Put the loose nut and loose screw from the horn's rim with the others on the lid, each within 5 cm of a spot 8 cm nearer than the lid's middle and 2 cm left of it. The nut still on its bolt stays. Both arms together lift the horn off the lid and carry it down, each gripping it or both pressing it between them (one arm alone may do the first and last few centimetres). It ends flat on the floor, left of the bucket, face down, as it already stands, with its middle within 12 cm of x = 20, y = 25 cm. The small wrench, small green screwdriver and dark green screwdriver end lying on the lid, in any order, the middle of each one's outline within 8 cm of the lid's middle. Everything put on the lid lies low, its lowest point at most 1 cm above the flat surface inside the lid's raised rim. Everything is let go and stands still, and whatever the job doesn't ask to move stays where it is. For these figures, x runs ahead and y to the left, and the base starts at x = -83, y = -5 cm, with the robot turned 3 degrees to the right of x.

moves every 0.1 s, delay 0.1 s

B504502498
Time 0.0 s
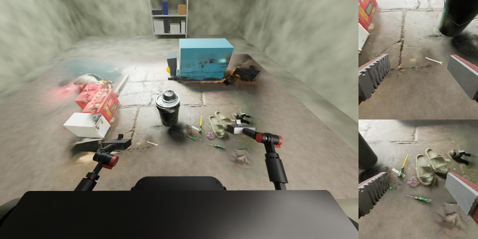C551 R600673379500566575600501500070e603636253 L400690359499569572600500501070e397639234 E500550

R501506496 L502501498 B509505499
R501506496 L502501498 B513507500
R501504498 B516509500
R501504498 B516509500
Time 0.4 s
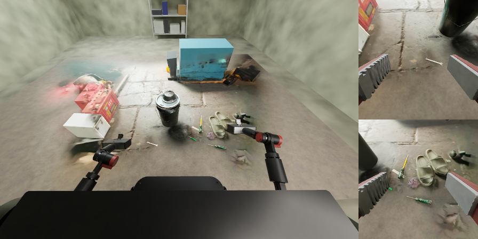C551 R600673379500566575600501500070e603636253 L400690359499569572600500501070e397639233 E500550

R501504498 B516509500
R501504497 B516509500
R501503498 B517509500
R501503498 B517509500
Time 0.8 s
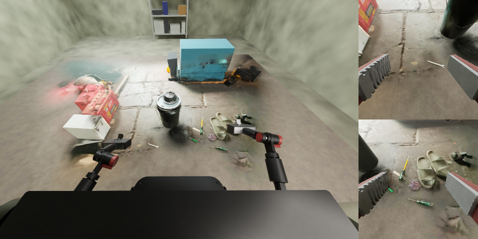C551 R600673379500566575600501500070e603636253 L400690359499569572600500501070e397639233 E500550

R501504498 B517509500
R501504497 B517509500
R501504497 B516510501
R501504498 B516510501
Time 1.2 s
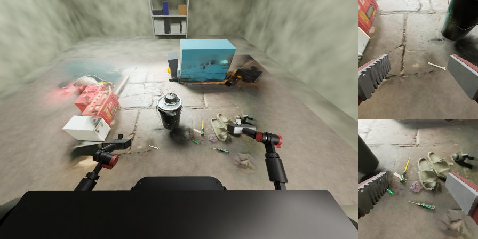C551 R600673379500566575600501500070e603636253 L400690359499569572600500501070e397639233 E500550

R501504498 B516510500
R501503498 B517509500
R501504497 B517509500
R501504498 B517509500
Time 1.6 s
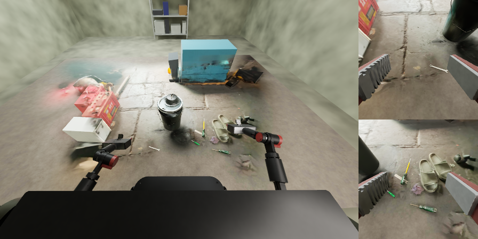C551 R600673379500566575600501500070e603636253 L400690359499569572600500501070e397639233 E500550

R501504498 B517509500
R501503498 B516509500
R501503497 B516509501
R501504497 B516510501
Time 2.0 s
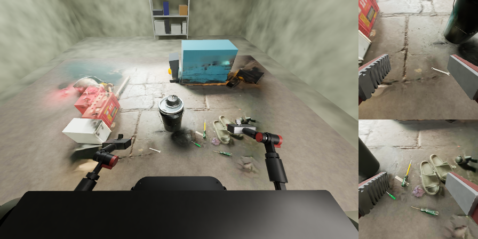C551 R600673379500566575600501500070e603636253 L400690359499569572600500501070e397639233 E500550

R501504498 B516510500
R502504498 B517510500
R501504498 B517509500
R501504498 B517509500
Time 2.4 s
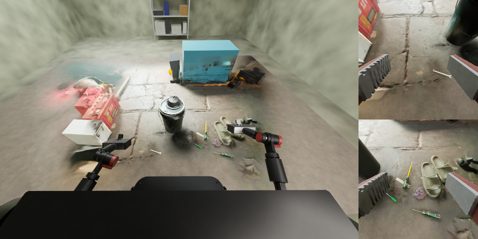C551 R600673379500566575600501500070e603636253 L400690359499569572600500501070e397639233 E500550

R501503498 B517509501
R501504497 B516509500
R501504497 B516509500
R501504498 B516509501
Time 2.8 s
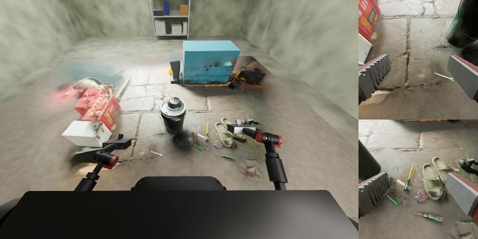C551 R600673379500566575600501500070e603636253 L400690359499569572600500501070e397639233 E500550

R501504498 B517510500
R501503498 B517510500
R501503497 B517510501
R501504497 B517509501
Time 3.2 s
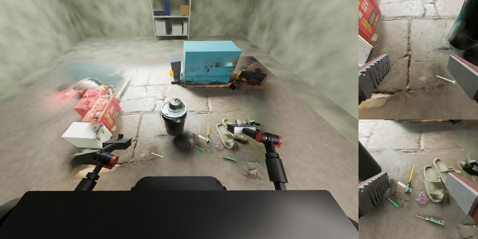C551 R600673379500566575600501500070e604636253 L400690359499569572600500501070e397639233 E500550

R501504498 B516509500
R501504498 B516509500
R501504498 B516509500
R501504497 B517509501
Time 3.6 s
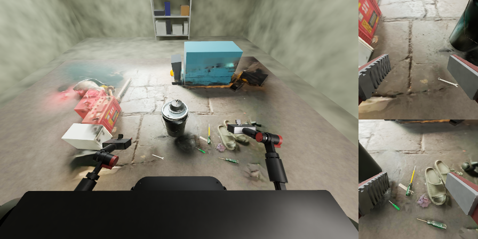C551 R600673379500566575600501500070e603636253 L400690359499569572600500501070e397639233 E500550

R501504497 B517509501
R501504498 B517510500
R501503498 B517510500
R501504498 B516510501
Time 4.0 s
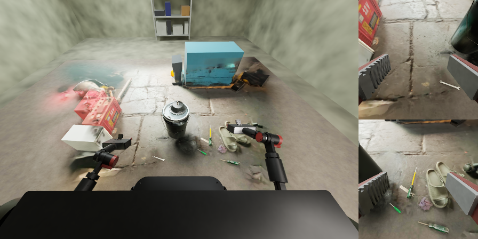C551 R600673379500566575600501500070e603636253 L400690359499569572600500501070e397639233 E500550

R501504498 B516509501
R501503497 B516509500
R501503497 B516509500
R501504498 B517509501
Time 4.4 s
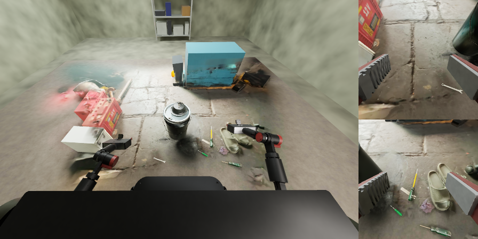C551 R600673379500566575600501500070e603636253 L400690359499569572600500501070e397639233 E500550

R501504498 B517510501
R501504498 B517510500
R501504498 B517510500
R501504498 B516509501
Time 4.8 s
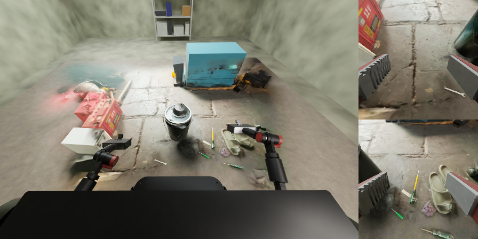C551 R600673379500566575600501500070e603636253 L400690359499569572600500501070e397639233 E500550

R501504497 B516509501
R501503497 B516509500
R501504498 B517509500
R502504498 B517509501
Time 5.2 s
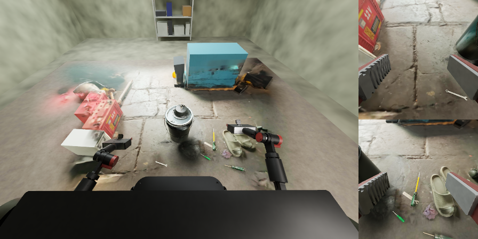C551 R600673379500566575600501500070e603636253 L400690359499569572600500501070e397639233 E500550

R501504498 B517509501
R501504497 B517509500
R501504497 B516510500
R501503498 B516510500
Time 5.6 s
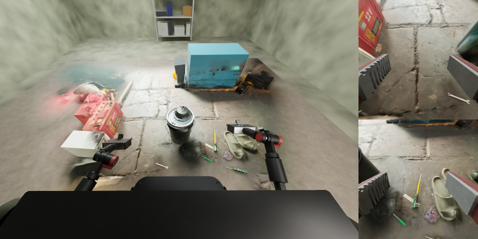C551 R600673379500566575600501500070e603636253 L400690359499569572600500501070e397639233 E500550

R501503498 B516510501
R501504498 B517509501
R501504498 B517509500
R501504497 B517509500
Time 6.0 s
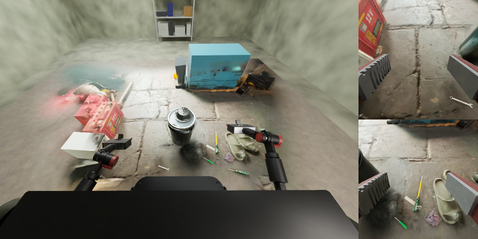C551 R600673379500566575600501500070e603636253 L400690359499569572600500501070e397639233 E500550

R501504497 B516509500
R501503498 B516509501
R501504498 B516509501
R501504498 B517509500
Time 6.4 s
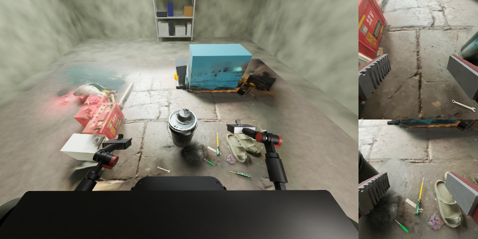C551 R600673379500566575600501500070e603636253 L400690359499569572600500501070e397639233 E500550

R501504497 B517510500
R501503498 B517510501
R501504498 B517510501
R501504498 B516509500
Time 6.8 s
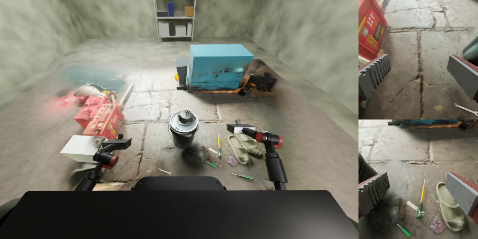C551 R600673379500566575600501500070e604636253 L400690359499569572600500501070e397639233 E500550

R501504497 B516509500
R501503497 B516509501
R501503498 B516509500
R501504498 B517509500
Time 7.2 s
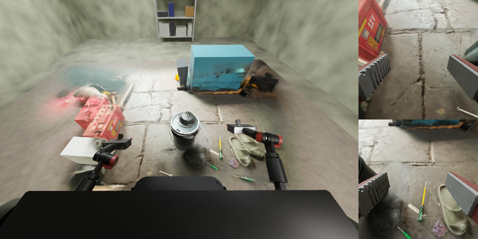C551 R600673379500566575600501500070e603636253 L400690359499569572600500501070e397639233 E500550

R501504498 B517510501
R501504498 B517510501
R501503498 B517510500
R501503497 B517509500
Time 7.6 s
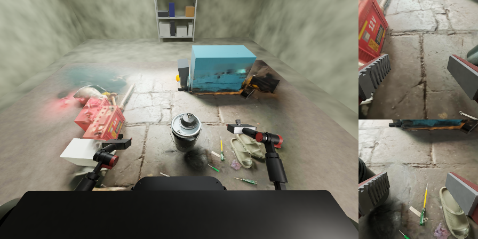C551 R600673379500566575600501500070e604636253 L400690359499569572600500501070e397639233 E500550

R501504497 B516509501
R501504498 B516509501
R501504498 B516509500
R501504498 B516509500
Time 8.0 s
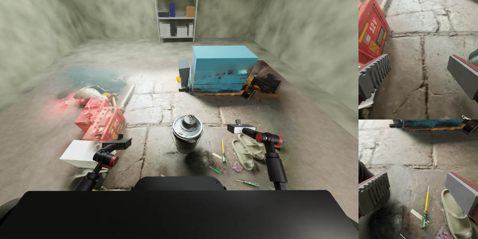C551 R600673379500566575600501500070e603636253 L400690359499569572600500501070e397639233 E500550

R501504498 B517509500
R501504497 B517510501
R501504497 B517510501
R501502499 B517510500
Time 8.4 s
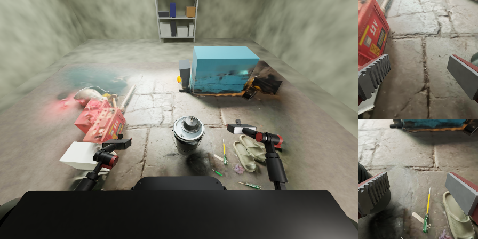C551 R600673379500566575600501500070e603636252 L400690359499569572600500501070e397639233 E500550

R501502499 B517509500
R500502499 B516509501
R501502498 B516509501
R501502498 B516509500
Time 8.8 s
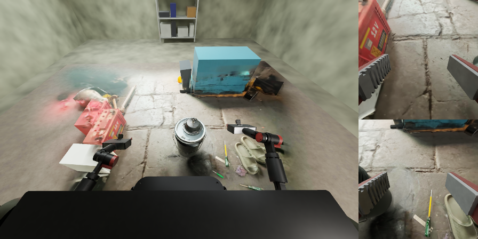C551 R600673379500566575600501500070e603636252 L400690359499569572600500501070e397639233 E500550

B516509500
B517509501
B517510501
B517510500
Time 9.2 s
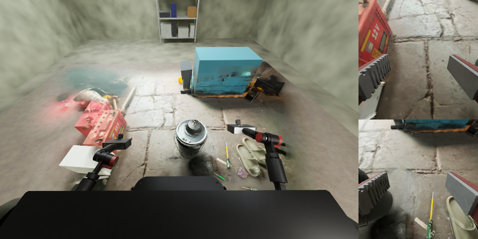C551 R600674379500566575600501500070e603636252 L400690359499569572600500501070e397639233 E500550

B517510500
B516509501
B516509501
B516509500
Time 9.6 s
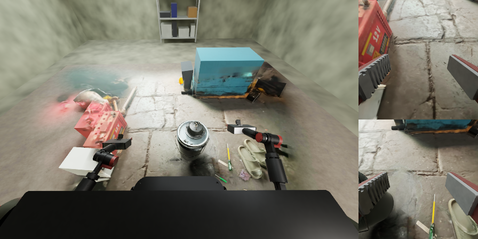C551 R600674379500566575600501500070e603636252 L400690359499569572600500501070e397639233 E500550

B517509500
B517509500
B517509501
B517510501
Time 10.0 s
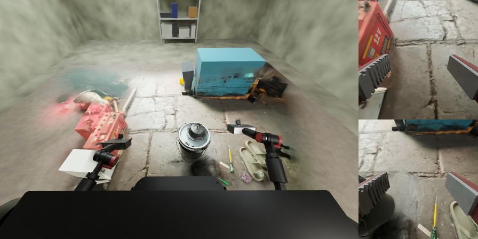C551 R600674379500566575600501500070e603636252 L400690359499569572600500501070e397639233 E500550

B516510500
B516510500
B516509501
B517509501
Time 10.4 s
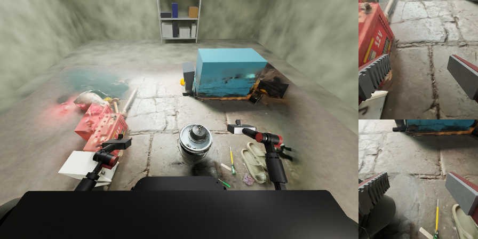C551 R600674379500566575600501500070e603636252 L400690359499569572600500501070e397639233 E500550

B517509500
B517509500
B517509500
B516509501
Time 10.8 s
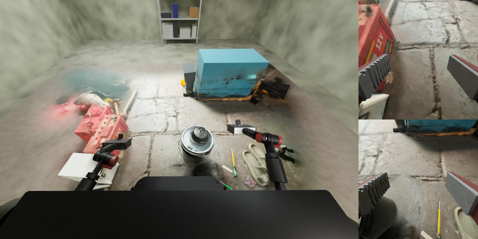C551 R600674379500566575600501500070e603636252 L400690359499569572600500501070e397639233 E500550

B516510501
B516510501
B517510500
B517509500
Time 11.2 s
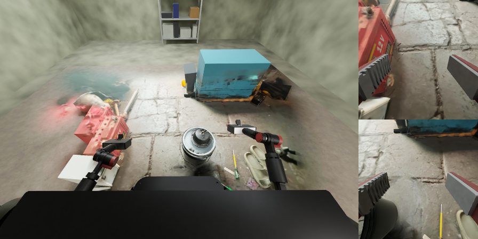C551 R600674379500566575600501500070e604636252 L400690359499569572600500501070e397639233 E500550

B512507501
B508505500
hold
hold
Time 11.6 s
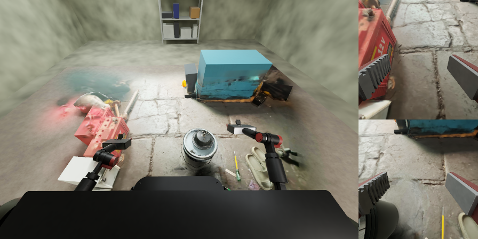C551 R600674379500566575600501500070e603636252 L400690359499569572600500501070e397639233 E500550

hold
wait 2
R498498497498508503500
R496496494495515507500
R489493489491528513500
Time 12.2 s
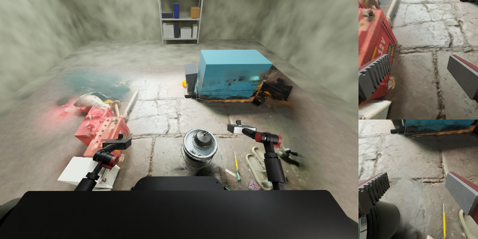C551 R599674377504569572599506489070e596635255 L400690359499569572600500501070e397639233 E500550

R487490485488540518500
R477488481486544520500
R474488478485545520500
R463490476485545520500
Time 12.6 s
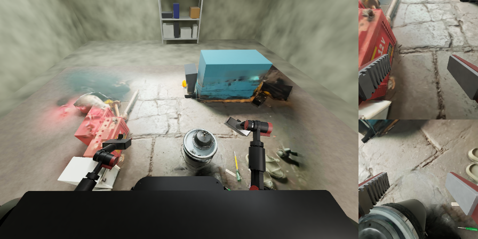C551 R592670369521586547567523429070e574629267 L400690359499569572600500501070e397639233 E500550

R457491474485546521500
R448493471485546521500
R444495469485545520500
R450501474488537517500
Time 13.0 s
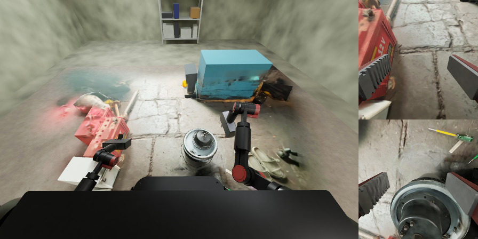C551 R572668356511599512496513401070e559616279 L400690359499569572600500501070e397639233 E500550

R459506479491529514500
R476509488495516508500
R490510495498506503500
R498507499
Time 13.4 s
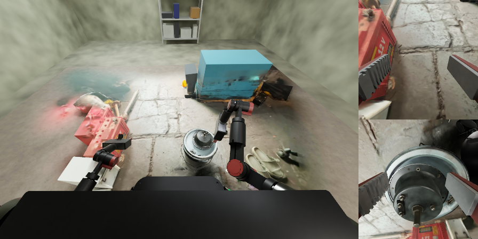C551 R561671350500600502468502405070e554611281 L400690359499569572600500501070e397639233 E500550

R500502500
hold
hold
R500504500500499500460
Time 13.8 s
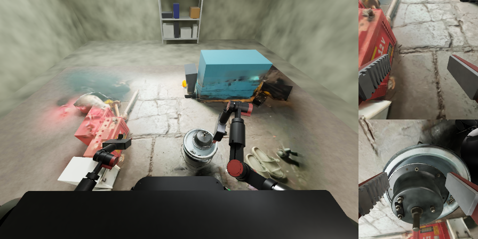C551 R561672350500600501468501405070e554611280 L400690359499569572600500501070e397639233 E500550

R500508500500499500460
R500516501499498500461
R501522502499498500473
R501523501500499500485
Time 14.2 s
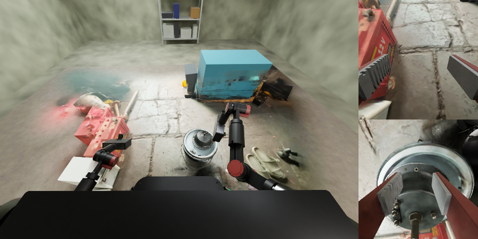C551 R560677350500600501470501404030e555612280 L400690359499569572600500501070e397639233 E500550

R501523500500499500500
R501520500
R501516501
R500510500
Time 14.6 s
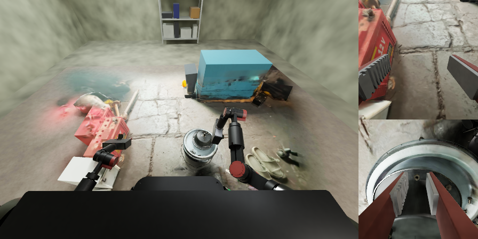C551 R561686351500600501472501404022e557614280 L400690359499569572600500501070e397639233 E500550

R500506500
R500503500500500500478
R500501500500500500478
R500500500500500500488
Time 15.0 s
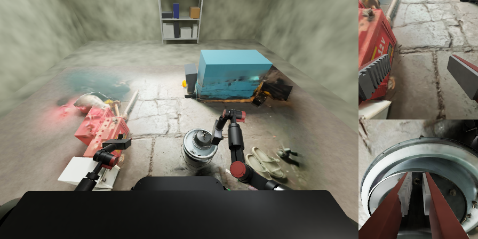C551 R560688350500600501472501404006e558614280 L400690359499569572600500501070e397639233 E500550

R500500500500500500494
R500500500500500500494
R500500500500500500494
R500496500
R500492500
R500491501
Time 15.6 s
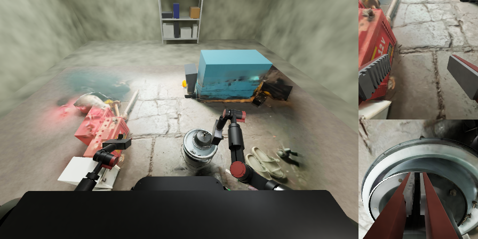C551 R561687351500600501471501404006e558614280 L400690359499569572600500501070e397639233 E500550

R500491501
R500494500
hold
hold
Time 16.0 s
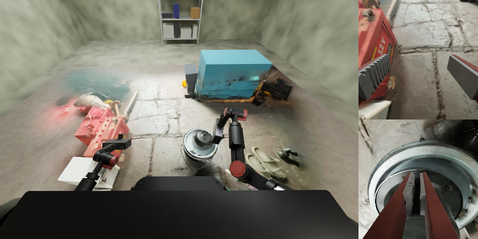C551 R561684351499600501471501404006e557614279 L400690359499569572600500501070e397639233 E500550

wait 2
R500499491500492498494
R499498483500484496494
R490498468501470493494
R483497458502458490494
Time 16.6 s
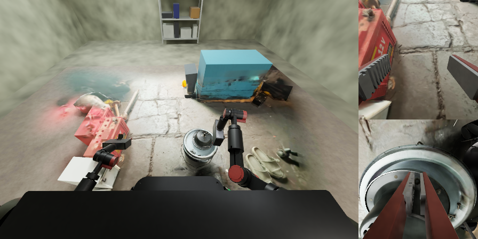C551 R561683344506600503498503400006e554617271 L400690359499569572600500501070e397639233 E500550

R466499460504454489494
R454501467506453489494
R449504483508455490494
R449506497509458491494e506512470
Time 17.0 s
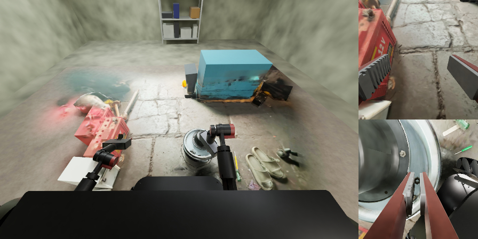C551 R543683331515597520563506422006e548623251 L400690359499569572600500501070e397639233 E500550

R462513506507469494494e513512488
R478520510505479496494
R493521510503490498494
R500521507
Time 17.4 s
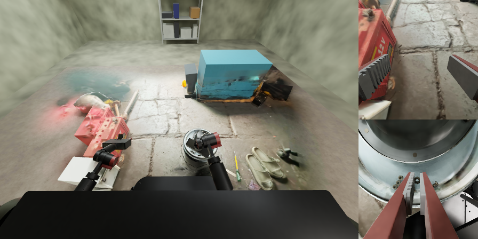C551 R531689334512594533586507449006e551626246 L400690359499569572600500501070e397639233 E500550

R503514505500500500514
R502507503500500500509
R501503501500500500506
hold
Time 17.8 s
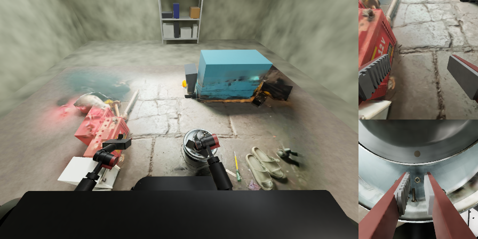C551 R532693336513594533586506449016e552627247 L400690359499569572600500501070e397639233 E500550

hold
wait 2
R499495498
R497489497
R492480496499497501500
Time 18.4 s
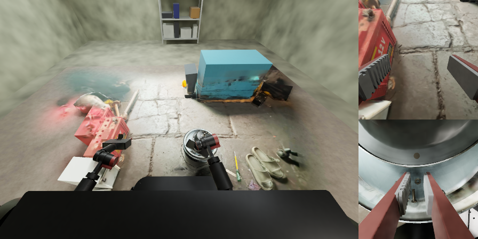C551 R532692336513593533585507448016e552627247 L400690359499569572600500501070e397639233 E500550

R488473496499492501500
R482473503497477501516
R477476510496464501516
R478480522495456500509e516499540
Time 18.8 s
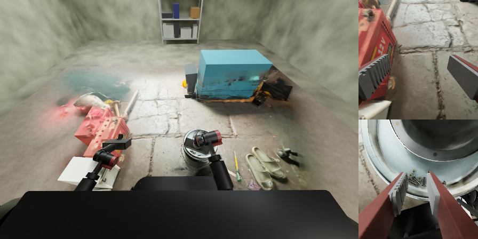C551 R524681336501595532598506480031e552625253 L400690359499569572600500501070e397639233 E500550

R481485528494451498500e520493555
R490487534494450496500
R497488536495450494500
R507491536496450492500
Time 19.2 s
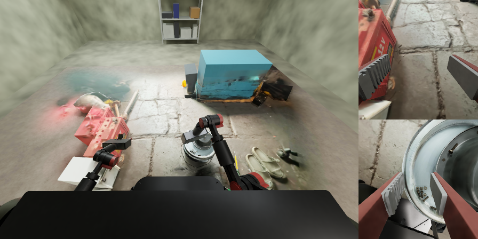C551 R518676347488597520589501545032e558621271 L400690359499569572600500501070e397639233 E500550

R513494534497451490500
R517499527497460491500
R518503521498468492500
R512506511498481495500
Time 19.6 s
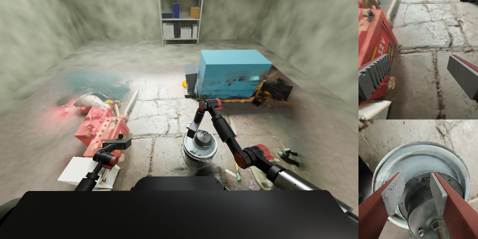C551 R524676359494600507535495594032e563608291 L400690359499569572600500501070e397639233 E500550

R506506505499493498500
R502504502
R501501500
hold
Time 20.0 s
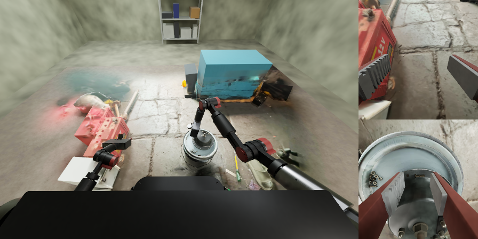C551 R526677361495600506529495595032e564605294 L400690359499569572600500501070e397639233 E500550

hold
hold
hold
R500504501
R501508501500499499500
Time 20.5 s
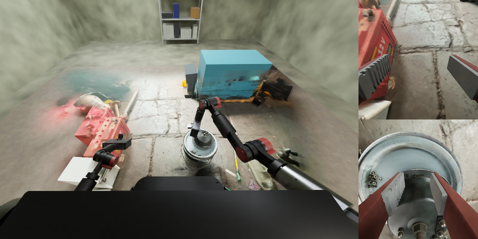C551 R526678361495600507529495595032e564605294 L400690359499569572600500501070e397639233 E500550

R503513500
R503517501
R502517501
R501515500
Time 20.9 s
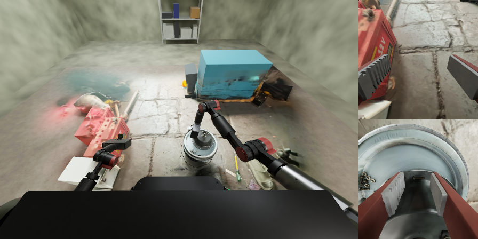C551 R527684361496600506528495596032e564605295 L400690359499569572600500501070e397639233 E500550

R500510500
R500506500
R500503500500499499495
R500501500500499499495
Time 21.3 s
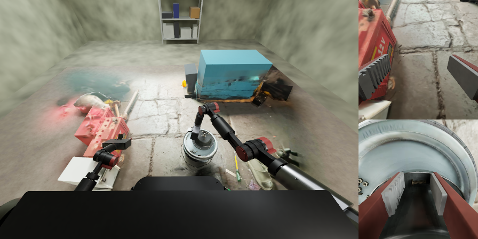C551 R527687361496600506528495596031e564604295 L400690359499569572600500501070e397639233 E500550

R500500500500500500493
R500500500500500500493
R500500500500500500493
R500500500500500500493
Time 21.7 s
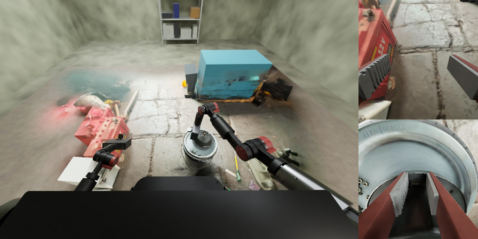C551 R527687361496600506528495596019e564604295 L400690359499569572600500501070e397639233 E500550

R500500500500500500493
R500500500500500500493
R499500500500500500495
R499500500500500500495
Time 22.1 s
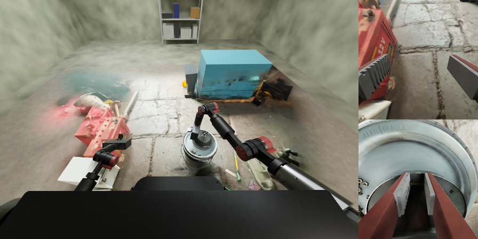C551 R527688361496600506528495596017e564604295 L400690359499569572600500501070e397639233 E500550

R500496500500500500506
R500492500
R500491500
R501491500
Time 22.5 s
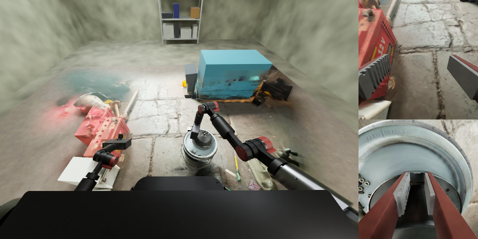C551 R526685361496600507527495596017e564604295 L400690359499569572600500501070e397639233 E500550

R500494500
hold
hold
hold
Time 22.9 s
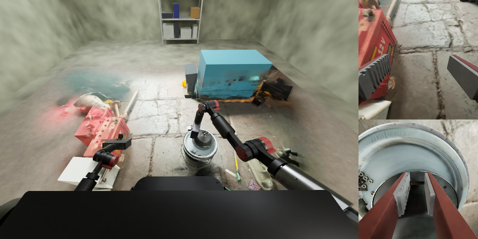C551 R526683361496600507527495596017e564607293 L400690359499569572600500501070e397639233 E500550

R496499494500509503500
R491498487501518505500
R488499472502533508500
R486498460503546510500
R499501451505551509500
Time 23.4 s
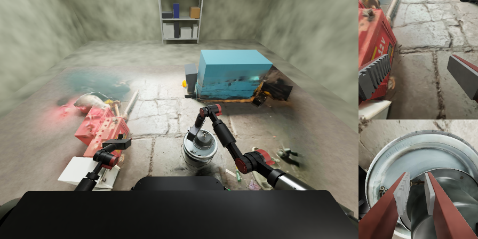C551 R523682352490599514570497571017e564618279 L400690359499569572600500501070e397639233 E500550

R510502449508553508500
R524506455509552505500
R534508461509551502500
R531514478506538500500
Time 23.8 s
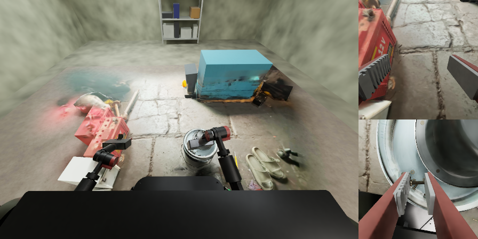C551 R533683334500595531600501498017e561630252 L400690359499569572600500501070e397639233 E500550

R523520490504524500500
R513521501502512500500
R505522504
R502514505500500500514
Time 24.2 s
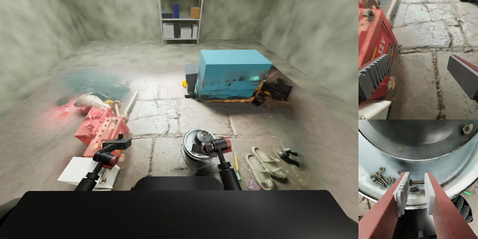C551 R538692332506594534597502477017e560632242 L400690359499569572600500501070e397639233 E500550

R501508503500500500508
R500503501
hold
hold
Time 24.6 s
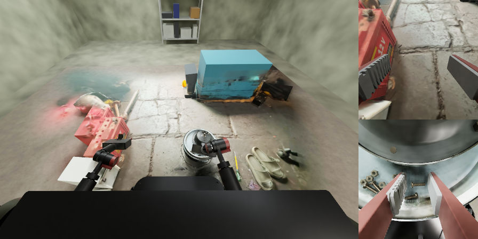C551 R538694333506594534597502477025e561632243 L400690359499569572600500501070e397639233 E500550

hold
R500495499 L511498498499500497474
R499490497 L521496496497500493474
R500480494501498499500 L542493491494501487483
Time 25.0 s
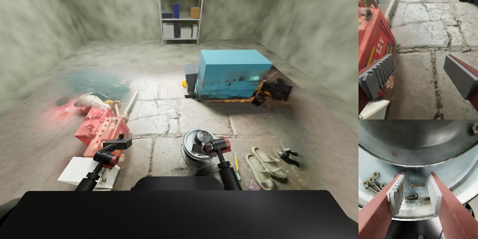C551 R539692333506594534597502477025e561632243 L403690358501570571600497501055e398639234 E500550

R501471491502497499500 L558490487492501482495
R507462494505490499505 L567487486491501480500
R513457497508484499505 L569486485491501479500
R519459508512477500500 L571486485491501478500
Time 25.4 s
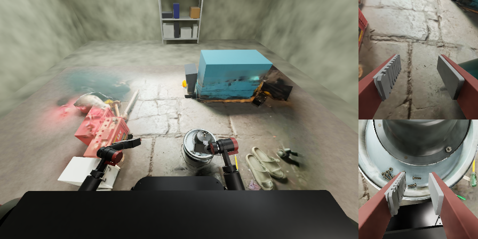C551 R541676331502591542600501491030e565634240 L431685352525575561594467502044e405639236 E500550

R521460519514471501500 L571486485490501478500
R518469531514472502500 L571486485490502479500
R512478538513473503500 L570486485491502479500
R506487531510481502500 L570485485491501478500
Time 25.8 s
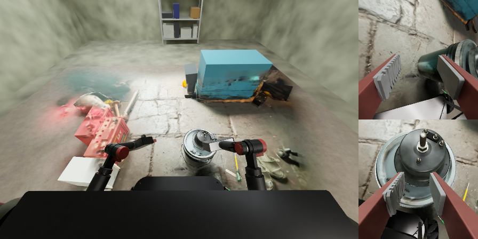C551 R547663342479581555594501535030e580638241 L461679345549571550579440507044e416639239 E500550

R502494522506489502500 L571485484490501478500
R499498510502494501500 L570486486490501478500
R501499504 L568488487491501479500
L563496493493501483500
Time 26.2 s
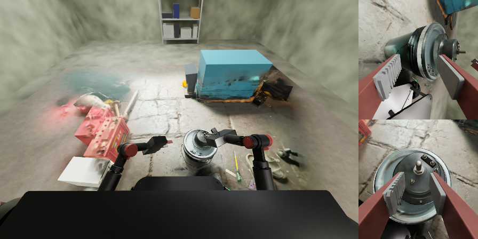C551 R548661347472577557590500544030e587638246 L491674339571558540557419516044e426637240 E500550

L560503498494501486500
L551513506497500492500
L544520512499500497500
L531517511
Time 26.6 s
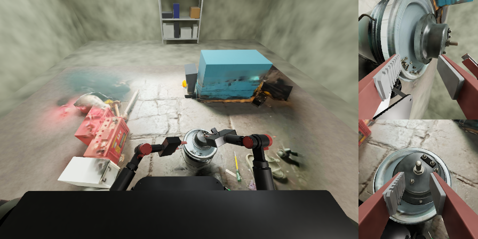C551 R548661347472577557590500544030e587638246 L513680341578551536546414521044e434634245 E500550

L519511509
L508505505
L502501502
hold
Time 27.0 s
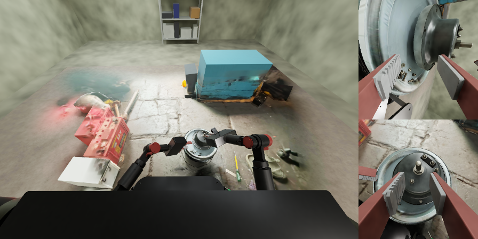C551 R548661347472577557590500544030e587638246 L518684343579551536546414521044e436632250 E500550

hold
hold
hold
R498504503 L504503502500500500486
R496507507 L508505505500500500486
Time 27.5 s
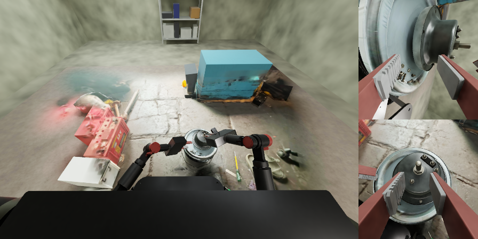C551 R548662348472577557590500544030e587638247 L519684343579550536546414521037e437631252 E500550

R494512513 L513509509500500500494
R492517517 L518511513
R492515515500500501500 L517510512
R493512513 L515508510
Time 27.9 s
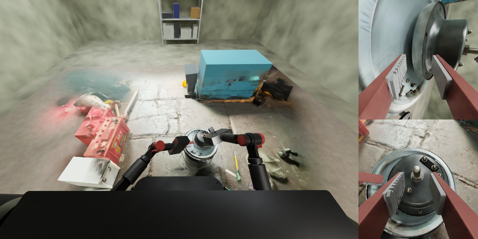C551 R545668354472577557590501543030e586638249 L525688347579550536546414521031e438629258 E500550

R495508509 L510505506e496496515
R497504505 L506502504e494499510
R499502502501500500470 L502502502500500500483
R500501501500500500470 L501500501500500500483
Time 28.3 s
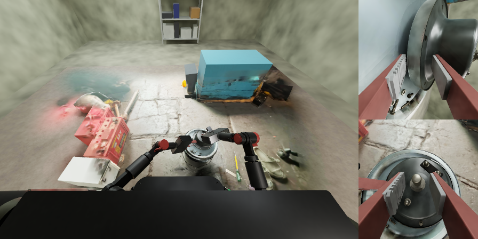C551 R544670357471577557590501543021e585637250 L528690349579550536546414521023e438627263 E500550

R500500500500500500479 L502499501500500500491
R500500500500500500487 L503500501500500500493
R500500500500500500487 L502500501500499500493
R500500500500500499487 L501499501500500500493
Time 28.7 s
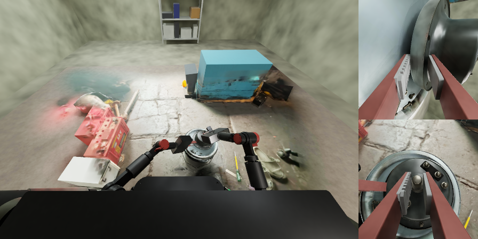C551 R544670357472577558590501543014e585637250 L528690349578551536546414521021e438627264 E500550

Le496501502
hold
hold
hold
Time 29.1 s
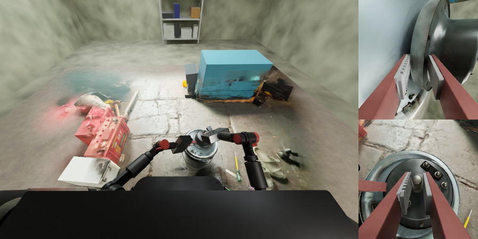C551 R544670357473577558591500542014e585637250 L528690350578551536546414521021e437627264 E500550

hold
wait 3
R499498500 L499498500
R499496500 L499496501
R496490500 L496491500
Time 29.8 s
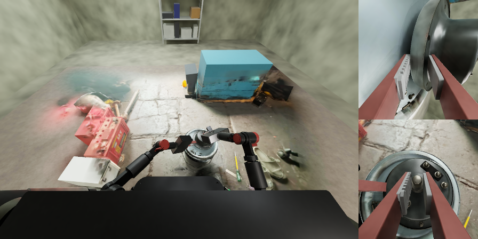C551 R544670357473577557591501542014e584637251 L528690349578551535546414522021e437628263 E500550

R493485500 L494485500
R487480500 L487481500
R481478500 L482479500
R471481499 L472483498501499500490
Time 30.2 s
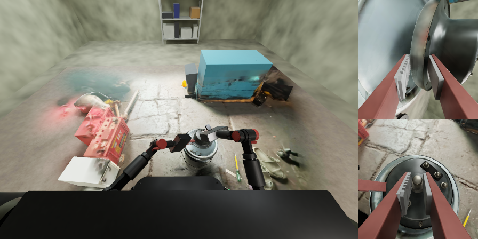C551 R539663357473577557591500542014e580636253 L523683349578551535546414522021e434630259 E500550

R464485498 L465487497e477513484
R456491496500499501490 L458493495500499500490e472514485
R452495496 L453497495
R450498495500498501490 L451500494500498500490
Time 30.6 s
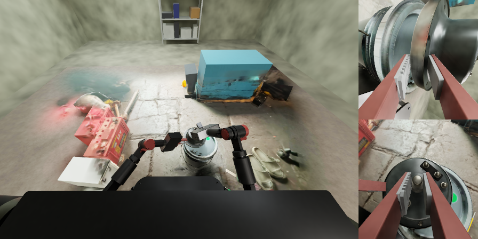C551 R522659355472578557590500543014e570633256 L506679347578551536546414522021e425635253 E500550

R449498494 L451500494
R448498494 L451500494
R448498495500499501490 L451499495500498500490
R454498496 L456499495
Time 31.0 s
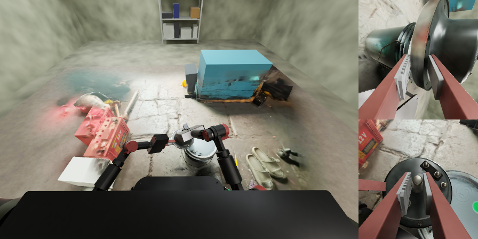C551 R501659353471578556589500545014e560629256 L485679345577551538546414523021e412638247 E500550

R460498496500499501490 L463500495
R472498497 L474499497
R481498498 L483499499
R490499498 L493499500
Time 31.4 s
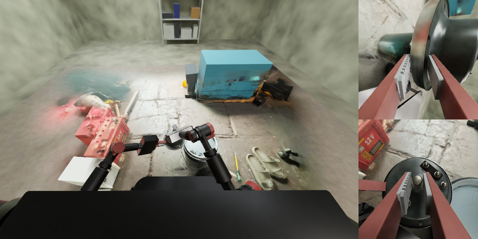C551 R489659351471578556589500546014e553626257 L473679343576552539546414524021e405639244 E500550

R496499499 L498498500
L500498501
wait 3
B499504501
B497509502
B496513503
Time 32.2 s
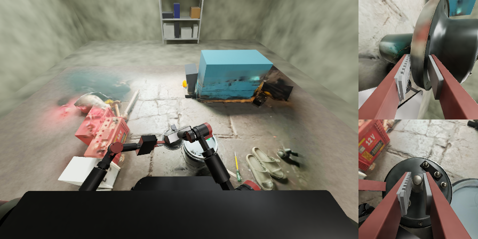C551 R489659351471578556589500546014e552625257 L473679343576552539546414523021e403639244 E500550

B495515503
B494516504
B494516504
B494517504
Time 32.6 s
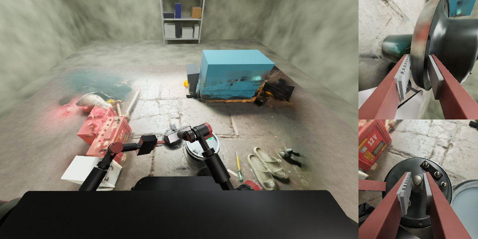C551 R489659351471578556589500546014e553625258 L473679343576552539546414523021e403639244 E500550

B494517504
B495517504
B496512503
B497508502
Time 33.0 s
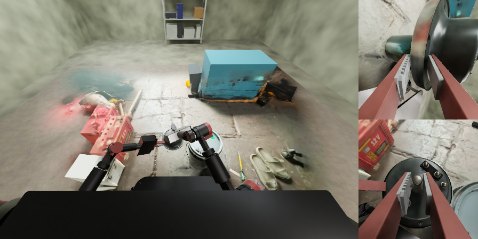C551 R489659351471578556589500546014e553625258 L473679343576552539546414523021e404639244 E500550

hold
hold
hold
hold
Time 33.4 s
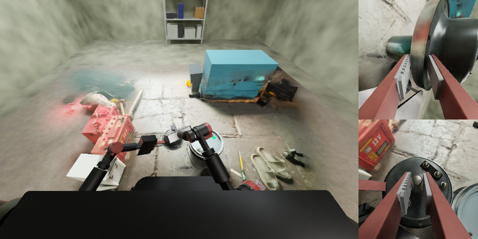C551 R489659351471578556589500546014e553626258 L473679343576552539546414523021e404640244 E500550

hold
R499506499e500507500 L501506500e501507498
R499513500e500514501 L501513500e501514499
R499517500e500518501 L501516501e501518499
R498517499e500518500 L500517501e500518499
R498517499e499517500 L500516501e500518499
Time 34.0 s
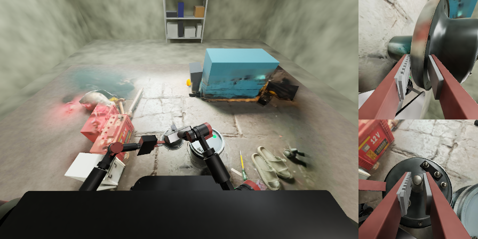C551 R489659351471578556589500546014e553625258 L473679343576552539546414523021e404639244 E500550

R499517500e499517500 L501516500e500518499
R499517500e500517500 L501517500e500518499
R498517500e500517500 L500517501e500518499
R498517499e500518500 L500516501e500518499
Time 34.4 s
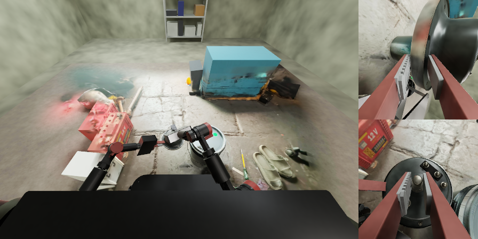C551 R489659351471578556589500546014e553625258 L473679343576552539546414524021e404639244 E500550

R499517499e500518500 L501516500e500518499
R499517500e500517500 L501516500e500518499
R499517500e499517500 L500516501e500518499
R498517500e499518500 L500517501e500518499
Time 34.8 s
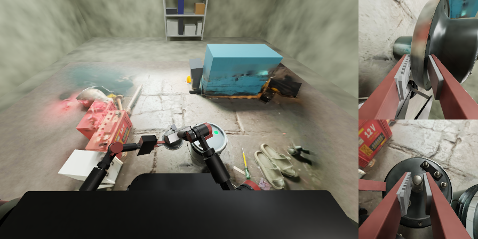C551 R489659351470578556589500546014e553625258 L473679343576552539546414524021e404639244 E500550

R498517499e500518500 L501517501e500518499
R499517499e500518500 L501516501e500518499
R499517500e500517500 L501516501e500518499
R498517500e500517500 L500516501e500518499
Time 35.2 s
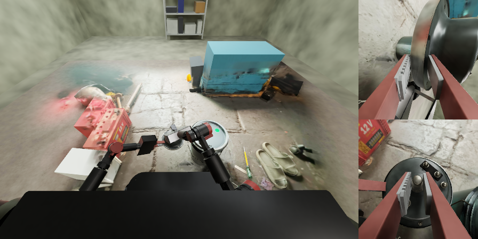C551 R489659351471578556589500546014e553625258 L473679343576552539546414523021e404639244 E500550

R499517500e500517500 L500516501e500518499
R499517499e500518500 L501517500e500518499
R498517499e500518500 L501517500e500518499
R498517500e499517500 L500516501e500518499
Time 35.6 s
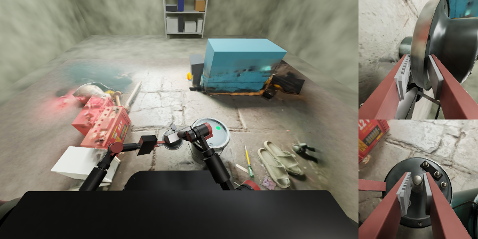C551 R489659351471578556589500546014e553625258 L473679343576552539546414523021e404639244 E500550

R499517500e499517500 L500516501e500518499
R499516500e500518500 L501516501e500518499
R499517500e500518500 L501516501e500518499
R498517499e500518500 L501517500e500518499
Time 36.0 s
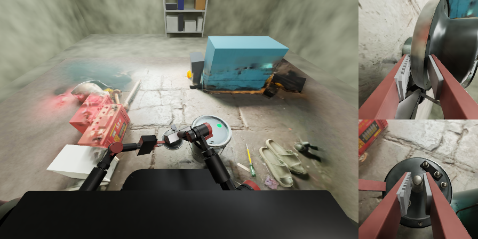C551 R489659351471578556589500546014e553625258 L473679343576552539546414523021e404639244 E500550

R498517499e500518500 L500517501e500518499
R499517500e500517500 L500516501e500518499
R499517500e500517500 L501516500e500518499
R498511499e500511500 L501510501e500512499
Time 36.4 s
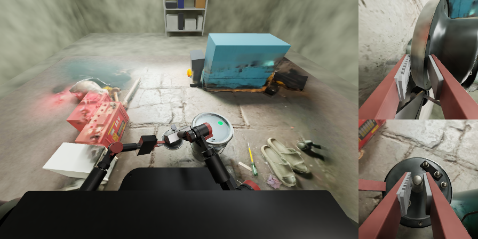C551 R489659351471578556589500546014e553624258 L473679343576552539546414523021e404638244 E500550

R498505499e499506500 L500505501e500506499
R499502500e499503500 L500501501e500503499
R499502500e499504500 L501501501e500504499
R498502500e499504501 L501501500e500505499
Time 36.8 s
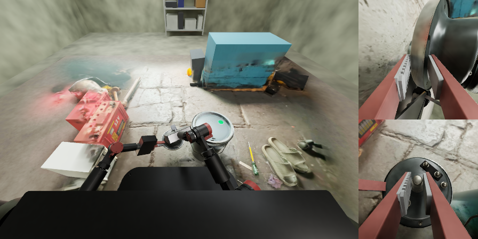C551 R489660351471578556589500546014e553625258 L473680343576552539546414523021e404639244 E500550

R498501500e498505501 L500501500e499506499
R499502499e499504500 L501502501e499505499
R499502499e499503500 L501501501e500504499
R498502500e499504500 L500502501e500505499
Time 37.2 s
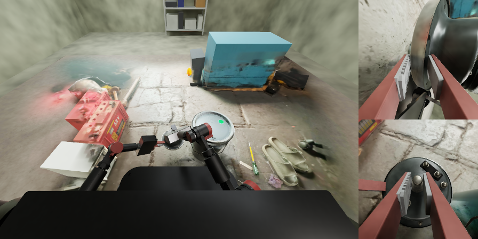C551 R489660351471578556589500546014e553625258 L473680343576552539546414523021e404639244 E500550

R498502500e499505501 L501501501e500506499
R499502500e499504500 L501502500e500505499
R499501499e499503500 L500501501e500503499
R498502499e499504500 L500501501e500504499
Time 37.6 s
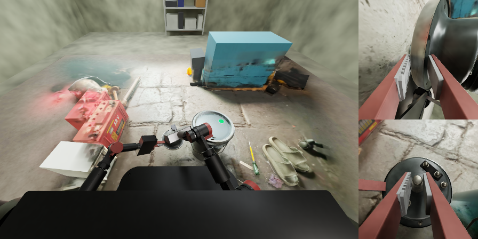C551 R489660351471578556589500546014e553625258 L473680343576552539546414523021e404639244 E500550

Re499503501 Le500504499
Re499503501 Le500504499
Re498503501 Le500504499
Re498503500 Le500504499
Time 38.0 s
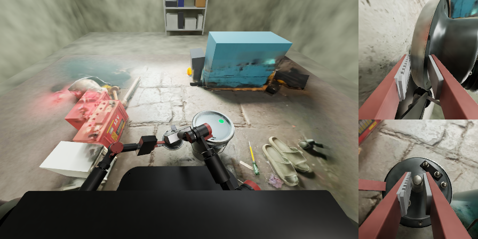C551 R489660351471578556589500546014e553625257 L473680343576552539546414523021e404639244 E500550

Re498503501 Le500504499
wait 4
R498505500 L500505500
R497511500 L499511500
R494521500 L497521500
R493530500 L494530500
R491539499 L493539501
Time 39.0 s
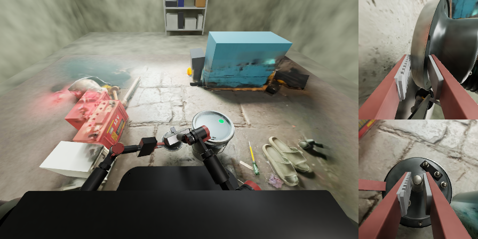C551 R487669351470578556588500547014e554626257 L471689343576551539546414524021e403638245 E500550

R490545499 L492544501
R491544500 L492543501
R491541500 L493540501
R492534501 L495534501
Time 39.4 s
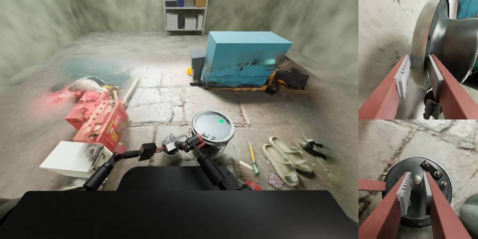C551 R484688351470578555588501547014e554626258 L467708343576551539546414524021e402637251 E500550

R494530500 L496529501
R496523501 L497521502
R497517501 L499516502
R498511501 L500511502
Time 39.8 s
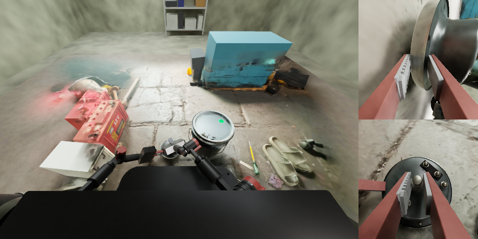C551 R482698351470578555588501547014e554625260 L466718343576551539546414524021e403636257 E500550

R498509500 L501508502
R498505500500500500518 L501505501500499500514
R499502500500500500518 L501502501500499499510
R498500500500500501514 L501500501500500499506
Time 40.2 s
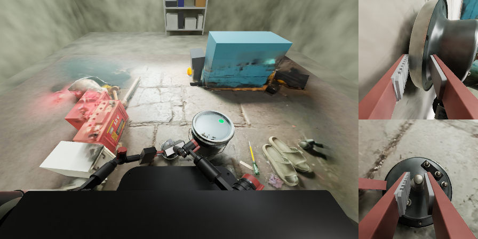C551 R480700351470577556588500548028e553624262 L466720344576551540545414524032e404635261 E500550

hold
hold
hold
hold
R501497500 L496498497
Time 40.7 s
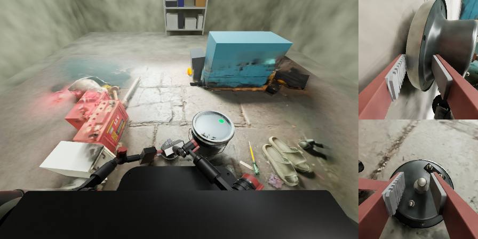C551 R480700351469577556588501548031e553624261 L466720344576551540545414524031e404635260 E500550

R501493499 L493495496
R502486497 L486489492
R503481495 L480484490
R505480491 L480472488500500501538
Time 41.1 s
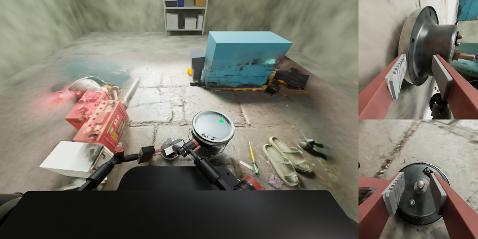C551 R480694350469577556588501548031e554626258 L461714342577550540544413523031e400636253 E500550

R507480488 L482458491500500501538
R508484485 L484448493500501501529
R508487484 L485441495500501501517
R507491488 L486441496501501501505
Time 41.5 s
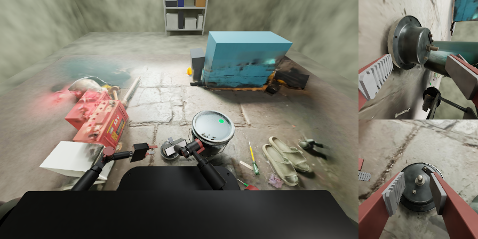C551 R483686345468577556588501548031e556628252 L455691340577550540544413524069e392638242 E500550

R505495492 L487443496
R503498496 L490459497
L493474499
L497488499
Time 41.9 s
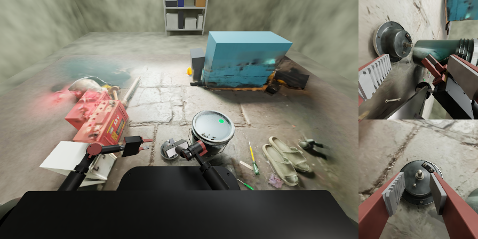C551 R485684343469577556588501548031e556630249 L451673339577550540544413523069e387637239 E500550

L498497500
hold
Le505501499
Le505501499
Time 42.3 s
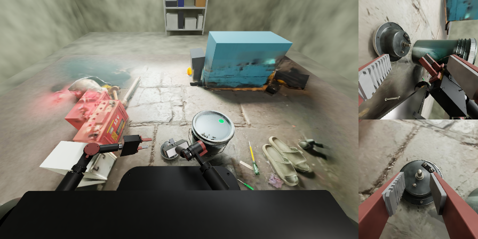C551 R485685343469577556588501548031e557630249 L451671339577550540545413523069e386637239 E500550

hold
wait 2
B498502494
B496504489
B493505484
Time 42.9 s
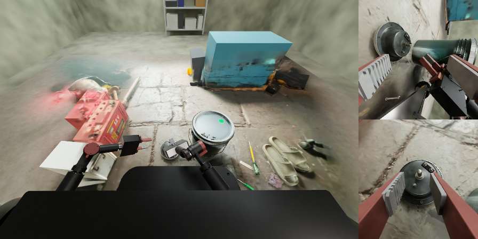C551 R485685343469577556588501548031e557630248 L451671339577550540545413523069e387637239 E500550

B492506481
B491507480
B492507480
B492507480
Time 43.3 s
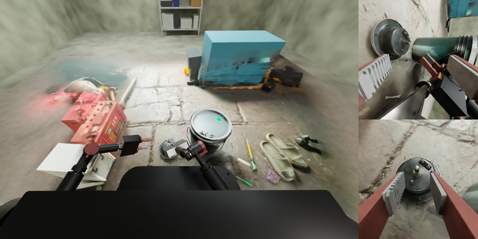C551 R485685343469577556588501548031e557630249 L451671339577550540545413523069e387637239 E500550

B492506480
B491506480
B491506479
B491507480
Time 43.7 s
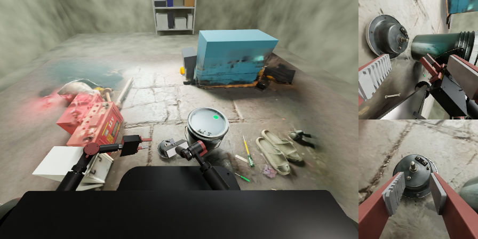C551 R485685343469577556588501548031e556630249 L451671339577550540545413523069e387637239 E500550

B491507480
B491507480
B491507480
B492507479
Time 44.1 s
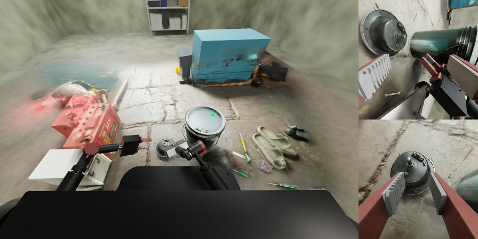C551 R485685343469577556588501548031e557630249 L451671339577550540545413523069e387637239 E500550

B492506479
B492506480
B491506480
B491507480
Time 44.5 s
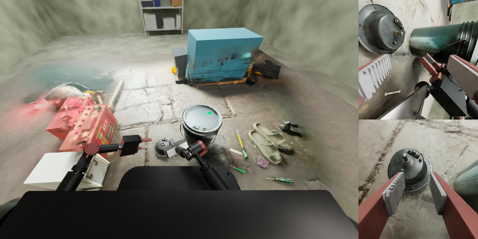C551 R485685343469577556588501548031e556630249 L451671339577550540545413523069e387637239 E500550

B491507480
B491507479
B491506479
B491506479
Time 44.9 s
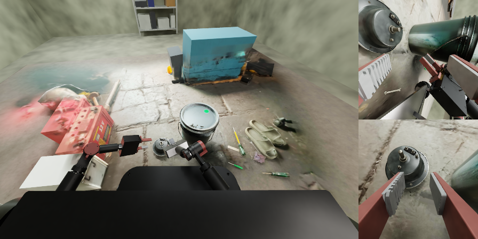C551 R485685343469577556588501548031e557630249 L451671339577550540545413523069e387637239 E500550

B491506480
B492507480
B492507480
B492507480
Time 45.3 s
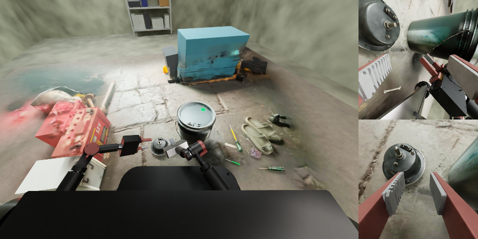C551 R485685343469577556588501548031e557630249 L451671339577550540545413523069e387637238 E500550

B493505485
B495503491
hold
hold
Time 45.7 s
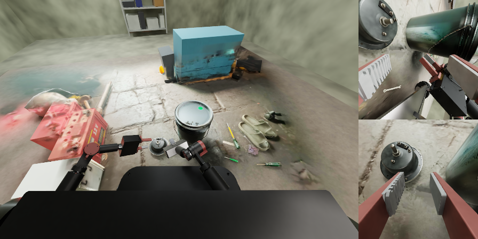C551 R485685343469577556588501548031e557630249 L451671339577550540545413523069e387637238 E500550

hold
hold
R506501494499499499539
R511502488499497498539
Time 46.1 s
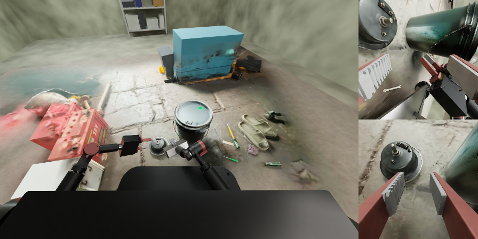C551 R486684342469577556588501548040e559631247 L451671339577550540545413523069e387637239 E500550

R531505483498494496530
R550506479497492495518
R567508482496491494505
R575508487496491494500
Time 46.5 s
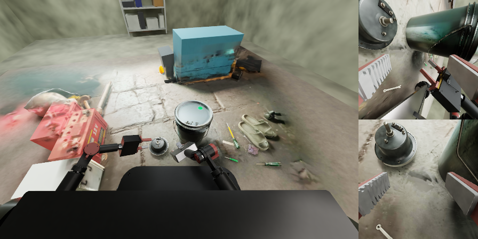C551 R504686334468581549581497559070e571635243 L451671339577550540545413523069e387637239 E500550

R578507496496491494500
R577508501495490494500
R574506505496490494500
R571506504496491494500
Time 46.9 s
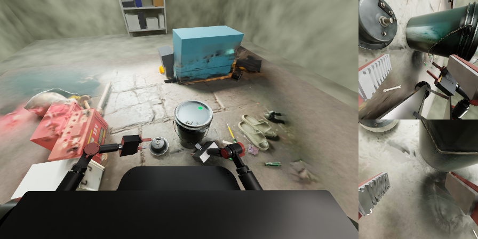C551 R536690334469587539570493571070e593638244 L451671339577550540545413523069e387637239 E500550

R568506501496491493500
R567506499496490493500
R567506497496490494500
R568505495496491494500
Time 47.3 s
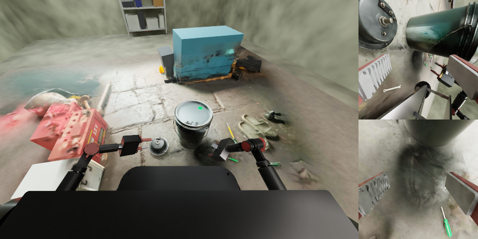C551 R564692334473591530558491581070e611636247 L451671339577550540545413523069e387637239 E500550

R568505494496491494500
R569506493496490494500
R566508493496491494500
R562510494497492494500
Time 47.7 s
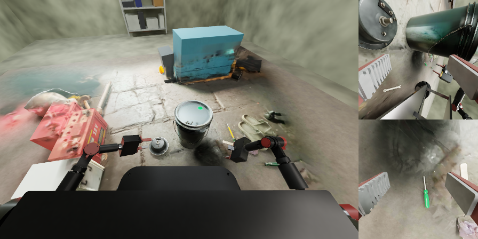C551 R592695331478595521544491589070e626631247 L451671339577550540545413523069e387637239 E500550

R546517496498494496500
R532525497498496497500
R515522498
R505517499
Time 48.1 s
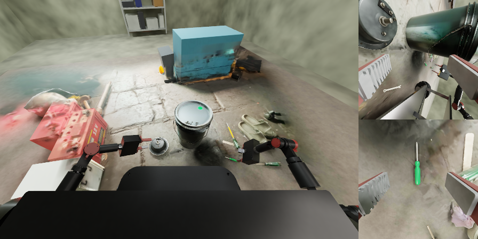C551 R608704329482597516538492592070e632628247 L451671339577550540545413523069e387637239 E500550

R501509500
R500503500
hold
hold
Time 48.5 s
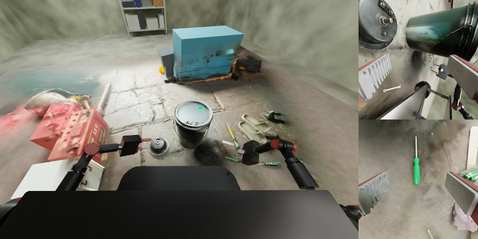C551 R608706330481597517538491592070e631629247 L451671339577550540545413523069e387637239 E500550

R500507501500500500464
R500513501500499500464
R499522501500499500474
R500530502500499500486
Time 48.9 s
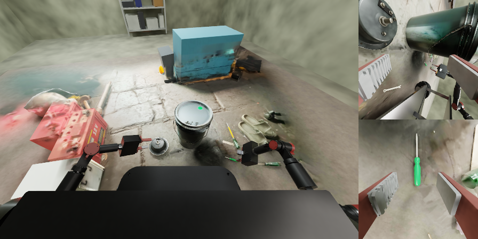C551 R608711330481597517537491593036e630629248 L451671339577550540545413523069e387637239 E500550

R499528501
R499523501
R499518501
R500515500
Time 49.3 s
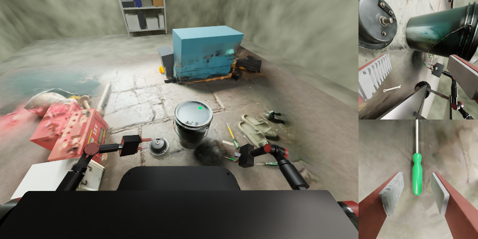C551 R608721330481597516536491593034e627631250 L451671339577550540545413523069e387637239 E500550

R500511500
R500507500
R499503501500500500466
R500501500500500500466
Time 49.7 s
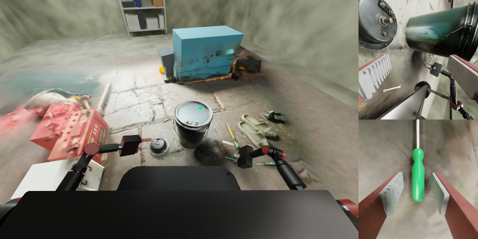C551 R608725330481597516536492593024e625631250 L451671339577550540545413523069e387637239 E500550

R500500500500500500476
R500500500500500500486
R500500500500500500486
R500501500500500500486
R500495500
R500489500
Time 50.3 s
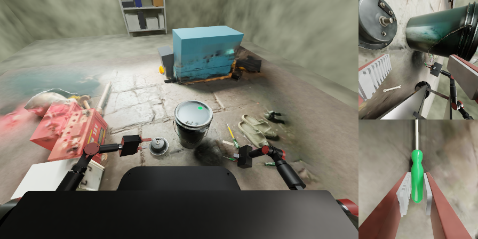C551 R607724331481597517536491593014e626631250 L451671339577550540545413523069e387637239 E500550

R500487500
R501488500
R500493500
hold
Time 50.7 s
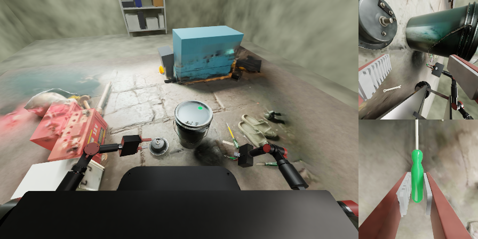C551 R607719331481597517536491593014e627631250 L451671339577550540545413523069e387637239 E500550

hold
hold
R500491500500499501490
R500481500500497501490
R500463501500493500490
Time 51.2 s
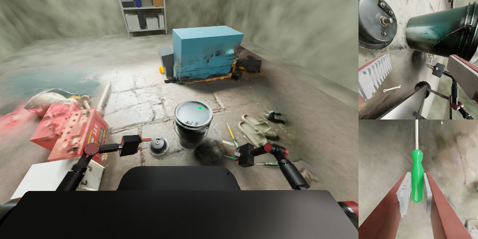C551 R607716330480597516534492594014e629630250 L451671339577550540545413523069e387637239 E500550

R499449501500490500490
R493441506503490499490
R488439509506491499490
R480441514510493499490
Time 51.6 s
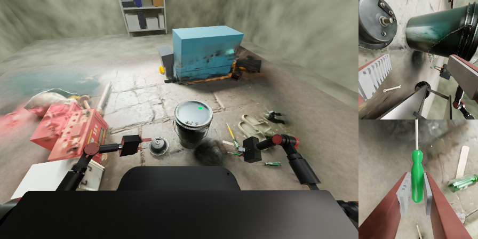C551 R603692332478596517520487597014e633627251 L451671339577550540545413523069e387637239 E500550

R475442517512494499490
R471442519513495498490
R469442521514495498490
R467442522515495499490
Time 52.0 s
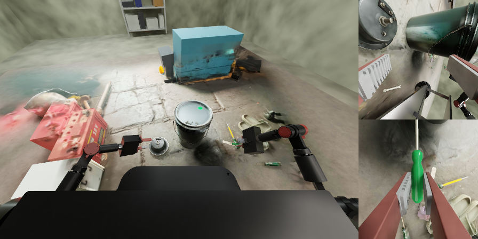C551 R592667340479592533512469594014e633625256 L451671339577550540545413523069e387637239 E500550

R468442522515495499490
R467443522514495498490
R467443522514495498490
R465449525513495499490
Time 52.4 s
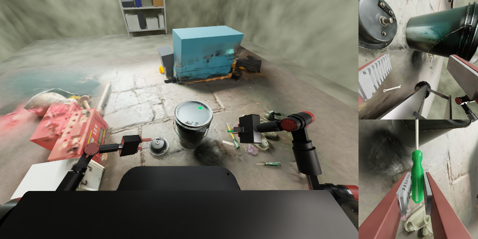C551 R578642349478583551505449586014e628624267 L451671339577550540545413523069e387637239 E500550

R464455527512496499490
R461467533508497499490
R458478537505498500490
R456488541
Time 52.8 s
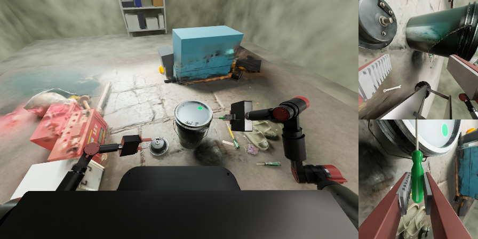C551 R562628362476577559501439579014e616619282 L451671339577550540545413523069e387637239 E500550

R454494544
R453498545
R453499546
R457502542
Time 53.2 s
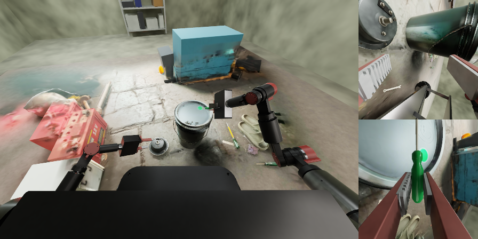C551 R543627381476577559501439579014e601613294 L451671339577550540545413523069e387637239 E500550

R461505537
R473515525e469494505
R482522516e477503497
R491524507
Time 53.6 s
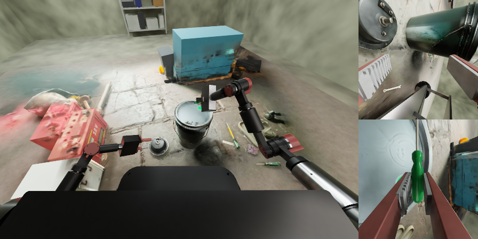C551 R531633392476577560501439579014e589609299 L451671339577550540545413523069e387637239 E500550

R497521502
R500514500500500500514
R500509499500500500510
R500504500500500500507e494504496
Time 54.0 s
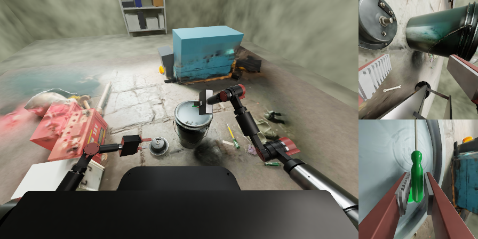C551 R530638393475576560501439579024e587611297 L451671339577550540545413523069e387637239 E500550

Re493503497
hold
hold
hold
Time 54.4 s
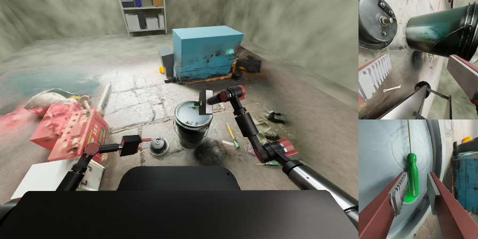C551 R531639393476576560501438579024e586612296 L451671339577550540545413523069e387637239 E500550

R501495496
R503490492
R509484485500503501500
R513480480500507502500
R521483479501519505540
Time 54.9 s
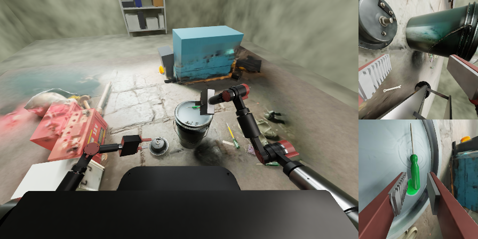C551 R533632387477576561506438579023e586614294 L451671339577550540545413523069e387637239 E500550

R527488479501529509540e490518481
R531494479501536512537e483518478
R533497479501541514525
R534498479501542513513
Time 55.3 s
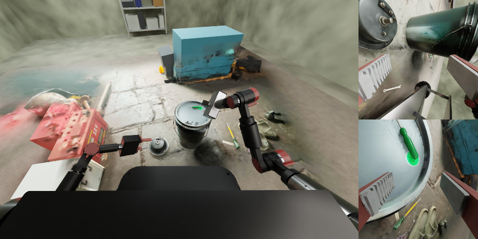C551 R547629379499573568555443561069e582619287 L451671339577550540545413523069e387637239 E500550

R534498479501542513500
R534498479502542513500
R534498479502542513500
R535500479501542514500
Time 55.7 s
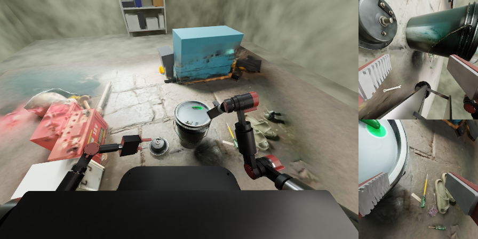C551 R563628370526574561590459511070e574620284 L451671339577550540545413523069e387637239 E500550

R536502478501542514500
R540508478501537512500
R543513479500531510500
R549522478500525508500
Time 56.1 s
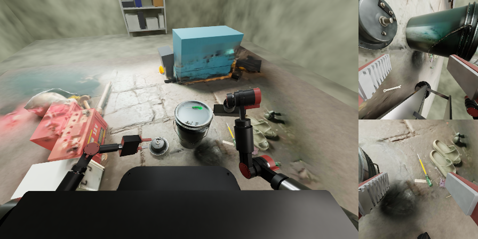C551 R579631362540581543589477460070e571620282 L451671339577550540545413523069e387637239 E500550

R553528478501521506500
R557533477500519506500
R557534477500518506500
R557534477500518505500
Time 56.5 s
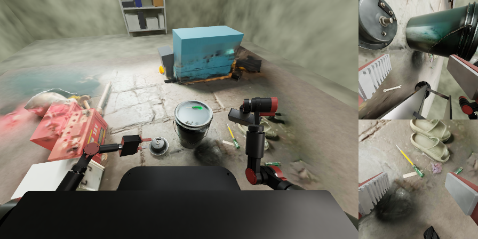C551 R603644352543585530575485435070e579626277 L451671339577550540545413523069e387637239 E500550

R557534477500518505500
R558534477501518506500
R557534477501518506500
R557534477500518506500
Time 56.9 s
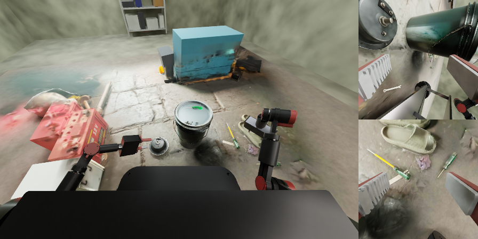C551 R627658343542588520556492417070e589630270 L451671339577550540545413523069e387637239 E500550

R557534478500518506500
R557534478500518505500
R557534477500517505500
R557533477501518506500
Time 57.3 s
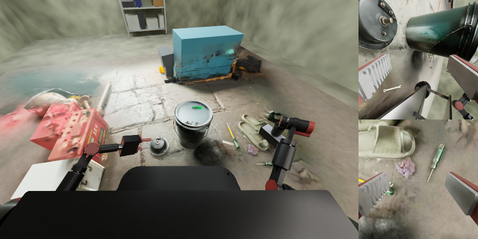C551 R651673334538592509533495406070e599631267 L451671339577550540545413523069e387637239 E500550

R556533478501518506500
R554534479501517506500
R552534480501517505500
R539535485500512504500
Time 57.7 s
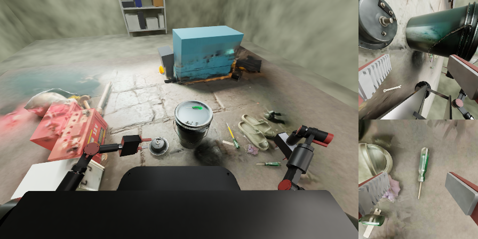C551 R674688324531595500507498400070e610629267 L451671339577550540545413523069e387637239 E500550

R527537490500508503500
R513529495500504501500
R505520498
R501510500
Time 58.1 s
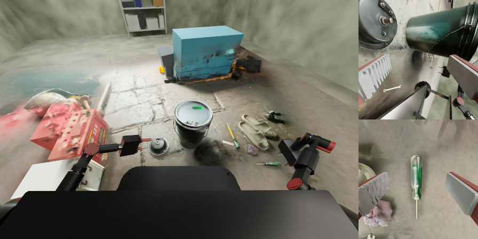C551 R681700322529596499500498400070e616627268 L451671339577550540545413523069e387637239 E500550

R500502500
hold
hold
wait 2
R499508500500500500482
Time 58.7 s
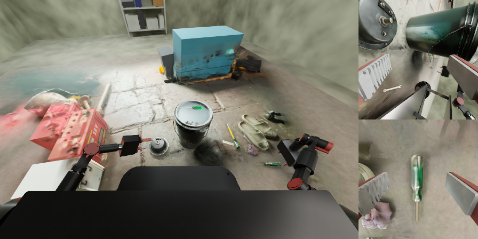C551 R681701322529596498500498400070e616627268 L451671339577550540545413523069e387637239 E500550

R498515501500500500482
R496527501500500501490
R495536501
R496534500
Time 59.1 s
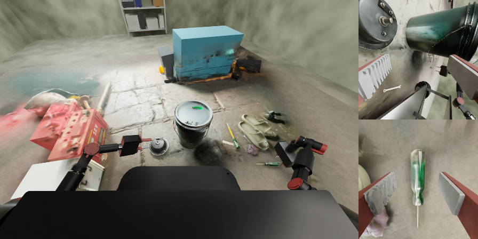C551 R679712322528596498500498400052e617627268 L451671339577550540545413523069e387637239 E500550

R498529500
R499525500
R500522501
R501516501
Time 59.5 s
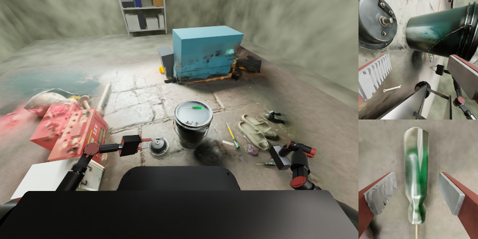C551 R678723322528596498500498400052e619625269 L451671339577550540545413523069e387637239 E500550

R501510500
R500504500500499500460
R500501501500499500460
R500501500500500500460
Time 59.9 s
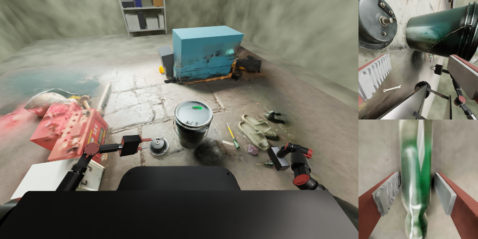C551 R679725323528596498501498400030e621624270 L451671339577550540545413523069e387637239 E500550

R500500500500500500470
R500500500500500500470
R500500500500500500471
R500496500
R500492500
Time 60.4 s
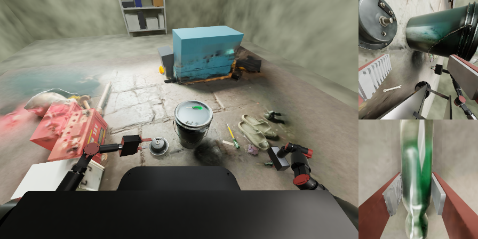C551 R679725323528596499500499400030e621624270 L451671339577550540545413523069e387637239 E500550

R500486501
R499482500
R499485500
R499490499
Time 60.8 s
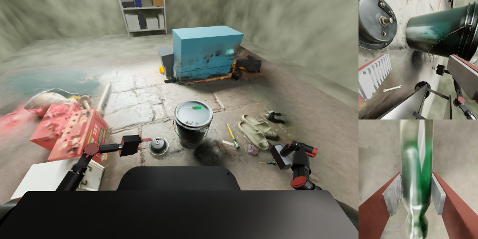C551 R680718323529596499500499400030e619626269 L451671339577550540545413523069e387637239 E500550

R500495500
hold
hold
hold
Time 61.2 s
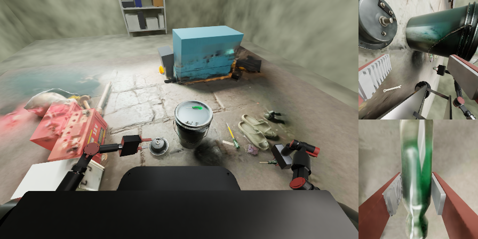C551 R680717323529596499500499400030e618627267 L451671339577550540545413523069e387637239 E500550

R500496500500493500490
R500492500500487500490
R500484500500475500490
R499478501500464500490
R499475499501459500490
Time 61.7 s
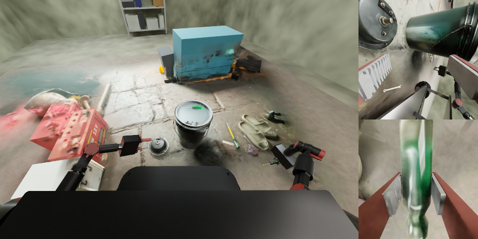C551 R679710324527596509537498407030e618630260 L451671339577550540545413523069e387637239 E500550

R499473499501456500490
R498472500500456500490
R497471501500456500490
R490470504501459499490
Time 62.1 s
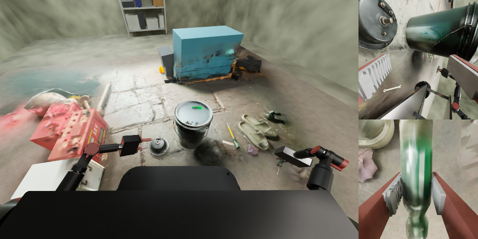C551 R678698324516595525588498452030e624631248 L451671339577550540545413523069e387637239 E500550

R484470506502461498490
R472469511503466496490
R463468514504471495490
R454467518505473494490
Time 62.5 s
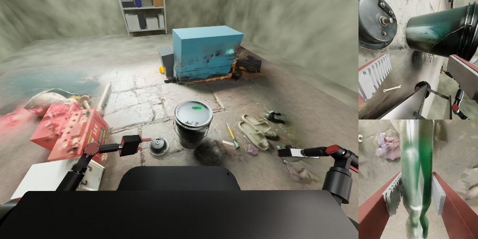C551 R667684328506593535600493502030e629630242 L451671339577550540545413523069e387637239 E500550

R449467520505475493490
R445466521506475493490
R444466522506474494490
R444466522506474494490e502499510
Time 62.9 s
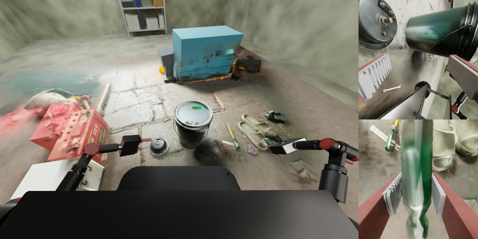C551 R647671335502590543593482533030e627631241 L451671339577550540545413523069e387637239 E500550

R444465522506475493490e503498515
R445465522506475493490
R444465522506475493490
R444464522506475493490
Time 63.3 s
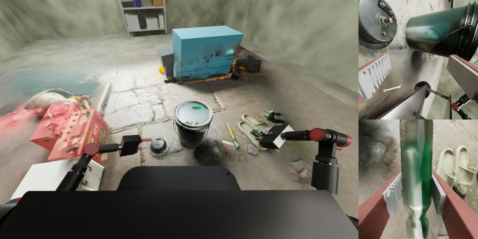C551 R620655346492586550568468566030e627629250 L451671339577550540545413523069e387637239 E500550

R444464523506475493490
R444464523506475494490
R444464523506474494490
R444465522506475493490
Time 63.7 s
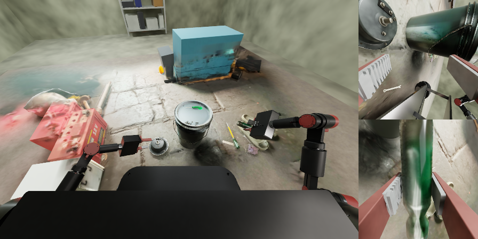C551 R596640355481583552535456583030e623626266 L451671339577550540545413523069e387637239 E500550

R443467522506475493490
R442472522505479495490
R442476522504484496490
R440485522503490498490
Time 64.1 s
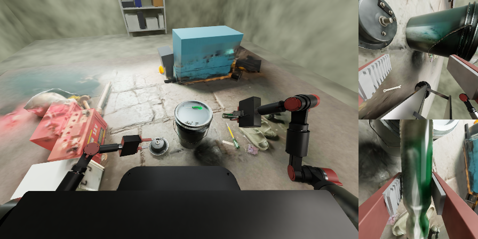C551 R574629362472581551507449585030e615620281 L451671339577550540545413523069e387637239 E500550

R439491522501496499490
R438496522
R437498522
R438499521
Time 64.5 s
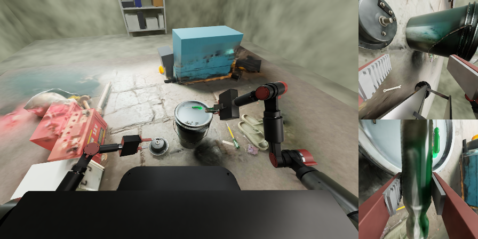C551 R546626372471582550500448585030e597614293 L451671339577550540545413523069e387637239 E500550

R438499521
R443502520
R448506517
R464515512
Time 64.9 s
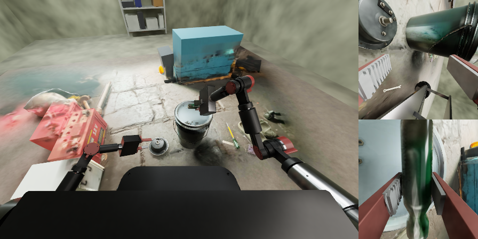C551 R522628381471582550501448585030e582609298 L451671339577550540545413523069e387637238 E500550

R477521507
R490523503e488510489
R497521501e492512488
R499515499500500501514
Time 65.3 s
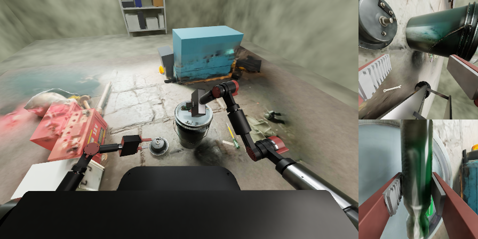C551 R516637382471582550500448585030e576609296 L451671339577550540545413523069e387637239 E500550

R500508500500500500510
R500503500500500500508
hold
hold
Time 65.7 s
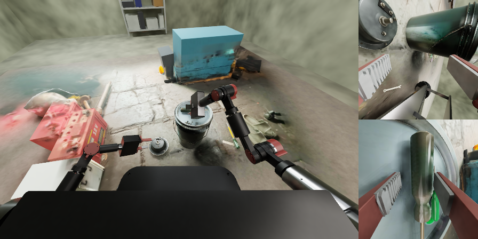C551 R516639382470581550500448585040e576610295 L451671339577550540545413523069e387637239 E500550

hold
hold
hold
R502495497
R504489493
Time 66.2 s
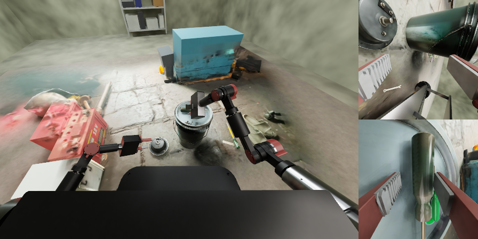C551 R516637382470581550500447585040e576610295 L451671339577550540545413523069e387637239 E500550

R509481482497503499530
R514475472494507498530
R518476459486515495521
R522479449478523492509e471476509
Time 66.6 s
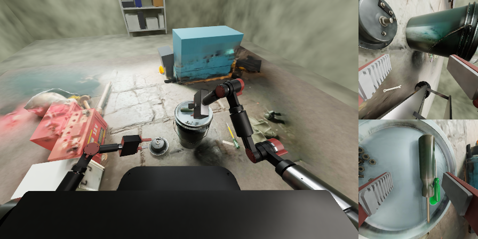C551 R522629370479588543510458590069e573607296 L451671339577550540545413523069e387637238 E500550

R521481445475526491500e467471509
R520484444474527492500
R515488459481519494500
R510491473488512496500
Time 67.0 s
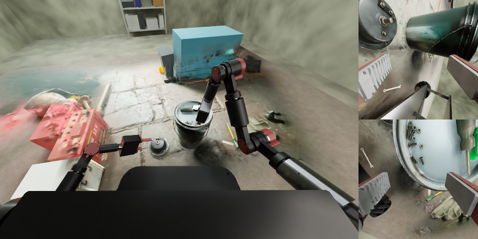C551 R531623349501599514539487591069e564598300 L451671339577550540545413523069e387637239 E500550

R505496487494506498500
R501499497e494499498
Re495501497
hold
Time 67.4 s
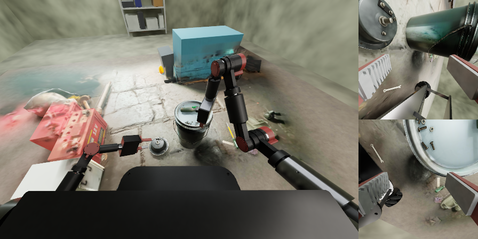C551 R533622346503600508544491589069e562595300 L451671339577550540545413523069e387637238 E500550

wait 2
B497500505
B494499511
B491498516
B489498519
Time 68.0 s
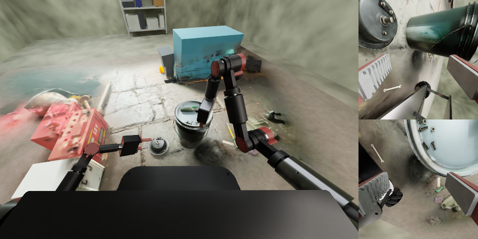C551 R533622346503600508544491589069e562595300 L451671339577550540545413523069e387637238 E500550

B489498520
B489498520
B489498521
B488498521
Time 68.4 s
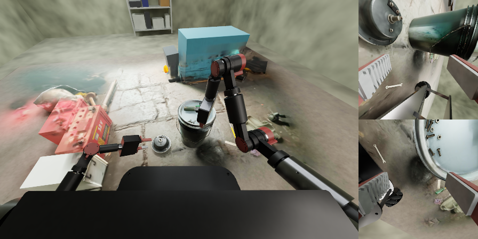C551 R533622346503600508544491589069e562595300 L451671339577550540545413523069e387637238 E500550

B488498521
B488498521
B489498520
B489498520
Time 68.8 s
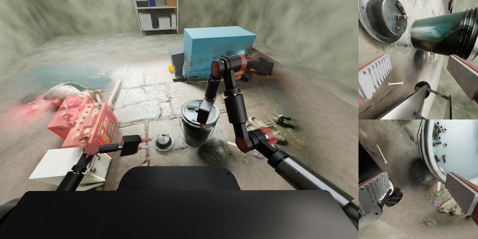C551 R533622346503600508544491589069e562595300 L451671339577550540545413523069e387637239 E500550

B489498520
B489498520
B488497521
B489497521
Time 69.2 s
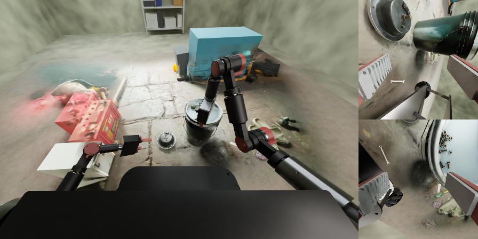C551 R533622346503600508544491589069e562595300 L451671339577550540545413523069e387637238 E500550

B488497521
B489497521
B488497521
B488497520
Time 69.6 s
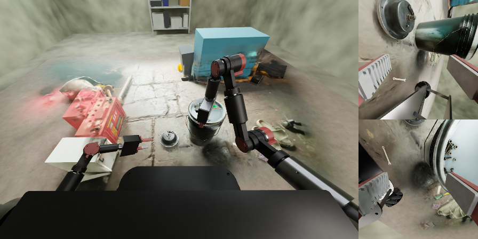C551 R533622346503600508544491589069e562595300 L451671339577550540545413523069e387637239 E500550

B488497520
B489497520
B489497521
B489497521
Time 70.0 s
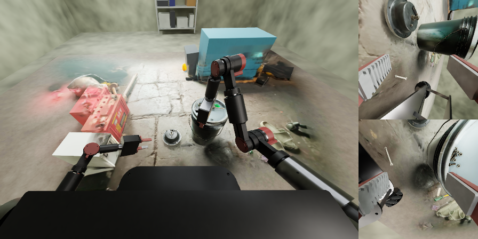C551 R533622346503600508544491589069e562595300 L451671339577550540545413523069e387637238 E500550

B488497521
B488496521
B488496520
B489496520
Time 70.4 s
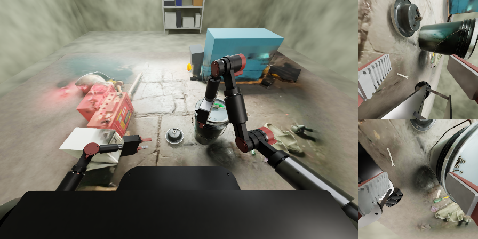C551 R533622346503600508544491589069e562595300 L451671339577550540545413523069e387637239 E500550

B489497520
B489497521
B489497521
B488497521
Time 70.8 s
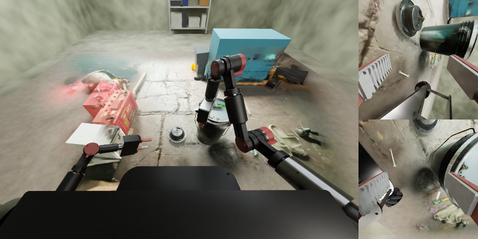C551 R533622346503600508544491589069e562595300 L451671339577550540545413523069e387637239 E500550

B488497521
B488497520
B489497520
B489497520
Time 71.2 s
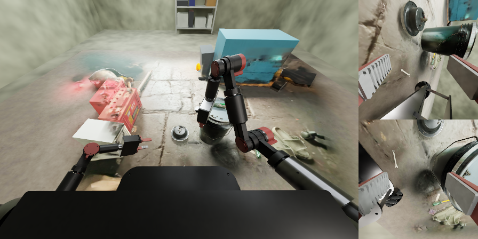C551 R533622346503600508544491589069e562595300 L451671339577550540545413523069e387637239 E500550

B489497520
B488497521
B488497521
B488497521
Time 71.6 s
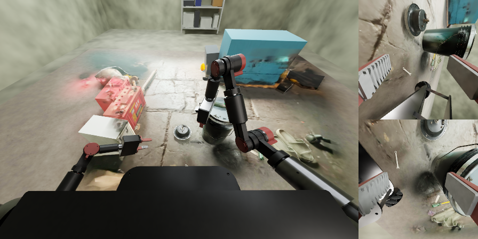C551 R533622346503600508544491589069e562595300 L451671339577550540545413523069e387637239 E500550

B489497521
B489497521
B489497520
B488497520
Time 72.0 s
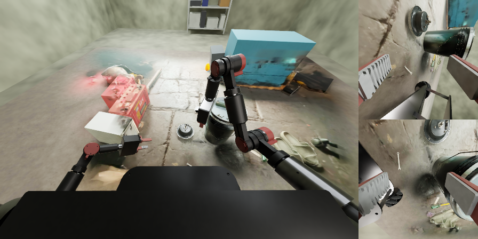C551 R533622346503600508544491589069e562595300 L451671339577550540545413523069e387637238 E500550

B488497520
B488497521
B488497521
B488497521
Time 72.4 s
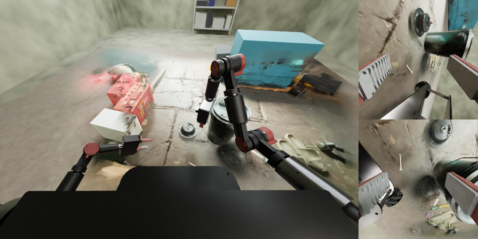C551 R533622346503600508544491589069e562595300 L451671339577550540545413523069e387637239 E500550

B492497515
B495498509
hold
hold
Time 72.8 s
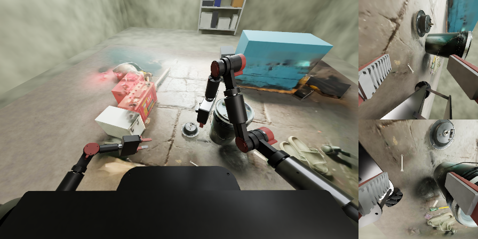C551 R533622346503600508544491589069e562596300 L451671339577550540545413523069e387637239 E500550

hold
hold
R500512496500501499500
R499523493499502499500
R499544485498502499500
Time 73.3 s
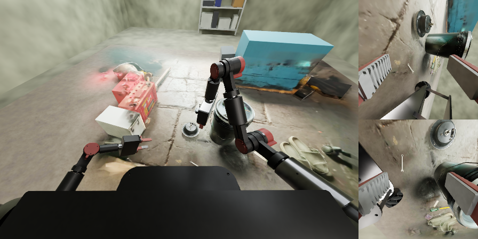C551 R532625345504600508545491589069e562599298 L451671339577550540545413523069e387637239 E500550

R499561479497503499500
R499570476496504499500
R499572475496504499500
R499572474496504499500
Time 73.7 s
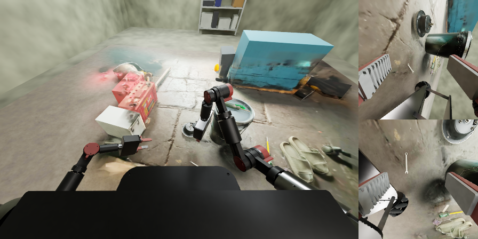C551 R531654335505600503549495587069e563614285 L451671339577550540545413523069e387637239 E500550

R500572474496504498500
R500572475496504498500
R499572476496504499500
R499566481497503499500
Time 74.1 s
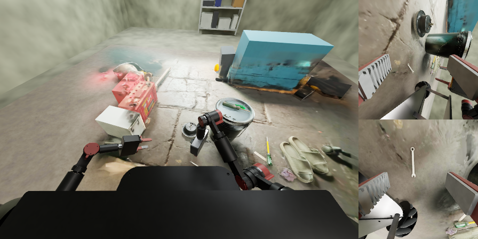C551 R530680327507600498554498584069e564624273 L451671339577550540545413523069e387637239 E500550

R500561485497502499500
R501543492
R501527497
R500512500
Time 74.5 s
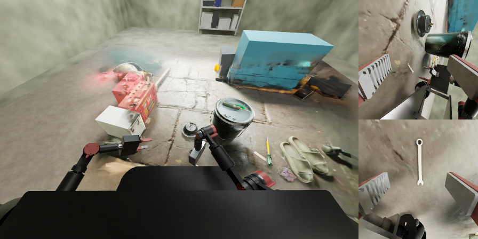C551 R531703322508600495556500583069e565627268 L451671339577550540545413523069e387637239 E500550

R500503500
hold
hold
hold
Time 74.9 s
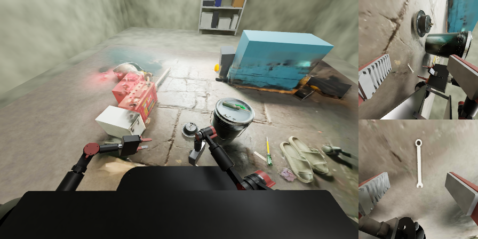C551 R531704322508600494556500583069e565627268 L451671339577550540545413523069e387637239 E500550

hold
R501507499500500500460
R503513498500500500460
R506524497500500499466
R509535496499500499478
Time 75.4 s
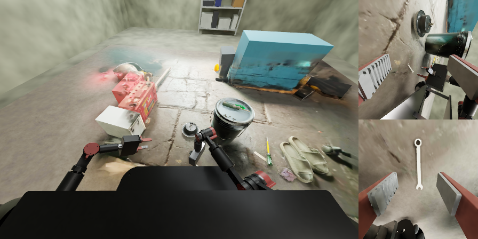C551 R532709321508600495556500583036e566627268 L451671339577550540545413523069e387637239 E500550

R508535496499500499490
R507532496
R504525498
R502519499
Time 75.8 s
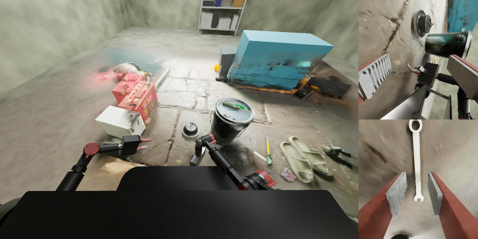C551 R535723320510599494557500583026e566627269 L451671339577550540545413523069e387637239 E500550

R500512501
R500507501
R500503500500500500474
R500501500500500500474
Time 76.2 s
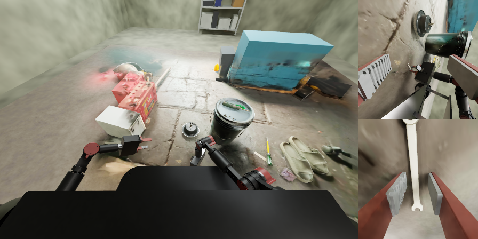C551 R535726320510599494557499582017e566626271 L451671339577550540545413523069e387637239 E500550

R500501500500499500483
R500500500500500500494
R500500500500500500494
R500501499500500500494
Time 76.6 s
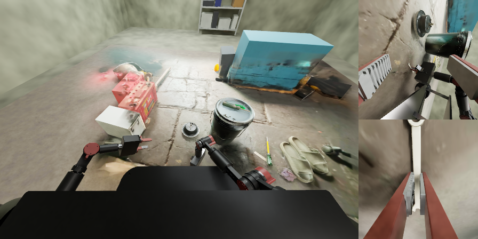C551 R535726320510599494557499582006e566626271 L451671339577550540545413523069e387637239 E500550

R500495499
R500489500
R500488500
R500488499
R500493499
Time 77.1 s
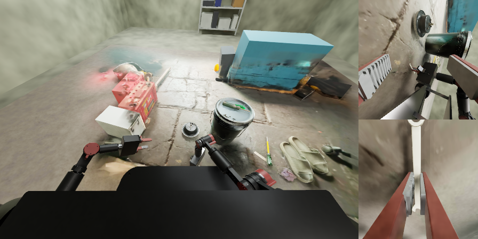C551 R534721320509599494557500582006e566627269 L451671339577550540545413523069e387637239 E500550

hold
hold
hold
R500491500500499500494
R500481500
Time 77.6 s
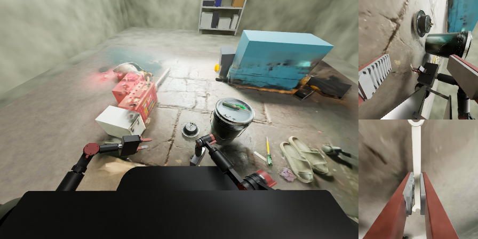C551 R534719320509599494556500583006e567628268 L451671339577550540545413523069e387637239 E500550

R501463502499498500494
R502448502499496500494
R506441507502496499494
R510439511504497497494
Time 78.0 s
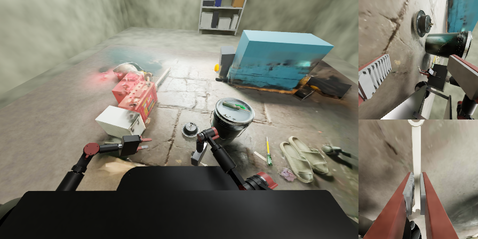C551 R535703321510599494553500585006e568628268 L451671339577550540545413523069e387637239 E500550

R515439518506498496494
R518439523508498496494
R521440525509498495494
R522440527510498495494
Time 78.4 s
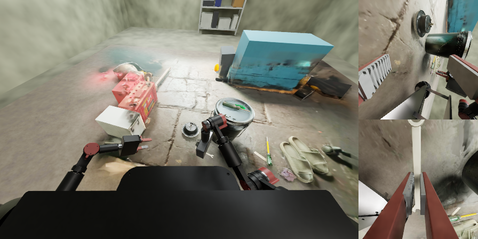C551 R543674330516598506548487586006e570626274 L451671339577550540545413523069e387637239 E500550

R523439528510499495494
R523439527510499495494
R523441528510498495494
R524442529510498494494
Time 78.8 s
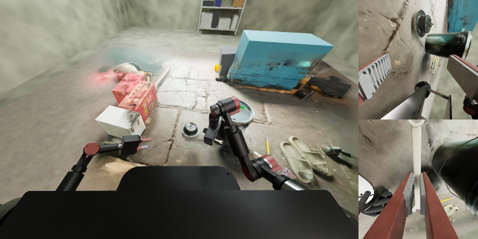C551 R553648341523595521544471585006e574619285 L451671339577550540545413523069e387637239 E500550

R528450531508499495494
R531459532507499497494
R538473536505500498494
R542484539
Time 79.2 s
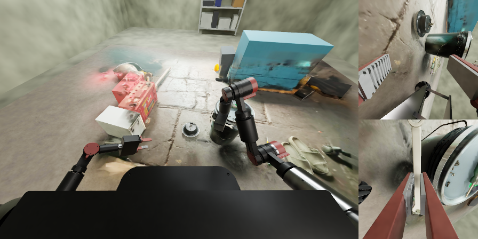C551 R566631355529591530541460582006e581611295 L451671339577550540545413523069e387637239 E500550

R546493542
R548497543
R545503539e517490508
R541506536e512492506
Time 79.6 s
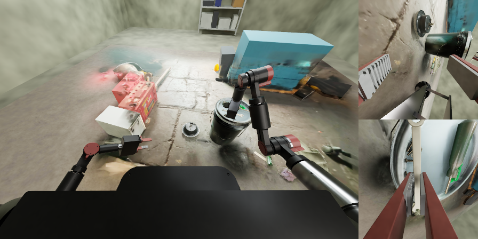C551 R586629372529591531541459582006e590606301 L451671339577550540545413523069e387637239 E500550

R528515525
R518522516
R509524507
R503522502
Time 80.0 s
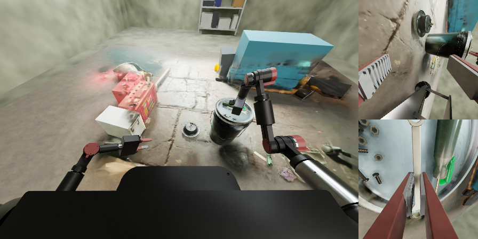C551 R594637380529591531541459582006e593605301 L451671339577550540545413523069e387637239 E500550

R500515500500500500514
R500508499500500500510e494506495
R500503500500500500507e494504497
R499502500
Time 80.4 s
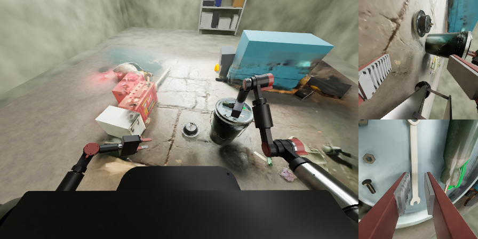C551 R595641380529591530542459581016e593608299 L451671339577550540545413523069e387637239 E500550

hold
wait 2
R498495498
R497490496
R499481491500497500500
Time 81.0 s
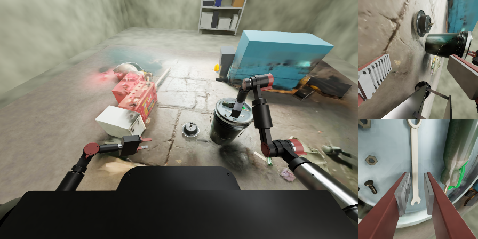C551 R594640379529591531541459581016e593608299 L451671339577550540545413523069e387637238 E500550

R501474487500494501500
R516475481500486504540
R530477476500479506540
R540483474500476506540e543511484
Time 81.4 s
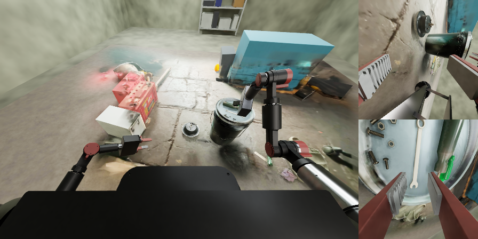C551 R599629372518592536525461589038e601608297 L451671339577550540545413523069e387637239 E500550

R543486474500474506532e545507482
R533491480500481505520
R522494487500488504508
R509498494500494502500
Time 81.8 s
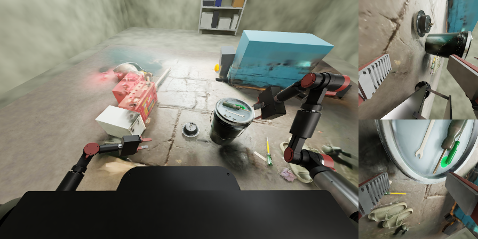C551 R612624364500592539500461592070e615610293 L451671339577550540545413523069e387637238 E500550

R504499498
hold
hold
hold
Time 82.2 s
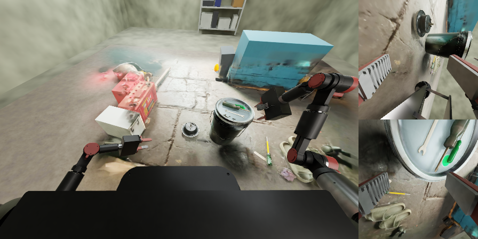C551 R614624363500592539499461592070e617610292 L451671339577550540545413523069e387637239 E500550

hold
hold
hold
hold
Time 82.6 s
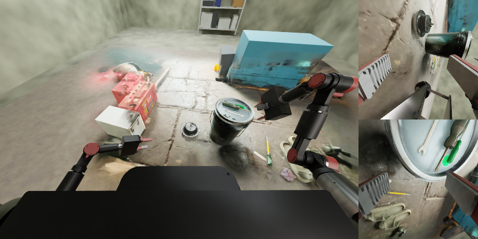C551 R614624363500592539499461592070e617610292 L451671339577550540545413523069e387637239 E500550

hold
hold
hold
hold
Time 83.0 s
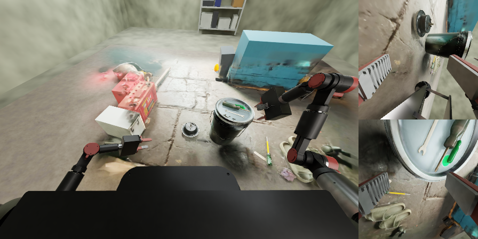C551 R614624363500592539499461592070e617610292 L451671339577550540545413523069e387637239 E500550

hold
hold
hold
hold
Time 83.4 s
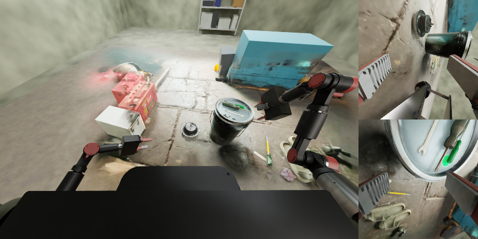C551 R614624363500592539499461592070e617610292 L451671339577550540545413523069e387637239 E500550

done
